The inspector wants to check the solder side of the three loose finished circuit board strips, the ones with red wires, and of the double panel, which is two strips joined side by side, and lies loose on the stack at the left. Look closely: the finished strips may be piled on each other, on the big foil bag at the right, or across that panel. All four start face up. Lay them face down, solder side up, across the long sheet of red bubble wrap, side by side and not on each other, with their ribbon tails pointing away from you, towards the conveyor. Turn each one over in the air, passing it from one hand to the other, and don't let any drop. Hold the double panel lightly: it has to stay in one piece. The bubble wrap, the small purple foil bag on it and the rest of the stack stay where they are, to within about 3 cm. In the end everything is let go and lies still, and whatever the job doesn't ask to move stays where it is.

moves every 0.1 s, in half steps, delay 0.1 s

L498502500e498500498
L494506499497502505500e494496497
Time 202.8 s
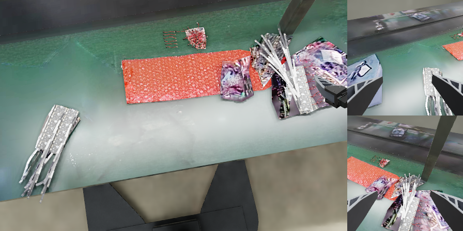C573 R583658324458559569585497553089e616592205 L377657286514559580598503481090e424647186

L489510495491504511500e485492492
L483516492486504516500e476488489
L476520489483506523500e470484484
L470522486480510527500e461478481
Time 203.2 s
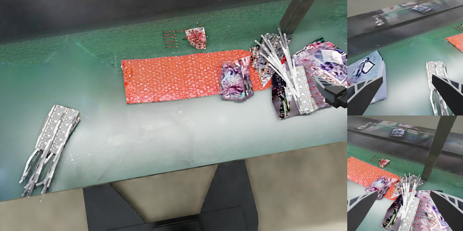C573 R583658324458559569585497553089e616592205 L374660284510565575597510478090e420645184

L463524483474512532500e453472480
L455526480471512538500e449466481
L450524477470516543500e445460479
L446522475466520545500e439452480
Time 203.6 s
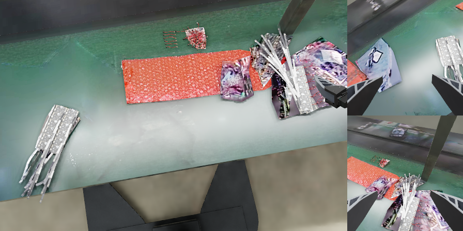C573 R583658324458559569585497553089e616592205 L367664281499577564591526469090e412641181

L438518474462522550500e433444485
L432510475459524554500e432436487
L428502476457528556500e432428493
L427492480456532559500e433422499
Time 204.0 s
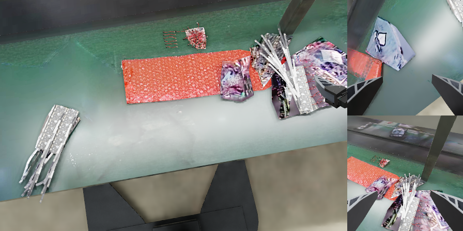C573 R583658324458559569585497553089e616592205 L352667276474588541568547443090e398628178

L425484484454536561500e436416505
L428476494452540563500e437410513
L434468503450544565500e443404524
L444460516449548566500e446402534
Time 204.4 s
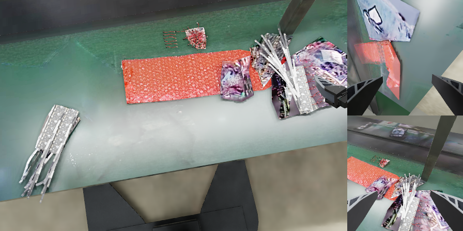C573 R583658324458559569585497553089e616592205 L336662274443579524526545415090e385610180

L453456529447552566500e454400545
L466456543445556568500e461398556
L479458553445560566500e469400569
L497462565442564565500e480402577
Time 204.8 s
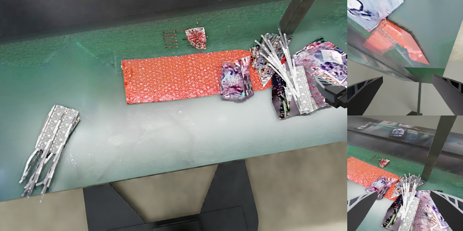C573 R583658324458559569585497553089e616592205 L327652281419552526475510404090e376591190

L518478572438566565500e490410590
L533488576440566563500e500414601
L550494582440570563500e513422607
L565514578438572561500e524432612
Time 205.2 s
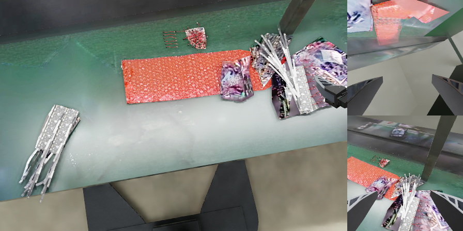C573 R583658324458559569585497553089e616592205 L332646297418528550443453433090e375573208

L576532570438574559500e534442614
L587544563437574557500e546454617
L593556548437574557500e556466615
L598566535441576557500e566478614
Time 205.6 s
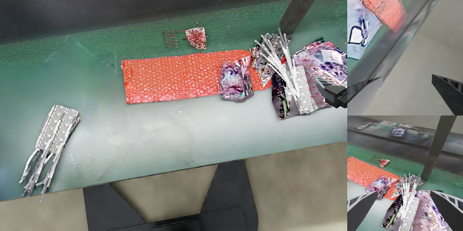C573 R583658324458559569585497553089e616592205 L346651311439525575449415487090e380562228

L597576519441574555500e574490611
L598584505443574552500e583500604
L592580493446574550500e588508597
L584582480446574550500e593516588
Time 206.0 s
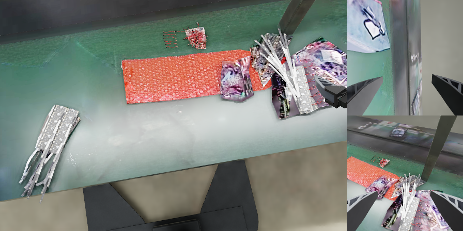C573 R583658324458559569585497553089e616592205 L369667316476545586502411546090e397560253

L579576473450574547500e598522577
L570570466456572544500e600530569
L561564461457570542500e601534559
L557558460459568540500e601536547
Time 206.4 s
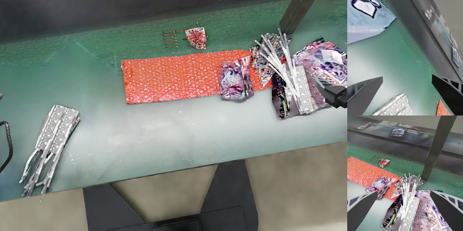C573 R583658324458559569585497553089e616592205 L385682309500569573557440557090e417564268

L549548463465566537500e598536537
L546542465466564535500e595538527
L540538466470560532500e592538520
L537530473474558528500e586536512
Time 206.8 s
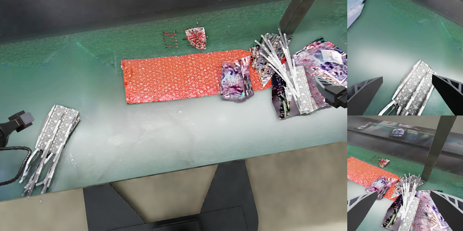C573 R583658324458559569585497553089e616592205 L395692301509586550590472532090e436571275

L533526473475554524500e579534505
L530518482481550523500e573530500
L528516484483544521500e566526497
L524512485484538516500e560524494
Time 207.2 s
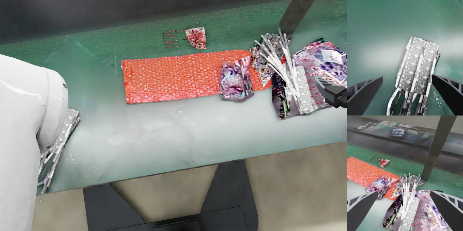C573 R583658324458559569585497553089e616592205 L401696297509594534599490502090e451577276

L521510489488534514500e550522493
L519508493489530512500e541516492
L516506496491522509500e533512493
L510502499495516507500e523510495
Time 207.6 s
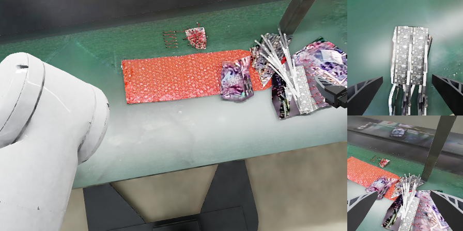C573 R583658324458559569585497553089e616592205 L406698294506598521597499476090e461581274

L506502499497510505500e514506496
Le504504499
hold
hold
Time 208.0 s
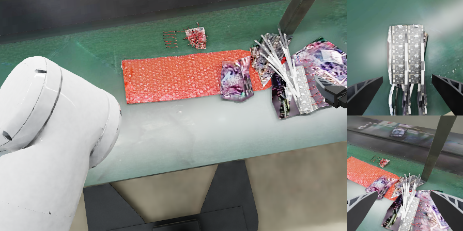C573 R583658324458559569585497553089e616592205 L408699294505598519596501471090e464581274

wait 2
L498500500500490498500
L498500500498478498500
L501498504497460496500e471458506
L503498506497448494500e460446505
L506492511499432490500
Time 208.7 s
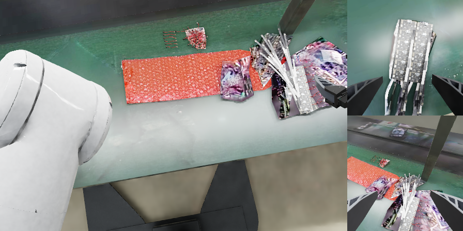C573 R583658324458559569585497553089e616592205 L407699292502599516600499492090e461578274

L506494511497420490500
L505496509495418491500e449450499
L505496509495418491500e437448499
L506494513497414490500
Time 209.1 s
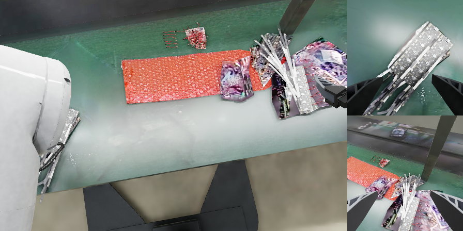C573 R583658324458559569585497553089e616592205 L407699292498599511587496550090e453569275

L506496511497416490500
L505496507497416492500e449470493
L503496508497416494500e446470491
L507496509499414494500
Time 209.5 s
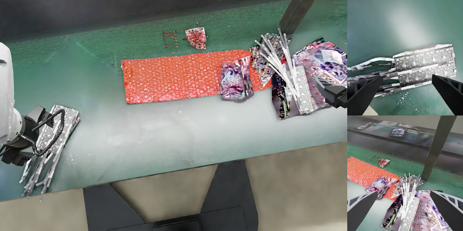C573 R583658324458559569585497553089e616592205 L407699293497600505539496592090e444563274

L505498507498414498500
L507498505498416500500
L507496509498416500500
L507496507498416500500
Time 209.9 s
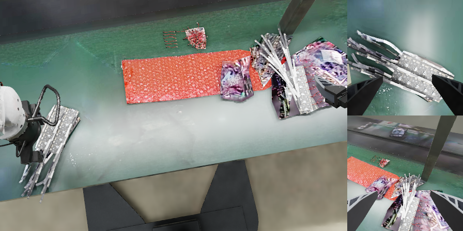C573 R583658324458559569585497553089e616592205 L407699293494600500475498597090e437560273

L507498507498416502500
L507498505498418502500
L507498507498422502500e458500490
L505498505498436500500e462500491
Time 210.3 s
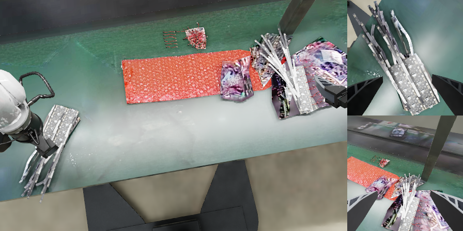C573 R583658324458559569585497553089e616592205 L407698293493599493423499564090e431559271

L507498509500446500500
L503500506500462502500
L505502503500478500500
L502502500500488500500
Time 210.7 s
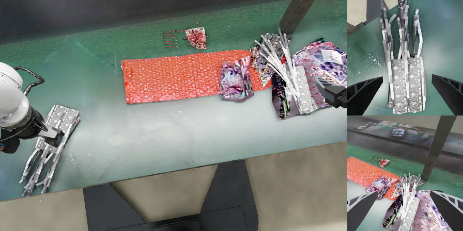C573 R583658324458559569585497553089e616592205 L408698294494599490406498534090e427560270

hold
hold
hold
L502516500
L502530498500500498500
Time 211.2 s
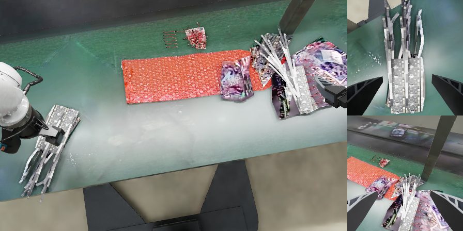C573 R583658324458559569585497553089e616592205 L408698294495599490405498531090e426560270

L504542497
L504548497499500496500
L504544497
L503536495
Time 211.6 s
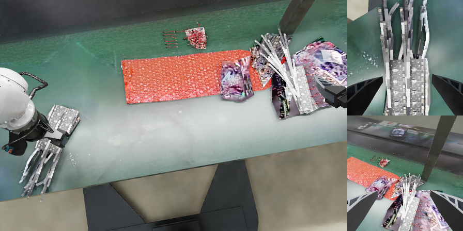C573 R583658324458559569585497553089e616592205 L408707294496599490405499531090e425567272

L504526497498500498500
L502520500
L502510500500500498495e488510498
L502504498500500498495e487502496
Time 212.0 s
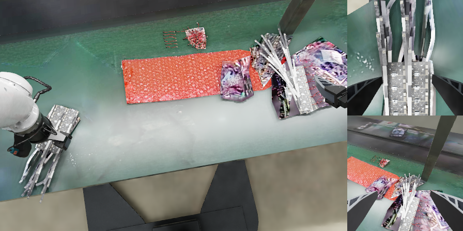C573 R583658324458559569585497553089e616592205 L408711294497599489405501531089e424572272

L500500500500500500495
L500500502500500500495
L500500500500500500495
L500500500500500500495
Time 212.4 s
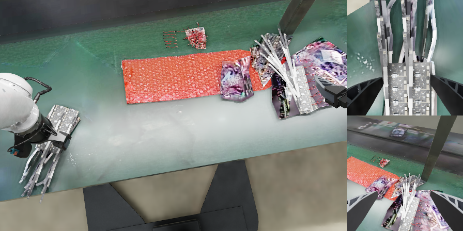C573 R583658324458559569585497553089e616592205 L409712294498599489405501531082e423573272

L500500500500500500495
L500500500500500500495
L500500500500500500495
L500500500500500500495
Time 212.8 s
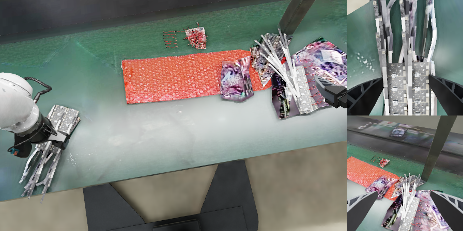C573 R583658324458559569585497553089e616592205 L409712294498599489405501531076e423573272

L500500500500500500495
L500500500500500500495
L500500500500500500495
L500500500500500500508
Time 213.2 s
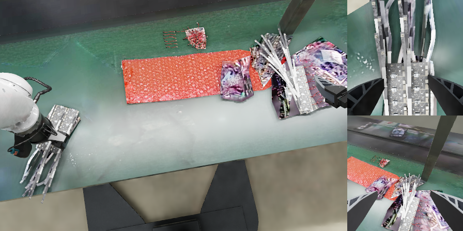C573 R583658324458559569585497553089e616592205 L409712294498599489405501531073e423573272

hold
hold
hold
R490500499495500505500 L500482500
R480500499491500509500 L500466500
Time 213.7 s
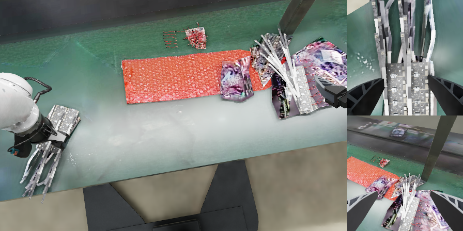C573 R583658324458559569585497553089e616592205 L409712294498599489405501531073e423573272

R462496499484500516500 L507436509508508499500
R449498495477500523500 L516416514514516496500
R433496495472498530500 L534412526525530492500
R423498495464498535500 L551418533535542489500
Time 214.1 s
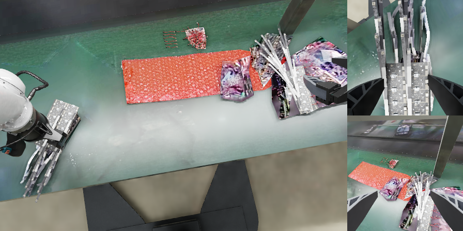C573 R574658322449562560584519551089e617592210 L412699295500600497408501540073e424560269

R417496495463498535500 L556428527535546489500
R416498493463500535500 L556436529535546491500
R416500493463500535500 L556442527535546491500
R416500491463498537500 L556446527537546489500e493466477
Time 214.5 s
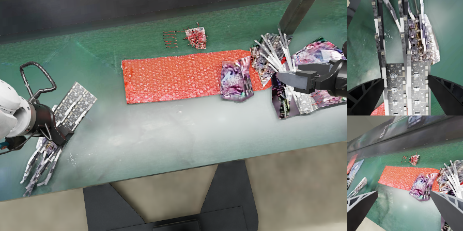C573 R556657321432559543573555541089e618590222 L425686302512597522427494569073e425546264

R418500491463498535500 L554450525537544489500e489478481
R418502491461498536500 L556454525535544487500
R416504489461498536500 L556460525535546489500
R418508489461498536500 L554464527535546489500
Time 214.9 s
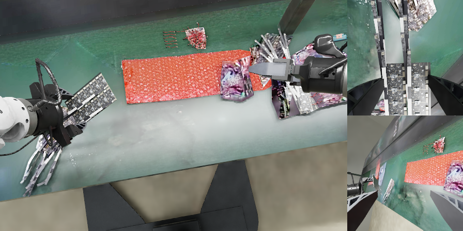C573 R539656319416546528553582521089e616586238 L439675308532586540454477586073e425542261

R417506487461498536500 L556470523533546489500
R419508487460498534500 L552474525535544491500
R417506487461498536500 L554476523535546489500
R415506487459498536500 L556476523535546489500e464532505
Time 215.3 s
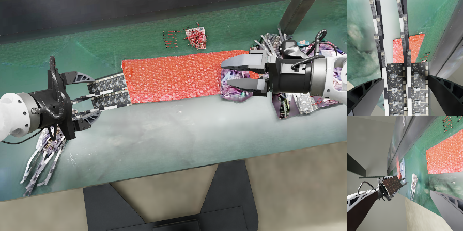C573 R521655318405527517526596495089e609584257 L452668313555570546483456588073e425545263

R415506487461498536500 L556476527535546489500e450536501
R414504488463498535500 L559472530536544485500
R418504489463498535500 L556472529535544487500
R422502489464498533500 L556476525533544487500
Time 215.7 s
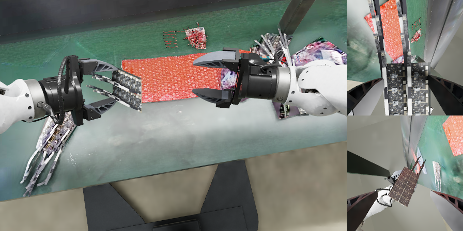C573 R504655316401503513499594466089e598590271 L464662318575553539508434575073e418553264

R436502491471498526500 L548478524529536490500
R446502491477498523500 L537486519523528491500
R463502497484500516500 L526488513515520494500e484532504
R473502496489500510500 L517494510510512497500e488522502
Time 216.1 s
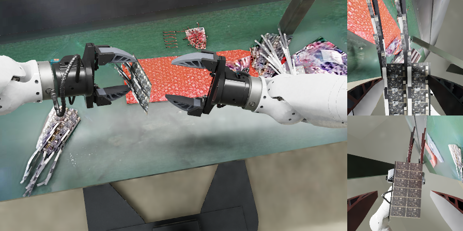C573 R492654314402487513482584449089e589598278 L474657322587541527520420557073e415561266

R488498500495500505500 L509496505506506497500
R496500499
hold
hold
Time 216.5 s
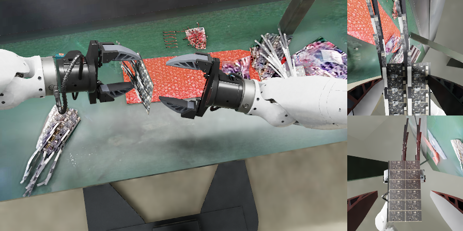C573 R490655314402484513480581446089e587600279 L475657323589539525521418553073e414563266

hold
R485494496
R473488494500498502500
R460482489
R458482492
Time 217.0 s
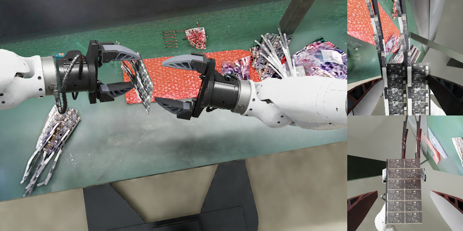C573 R487654313402484513479581445089e586600279 L475657323589539525521418553073e414563266

R462482491500498502500
R469484492
R477488495
R483490494e501508496
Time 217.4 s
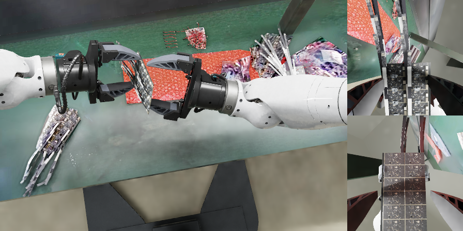C573 R479651312402483513479581445089e584600281 L475657323589539525521418553073e414563266

R492494497500498502495e505510495
R500498502498500502495
R503502504500502500495
R502500500500500500495
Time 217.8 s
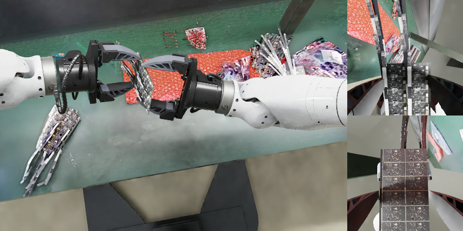C573 R478650311402482512479581445084e584601280 L475657323589539525521418553073e414563266

R502500500500500500495
R502500500500500500495
R500502500500500500495
R500500500500500500495
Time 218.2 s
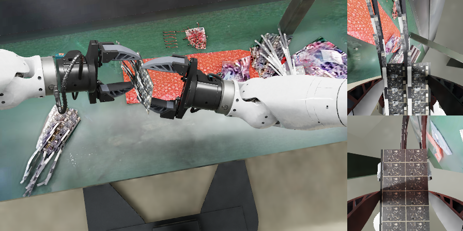C573 R478650311402482512479581445077e584601280 L475657323589539525521418553073e414563266

R500500500500500500495
R500500500500500500495
R500500500500500500495
R500500500500500500495
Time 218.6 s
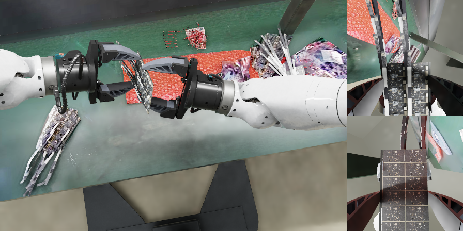C573 R478650311402482512479581445074e584601280 L475656323589539525521418553073e414563266

R500500500500500500508
hold
hold
hold
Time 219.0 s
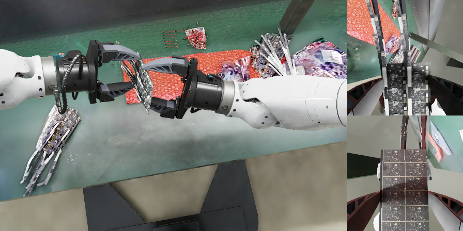C573 R478650311402482512479581445074e584601280 L475656323589539525521418553073e414563266

L498500500500500500515
L498500500500500500515
L500500500500500500509
hold
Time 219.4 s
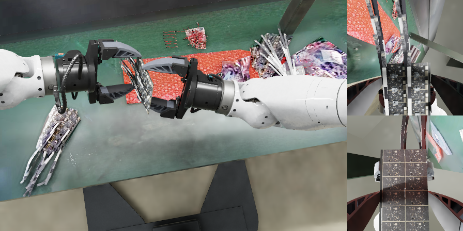C573 R478650311402482512479581445074e584601280 L475656323589539525521418553087e414563266

L486496498
L471490494
R505506503503500494500e513502490 L444480492490492499500
R509514507506498485500e519496489 L427474486481488497500
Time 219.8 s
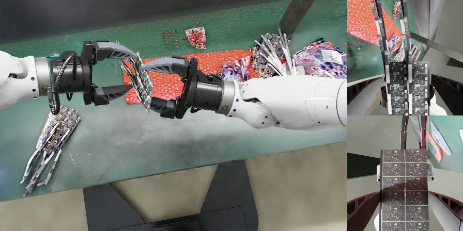C573 R478650311402483512480581445074e585600280 L471655322589539524520419555088e412562265

R519524518511496474500 L435478483461476493500
R523530523515494466500 L449484483442464490500
R533538532520494457500 L466492476436464489495
R539548533521494451500 L473480480431456481495e456474456
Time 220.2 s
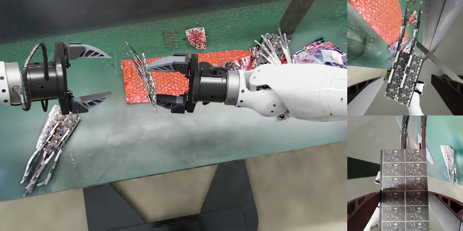C573 R482657314400505507501588453074e588596279 L460653318586543528505438579087e408556260

R541548537523492448500e517464494 L476480473424454478495e473468463
R539548535525492448500e513470494 L476480471420452477500e468470458
R538544539525492448500 L476482469418450475495e458476447
R537546533523490448500 L478478471422450474500e458480447
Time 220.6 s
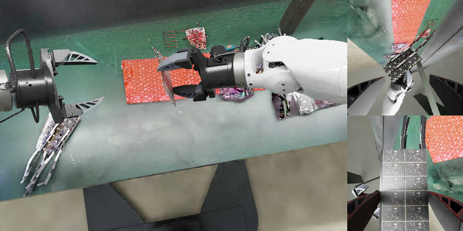C573 R490669321409542505538587469074e590588279 L454652315581549532474482595081e401552253

R535548532523490448500 L483476480436456477495
R534550530523490446500 L481482482443458480500
R534548530523490446500e480486515 L479488481443456482500
R534548530523490446500e476494515 L479488481443454482500
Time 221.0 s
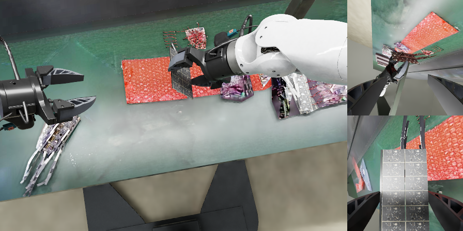C573 R499680329433574510572568487074e587582282 L450650310578553534444534575076e395549244

R530546530523490450500 L479486481445454481495
R528546526521490451500 L479486481445454479495
R530544526520490453500 L477488483445452479495
R528542524518490455500 L477490483447452481500
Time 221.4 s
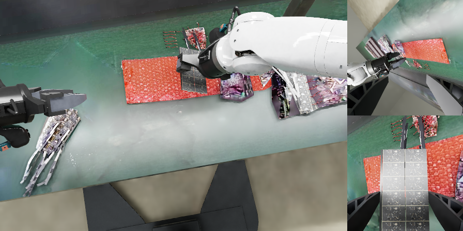C573 R507690335464591521593537501074e579581286 L445649305573558536432568530071e394544238

R525544523517492461500 L479490481447452481495
R521546519515492466500 L477488481449450479500
R520552513510496470500 L477488481451450479495e504476473
R514554510509496477500 L477490481451448479500
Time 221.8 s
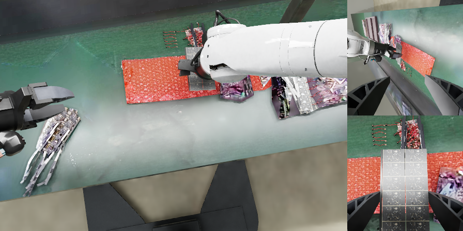C573 R513699340488594531599510508074e568582290 L441648301569562538444578474066e394540233

R509550505504496487500 L479490483451448479500
R504544499 L479492481451448481500
R502532500 L477494481453448482495
R500524498 L477494479455450482495
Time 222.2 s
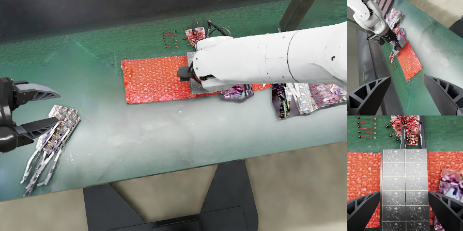C573 R514708341495594533599502510074e562588292 L436646298563566541476567429063e399533232

R500512500500500500514 L479496481462460485495
R500504500502500500510 L484498484468468488500
R500486500 L488498489479476493500e507490491
R502472498 L491500491485484496500e487498480
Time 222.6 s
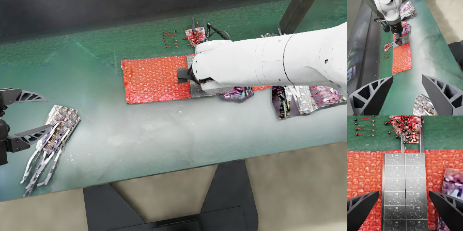C573 R514710341495594534599502510084e562589292 L432645294559570540506546411058e408528235

R512446502 L500494500495492495500
R520430501 L502496502
R561436500497500496495e566458481
R599448498495500495495e584464468 Le479506479
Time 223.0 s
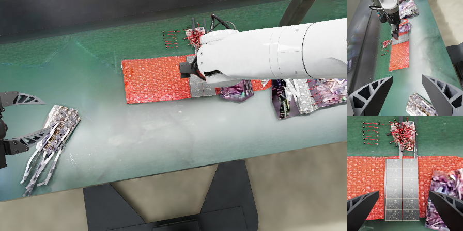C573 R518699341495594533599501511083e568582290 L432645293558571540511542410057e406528232

R621464499497502496495 Le474508473
R625474499497500496495 L503494506
R630482494495500495495 L500498500
R629482498497500494495
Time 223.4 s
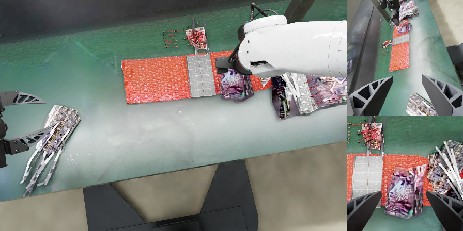C573 R541692340498595531599498513075e584575283 L432645294559570540511542410057e403529230

R629484498497500494495
R629484498497502494495 Le479508481
R625488499497502494495 Le479508481
R619492500497500494495 L503498504
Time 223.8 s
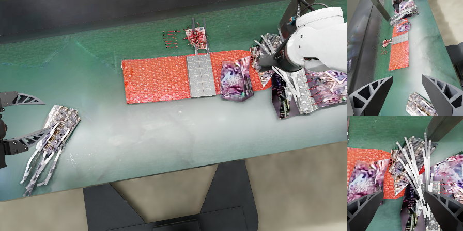C573 R567689340502596528599494514068e596573274 L432645294558571540511542410057e402529228

R595506499499502496495
R573520500499502496495e516518484
R536528499498500498495
R512530498500502500495
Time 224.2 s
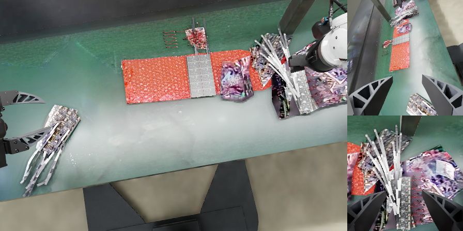C573 R584690340504596528598491515062e601574269 L432645294558570540511542410057e401529228

R500516500 Le488504488
R498506498 Le490504489
R498500502 L500496502
hold
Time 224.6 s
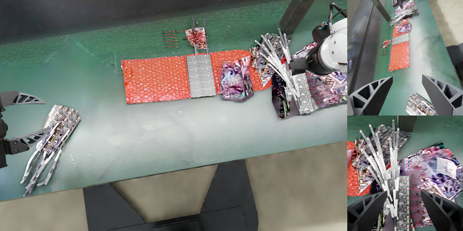C573 R585694340505596527599491514057e600576270 L432645294558571540511542410057e400530226

hold
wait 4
L494498503500496500500e497500496
L475494511502488500500e488504484
L449490523504476497500e475510463
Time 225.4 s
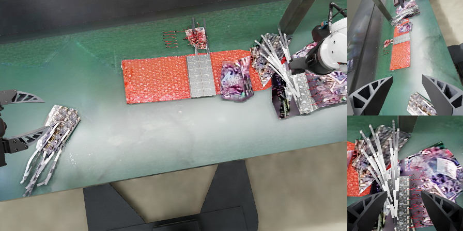C573 R585694340505596527599491514057e600576270 L431645294557571542513542410057e399531224

L424484533505462493500e462520447
L408482533507452489500e454530432
L401488528504448483500e447544423
L402498522500444474500e444562417
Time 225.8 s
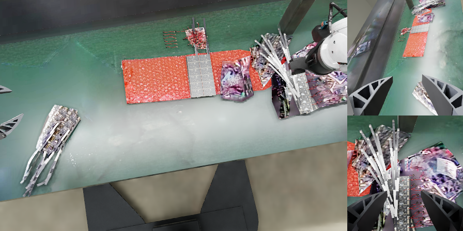C573 R585694340505596527599491514057e600576270 L414643300546567558540543419057e391536214

L415510516499442466500e444578419
L441526508494446456500e447596425
L475542508489452447500e453612436
L514550512488460439500e459624455
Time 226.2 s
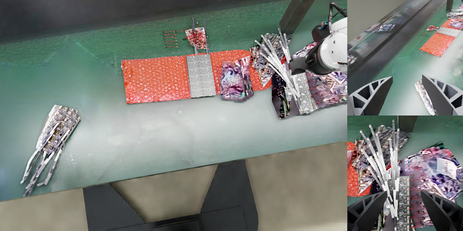C573 R585694340505596527599491514057e600576270 L399647302536561571574527439057e381549199

L559550520484472431500e468630474
L599544527482484430500e479632497
L630530535484494430500e488630518
L655510537482504430500e497620535
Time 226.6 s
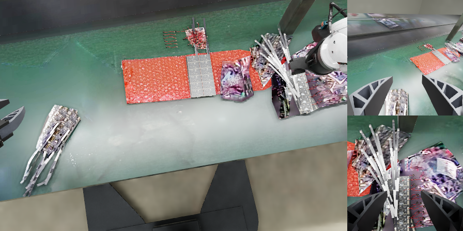C573 R585694340505596527599491514057e600576270 L412659304549551571587474458057e375577195

L669488537483514434500e505608552
L668472529486518441500e512592559
L658462521487522449500e517574562
L639456513490524457500e518558560
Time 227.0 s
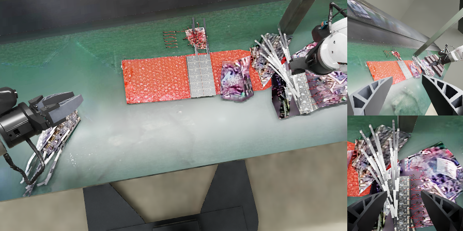C573 R585694340505596527599491514057e600576270 L446658309575531558561433458057e376598204

L612458507491520467500e518544554
L581466503493516477500e514528541
L547478502496510488500e510516525
L516492502e503506510
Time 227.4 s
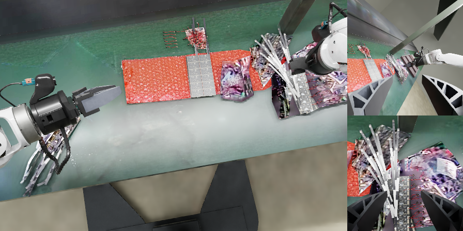C573 R585694340505596527599491514057e600576270 L466650310587517546539419456057e379606213

hold
hold
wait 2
R500516500
R500530502
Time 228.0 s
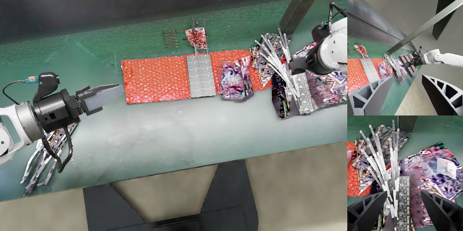C573 R585694340505596528599491514057e600576270 L468650310588517545538419456057e379607214

R500542500
R500546502498502502500
R500542500
R502534502
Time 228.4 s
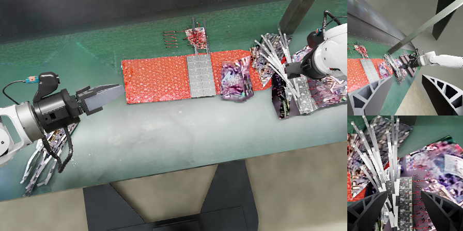C573 R585703340504596527599492513057e597580274 L468650310588517545538419456057e379607214

R500524500
R500516500
R498508500500500500469
R498502500500500500469
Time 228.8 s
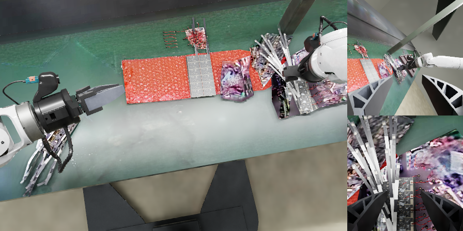C573 R585707340504596527599492513050e594583276 L468650310588517545538419456057e379607214

R498500500500500500483
R500500500500500500490
R500500500500500500490
R500500500500500500490
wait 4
R500486500 L502502500502500498500
R500470500 L506504499
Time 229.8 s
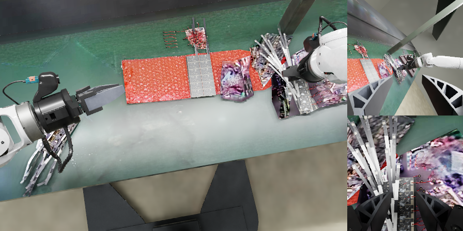C573 R585707340504596527599492513038e595583275 L468649310588516545538419456057e379607214

R486448498501498508490 L510514499499500496500
R471436494502494516490 L510516499499500494500
R436438489503490536490 L514520498501502492500
R407446483503488550490 L516520498501500490500
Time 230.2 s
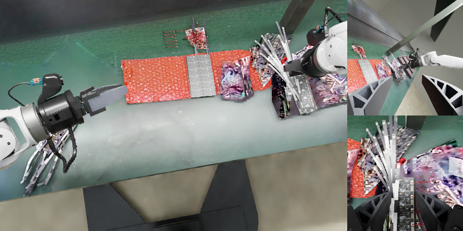C573 R579697339494596527599502517038e600578271 L469651311588513545535418455057e380609215

R400454477503486552490 L520524497501500490500
R396458480505484554490 L520526497500500488500
R398462480505484554490 L524532499502500488500
R400464477503484552490 L526534496502500486500
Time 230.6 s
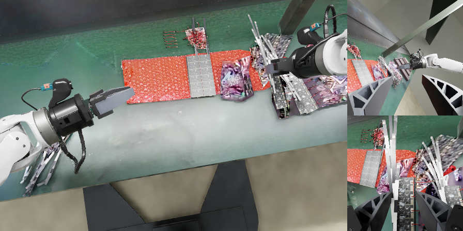C573 R557687335454585527588539529038e605578264 L473655311589505546529416454057e384615217

R400466477503486552490 L530534496502502484500
R398466480503486552490 L528536498502502486500
R398466476501482552490 L528534498500500488500
R396466478503482552490 L526532496500500488500
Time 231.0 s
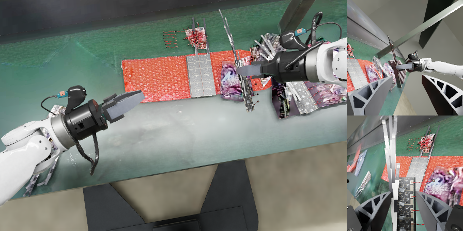C573 R535678331421558521561569539038e603583267 L478661311589495545520415452057e389623221

R396470478503484550490 L523528495500500488500
R396470476501484552490 L520526497501500490500
R400470477503484550490 L518522498501500490500
R404472479502484546490 L516520498501500492500
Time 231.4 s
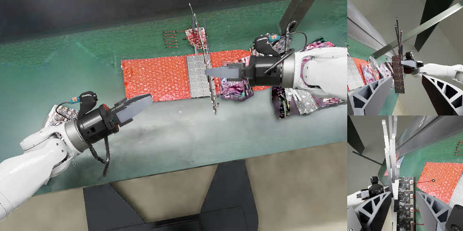C573 R513670326403522512525585546038e594593275 L482666311588487545513414451057e395628223

R419476483503486540490 L514518496501500494500
R434482487502490532490e455560512 L512514496501500496500
R456488492501494522490e470544502 L508510497
R469490494502496516490 L506508497499502496500
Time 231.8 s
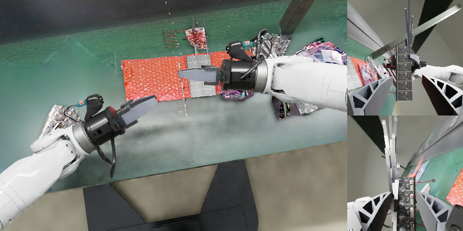C573 R497665323400495503497587549038e584604280 L484669311588484545509414451057e398632224

R486494498501498506490 L504506497
R496498499 L504504497
hold
hold
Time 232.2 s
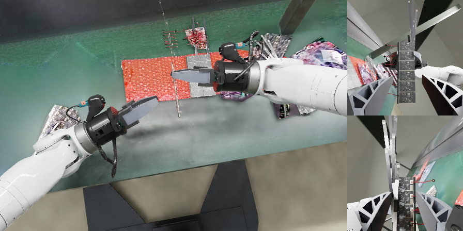C573 R494664322400490502492587549038e581607280 L485669311588482545508413451057e400633225

hold
L514502500502500502500
L529502504
L539502507500500502500
L543500506501502504500
L537498505
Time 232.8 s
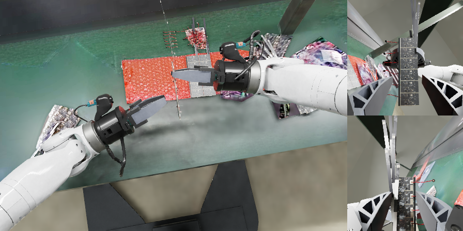C573 R495664322400490502493587549038e581607280 L491670312588484545510414451057e402634226

L531496506
L523500505
L517500506502500502500
L507500505501500504469
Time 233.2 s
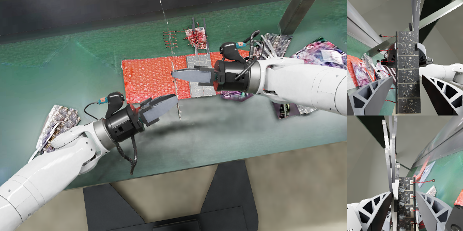C573 R495664322400491502493587549038e582607280 L496670312588484544510414450057e404635228

L502500502500500502469
L500498500500500500482
L498500500500500500490
L498500500500500500490
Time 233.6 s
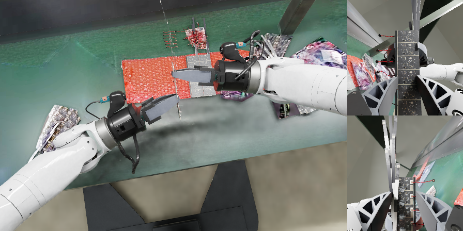C573 R495664322400491502493587549038e582607280 L497670313589485544510414450037e404635228

L498500500500500500490
R500500500500500502520
R500500500500500502520
R498502500500500500512
hold
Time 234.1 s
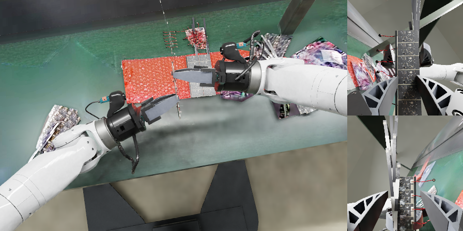C573 R495664322401490501492587549055e581607280 L497670313589485544510414450037e404635228

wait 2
R515500504
R531502506
R562506510501502494500 L497506505497498508490
R584512509500502488500 L495512511494496515490
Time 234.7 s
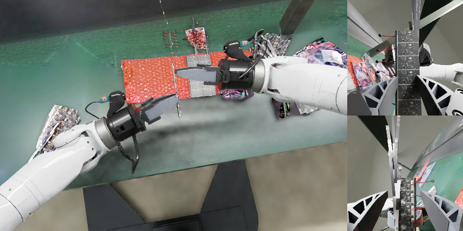C573 R499664323401490501492587549056e583606279 L497671313589487545512414451037e403634228

R608518509502506467500 L490514516491492525490
R620526504503510449500e590430451 L487522520487490536490
R621522501503512445500e592424437 L481526525482490545490
R611516501505514447500 L480528531481488551490
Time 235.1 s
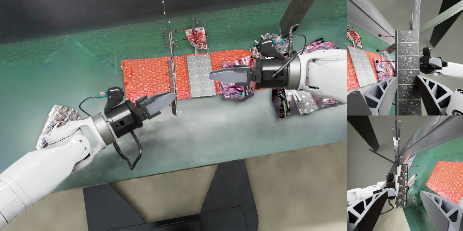C573 R520670323402519505519585549056e595597272 L494677317585512551535415461037e398630227

R605518498504512445500 L481526535481488553490
R604520494503512445500 L483526535479488553490
R602518496504512445500 L483524535479486553490
R602518496504510445500 L487520536481488551490
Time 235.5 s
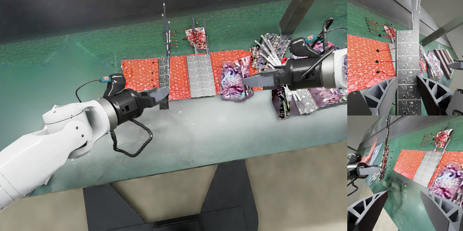C573 R543676323420558514557567548056e608586258 L488686324566554553571432481037e396625232

R600518496505510447500 L491522536481488549490
R598518496505512447500 L489522538481488549490
R598520495503512445500 L493522535482490547490
R596518497504510445500 L495522535484490545490
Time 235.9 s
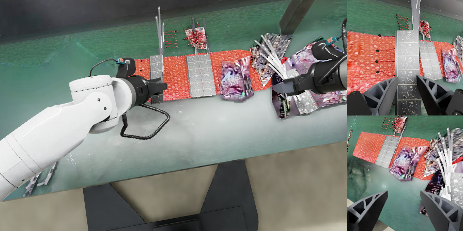C573 R566682322453586521583535543056e614584246 L482693331533582547593463499037e405624245

R593522497505510447500 L496526529485492538490
R588528496503510451500 L498526527487492534490
R566538495501506464500 L497534523488492530490
R547552491498504474500 L502540518489494526490
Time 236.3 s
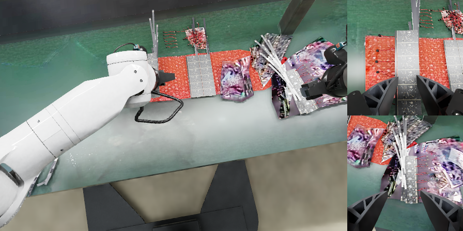C573 R585687322490596526593499537056e615584243 L479700336505592538599491509037e420624256

R523546493498502486500 L503544508494498513490
R507538493 L506540503
R501520496 L500534500
R501508496 L503528495
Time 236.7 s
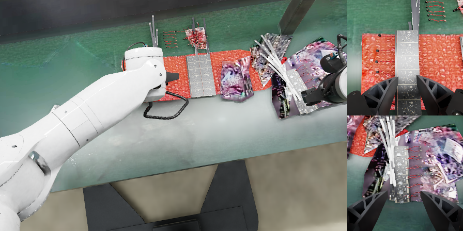C573 R590695322499597526593492536056e614584248 L478708338497594535599500510037e429624260

L506514497500500500514
L506506497500500500513
L504500497500500500508
L504502497
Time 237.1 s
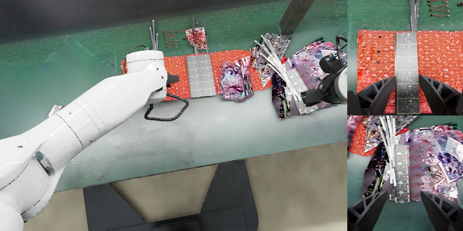C573 R590695321499597526593492536056e614584249 L479710338496594534599500511048e430624260

L504502497
L504502497
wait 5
R502516498500498498500 L500486500
R502532498 L500472500
R503544494498496498500 L499448504
R505546495498494498500 L497430506
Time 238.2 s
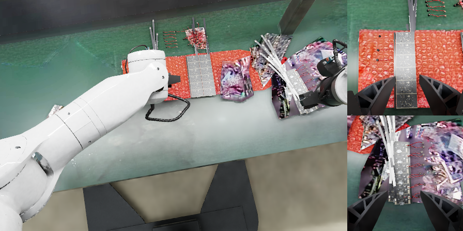C573 R590700321499597526593491537056e612584251 L479707337496594534599500510049e429624260

R503542495 L499426506
R503534495500496498500 L497430506
R501524496 L497448506
R501518496 L497462506
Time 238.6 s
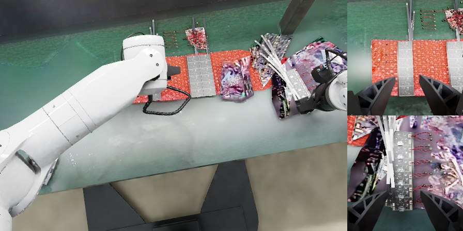C573 R591708321499597525591490539056e610585256 L479694337496594534599500510049e426621261

R500510500500498500470 L498482502
R498504498498498500470 L499490504
R500500500500500500484 L496496503e495488507
R500498500500500500490 L498496502e495488507
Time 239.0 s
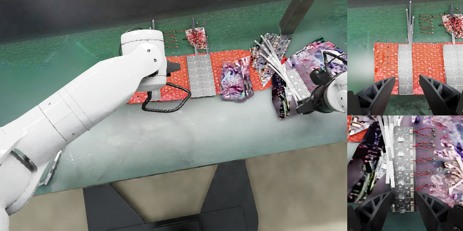C573 R591709320499597525591490540038e609586258 L479691337496594534599500511049e425620261

R498498500500500500490 L497496505
R498500500500500500490 L498498502
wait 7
R500482500 L501494496503502494500
R500466500 L503488492506504487500
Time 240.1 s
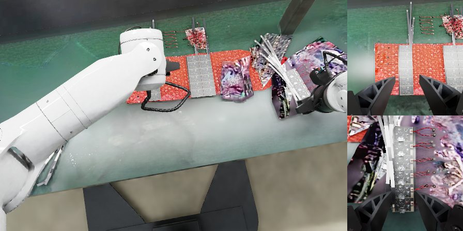C573 R590709320500597525591490540038e610586257 L479690338497594535599499510049e423619261

R480442501502498512490 L500482486509506479500
R457428496499498522490 L499476480512506470500
R420428493500496540490 L496468472517508459500
R391432489499492555490 L497464466520510453500
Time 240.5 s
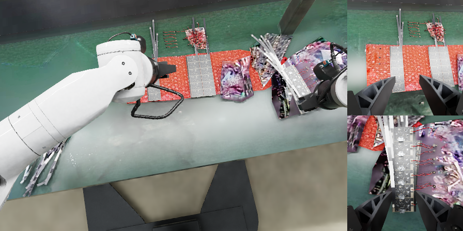C573 R583697318487597523591502542038e613584249 L482685335518589542598479504049e411619254

R385440484498492559490 L493464461520510453500
R383444486498492561490 L495464460518512453500
R383446484496492561490 L493464461518512453500
R386450481496492557490 L493464463519510451500
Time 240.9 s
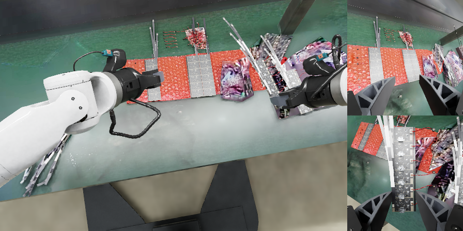C573 R557684315444581519577542548038e615585245 L484675328553568551583445488049e395619238

R386454477496490557490 L493468461519510451505
R386456475494490557490 L494470458518510453505
R386458475494490557490 L495470460518510453500
R384456476496488557490 L495468464518510453500
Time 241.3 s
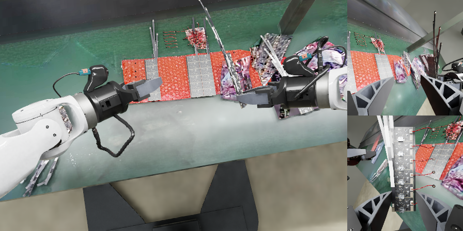C573 R532672312413548513548572550038e611586253 L485665320578534553554421471053e388619224

R386458475496488555490 L495472466516510455500
R386458477496488555490 L498472468516510455500
R404466479496490547490 L500478474515508464500
R421472483497492537490 L503484479512506470500
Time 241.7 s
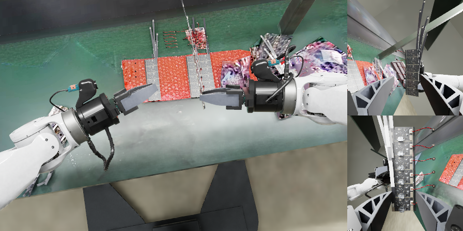C573 R508662307401509506510586550038e602592267 L484656313587498549522413456053e389622220

R446480489498494527490 L504488485507506479500
R462488491499496518490 L503496492504504487500
R483496496499498508490 L501498496501502494500
R496500499
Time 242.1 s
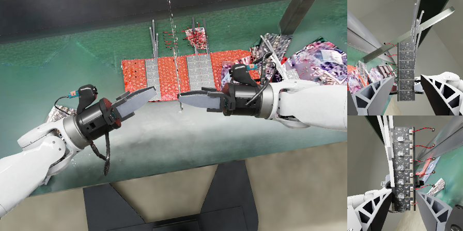C573 R498658305400491502494587549038e595599273 L485653310588483545509414450053e392626221

hold
hold
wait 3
L513502504
L527502508500500502500
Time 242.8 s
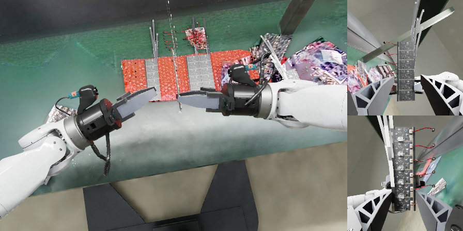C573 R498658305400491502493587549038e594599273 L485653310588483545508414450053e392626221

L542500510501500504500
L546500510
L543496504502502502500
L535498505
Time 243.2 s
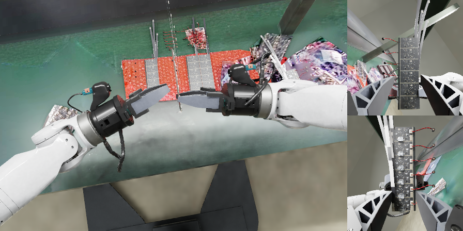C573 R498658305400490502492587549038e594599273 L493654312588484545510413451053e395629223

L525498505
L519500503502500502500
L508502501501500504473
L504502499500500502473
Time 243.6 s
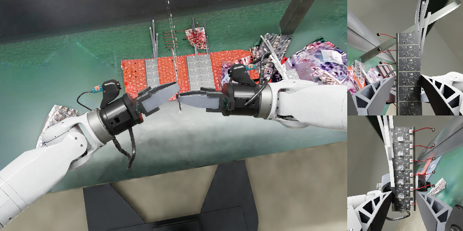C573 R498658305400491502493587549038e594599273 L497654313588485545511414450047e397630225

L502500500500500500485
L500502500500500500490
L500502500500500502490
L500502500500500502490
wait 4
R498500500500500500520
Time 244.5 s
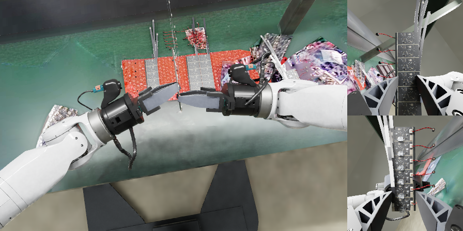C573 R498658305400491502493587549038e594599273 L498654313588485545511414450037e397630225

R498500500500500500520
R500500500500500500512
hold
hold
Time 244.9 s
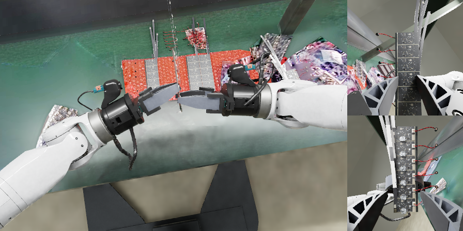C573 R497658305400490501492587549056e595599273 L498654313588486545512414450037e397630225

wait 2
R517500504
R533502506
R560508514501502492500 L495508505497498506490
R579512519500504488500 L489516510494496513490
R599522531502510467500 L478528517489494526490
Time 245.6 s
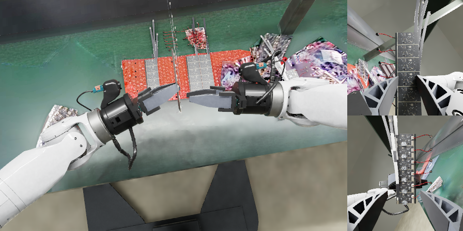C573 R506659306400493502495587549056e598597270 L497656314588490546515414452037e396629225

R608534538501512449500 L471538522485492536490
R605528542503514445500 L462546530482488547490
R594530539502514443500 L458552532481486553490
R588528538503512445500 L456552532479486553490
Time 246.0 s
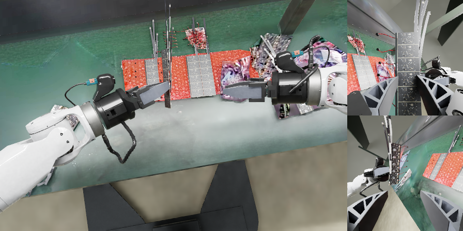C573 R527667314405530510531582548056e607588260 L490666319582522552544417465037e391623225

R588528538504512445500 L458552532479488553490
R588528538504512445500 L458552534479488553490
R586526537503512445500 L463550535479486553490
R584528537503512445500 L466550535481488553490
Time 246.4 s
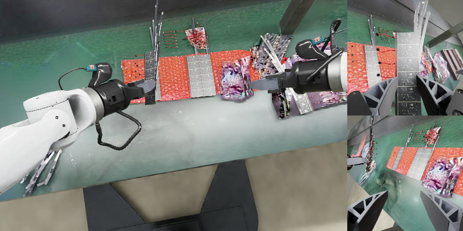C573 R544674320424563517563564545056e612583252 L480679325562558553574435483037e391620230

R582526539503512445500 L467550537481488551490
R584528537503512445500 L468548535480488547490
R582526537503510445500 L474544532482490543490
R578532536501510445500 L478544529483492541490
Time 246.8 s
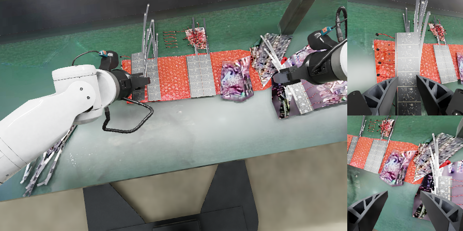C573 R564681328459588523588530538056e613582251 L470691332529584546595468500037e399621243

R576536536501510447500 L479546525485492536490
R558548522500506460500 L485550520488494528490
R542556512500504472500 L488554516491494523490
R521548503498502486500 L495550509496498515490
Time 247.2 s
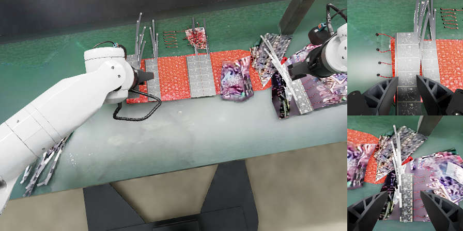C573 R581690336497596527595494530056e607581261 L464703337501593536599496509037e413622254

R506538499 L504542501
R500520500 L502534498
R499508496 L501528496
R498502500 L503514495498500500514
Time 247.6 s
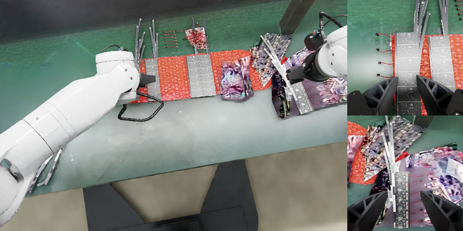C573 R583696336501597526595491530056e605582265 L463709338497593535600500510037e418623256

R500502500 L503506495498500500513
R500500498 L504502497500500500508
hold
hold
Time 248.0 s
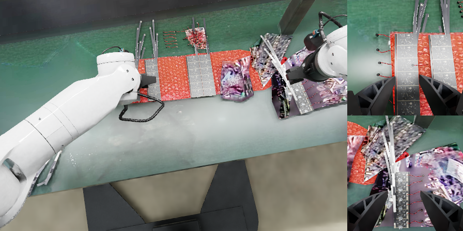C573 R582696336501597526595491530056e604582265 L463711338497594535600500510049e419623256

hold
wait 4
R500516500 L500488500
R500532500 L500474500
R499544496 L498448502
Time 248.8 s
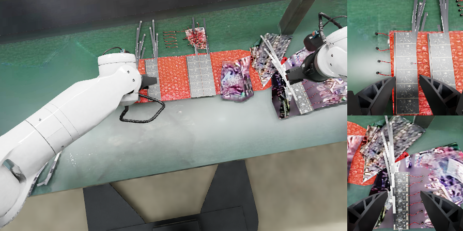C573 R583698336501596526595491530056e604583266 L464710337496594535600500510049e419623256

R499548496 L497428506
R499544494 L497426508
R499536494 L497430506
R500526498 L497448506
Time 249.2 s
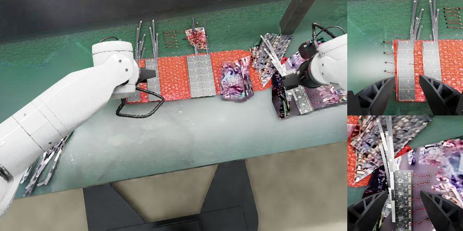C573 R583706336501597526595491530056e601586269 L464698337496594534600500510049e415620256

R500520498 L499462506
R498510498500500498470 L497480505
R496504499500500498470 L499490504
R496502499500500500484 L496496503
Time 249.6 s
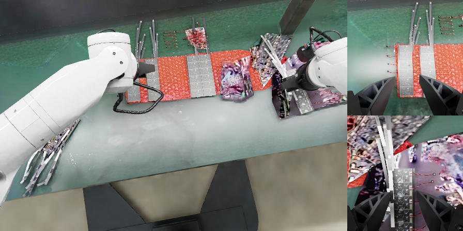C573 R583709335502597526595490530040e600587271 L464692337496594535600500509049e413619257

R496502501500500500490 L498496502
R496502501500500500490 L498496502
R496502501500500502490 L498496502
L498498502
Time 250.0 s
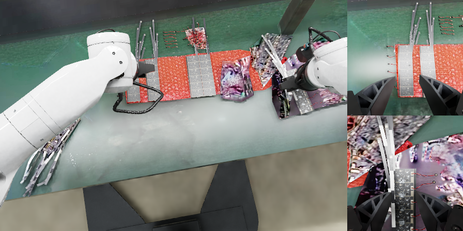C573 R583709335503597526595489530038e599587271 L464692337497594535600500510049e413618257

hold
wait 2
R498484500 L502494498501502496500
R498470500 L505490495505502489500
R488446500501498506490 L510484486507504481500
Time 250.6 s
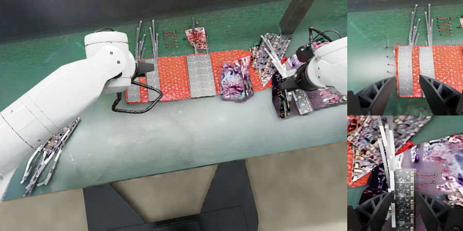C573 R582708335502597526595490530038e601586269 L464690337499593536600497509049e411618255

R473432498500496514490 L511482480511506474500
R440428492501494534490 L513474474513508466500
R414428488501490548490 L514470468515510460500
R405432483499490553490 L513468466516510457500
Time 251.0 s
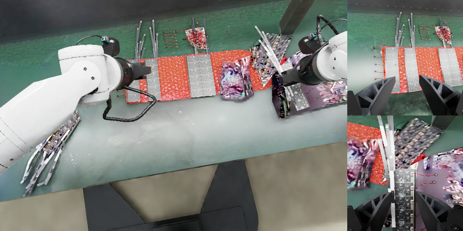C573 R572695333483595525594508534038e606582263 L469684334522587544597474502049e401618247

R403436485501490552490 L513468464518510457500
R403440485501488552490 L515470462518510455500
R403442483499488555490 L515470460516510455500
R403446483499488555490 L515470462516510455500
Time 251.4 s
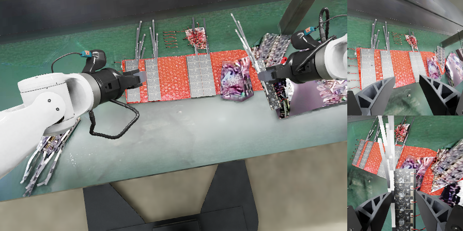C573 R550681329444580521579544542038e609582258 L474675328554566552582444488049e390617232

R404448481499488553490 L517470463516510455500
R403448481499488553490 L515472462516510457505
R403448481497488553490 L515472462516510457505
R400450479497486553490 L515472464516510455500
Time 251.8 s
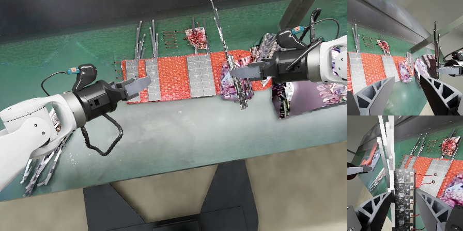C573 R529668325414549515550572548038e607585262 L479665321576536554556422472051e386618223

R400450479499486553490 L517474465516512455500
R404452481499488549490 L518476467515510460500
R406454481498488547490 L520476469513508462500
R421462485500490540490 L519482473510508468500
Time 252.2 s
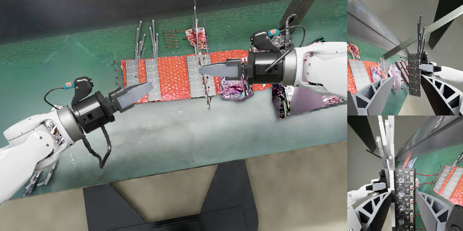C573 R508656322401513506514585550038e599591270 L482657315587502550527414457053e388622220

R436472487498490533490 L515488480509508475500
R456480492499494522490 L512492484506506483500
R469486494500496514490 L511498488502502488500
R486494498499498506490 L505502493501502494500
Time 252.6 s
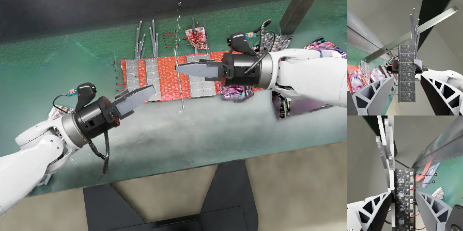C573 R496650319400491500492586550038e592597276 L484653311588484545510414451053e392626220

R494500501 L503506495
L502504498
L504502497
L504502497
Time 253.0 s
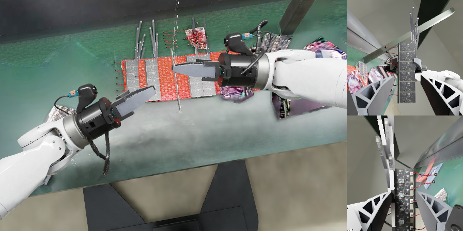C573 R495650319401489500491586550038e591598277 L485653311588483545508413451053e392627220

L503502495
L502502498
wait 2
L514502502
L529502506500500502500
L540502509
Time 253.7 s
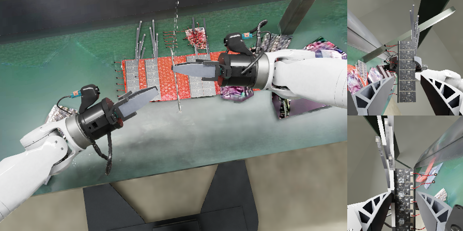C573 R495650319401489500491586550038e591598277 L487654311588483545509413451053e393627221

L544498508502500502500
L539498507
L533498508500500502500
L523498507
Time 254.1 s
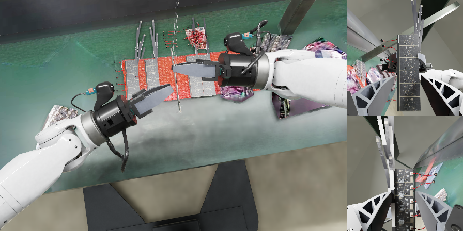C573 R495650319401489500491586550038e591598277 L494654312588484545510414450053e396630223

L517496504
L508498501502500500473
L504500499502498500473
L500500502500498500485
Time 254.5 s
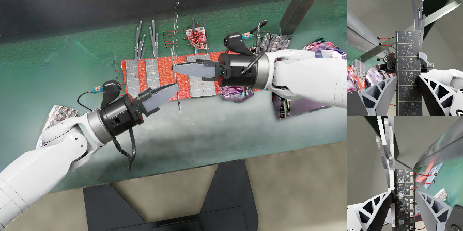C573 R495650319401489500491586550038e591598277 L497654313588484545510414450040e397631224

L500502502498500500490
L498502500498500502490
L498502500500500502490
hold
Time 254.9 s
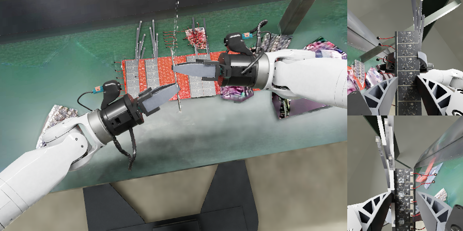C573 R495650319401489500490586550038e591598277 L497654313588485545510414450037e397631224

hold
hold
R500500500500500500520
R500500500500500500520
R500500500500500500512
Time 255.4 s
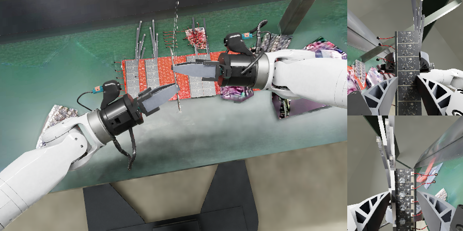C573 R495650319401489500491586550044e591598277 L497654313588485545511414450037e397631224

hold
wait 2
R517500504
R533500506
R564504513 L501506504497498505490
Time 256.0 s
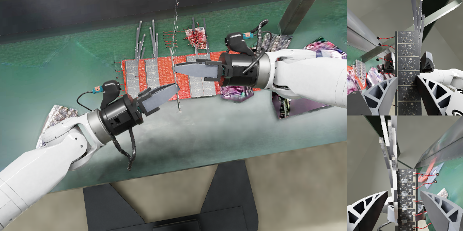C573 R497649319401488499490586550056e591598276 L497654313588485545511414450037e397630224

R585506517 L501512510493496511490
R608508523 L500522516491494521490
R620508522 L499532520488492530490
R608510521 L500540526483490541490
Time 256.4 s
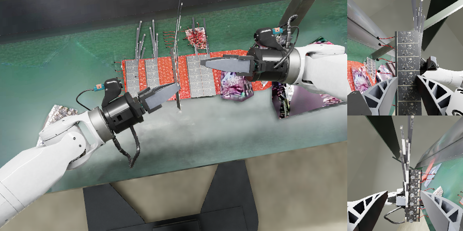C573 R515649322401488499489586550056e594599273 L497659316587499549524414456037e396629225

R587510518e518540467 L500546532480490547490
R560508512e524556452 L501544534482490547490
R549498517502506502500 L501544536482488547490
R528494514503506504500 L505544536480488547490
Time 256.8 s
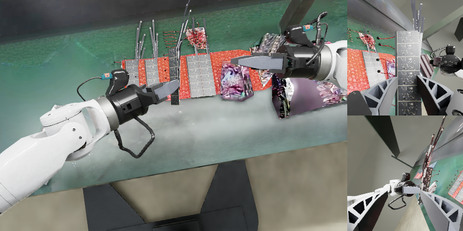C573 R530651324401490498491587549056e597605268 L495672322576537553557423473037e395626230

R511494507 L507542535480490547490
R505496503 L509542537480490547490
R503500504 L509546539481488549490
L511544537482490547490
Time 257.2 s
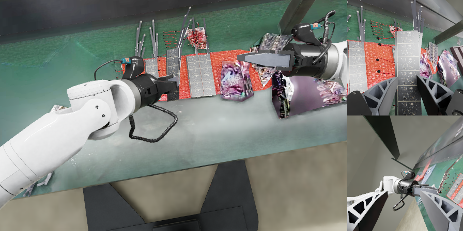C573 R532651325401489500490586550056e599610264 L494684329550571550584447491037e404626242

L513540535482490543490
L509540533483490539490
L512540529485492536490
L510542525487492534490
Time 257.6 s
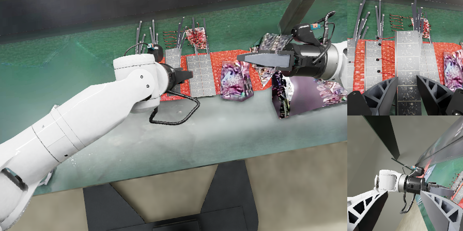C573 R532651325401489501490586550056e598610264 L494694336520588542597477504037e422625256

L511542523488494530490
L508546517489496524490
L508548511492496517490
L505542505497498508490
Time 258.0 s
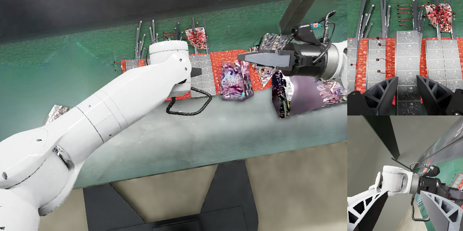C573 R532651325401489501490586550056e598610263 L494704340499594535600498509037e439623262

Re501510494 L506536501
Re501510492 L502530498
R502496502 L503524495
L504514497498500500514
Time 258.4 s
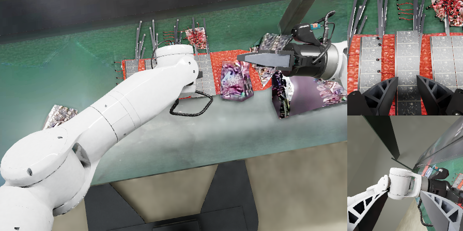C573 R532651325401489500490586550056e598611263 L494710341497594534600500510037e446623263

L504506497498500500513
L504502497500500498508
L504502497
hold
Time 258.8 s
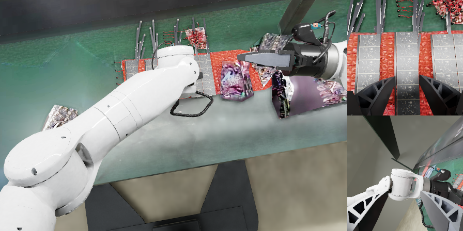C573 R532651325401489501490586550056e598612263 L494711341497594534600500510049e447623263

L504502497
L502490498
L502476498
L500456500
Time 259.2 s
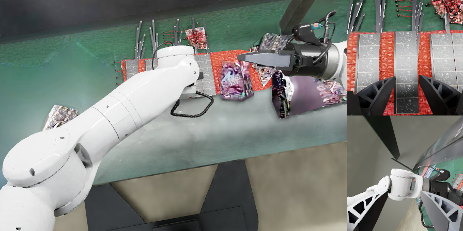C573 R532651325401489501490586550056e598612262 L495710340497594534600500510049e446623263

L499438504
L499436506
L499440506
L499454504
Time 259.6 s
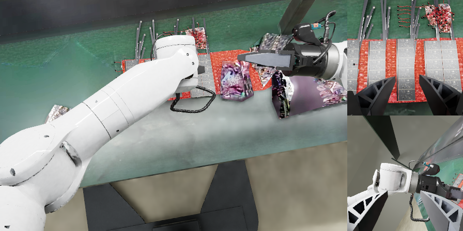C573 R532651325401489500490586550056e598612262 L495700340497594533600500510049e442622264

L499466506
L499484504
L498492502
hold
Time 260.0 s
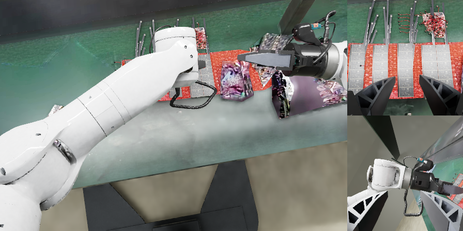C573 R532651325401489500490586550056e598612262 L495694340497594534600500510049e440620264

hold
hold
hold
hold
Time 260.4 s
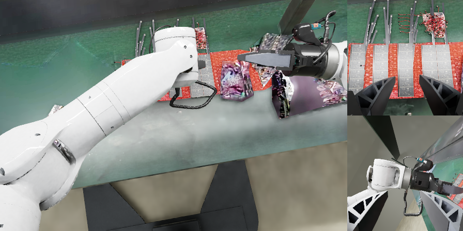C573 R532651325401489500490586550056e598612262 L495694340497594534600500510049e440620264

hold
hold
hold
hold
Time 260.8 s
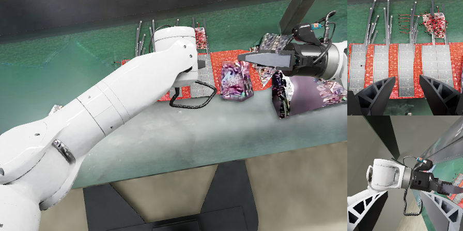C573 R532651325401489500490586550056e598612262 L495694340497594534600500510049e440620264

hold
hold
hold
hold
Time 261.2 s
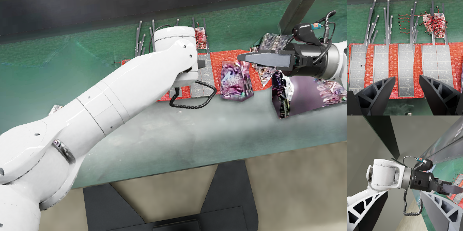C573 R532651325401489500490586550056e598612262 L495694340497594534600500510049e440620264

done
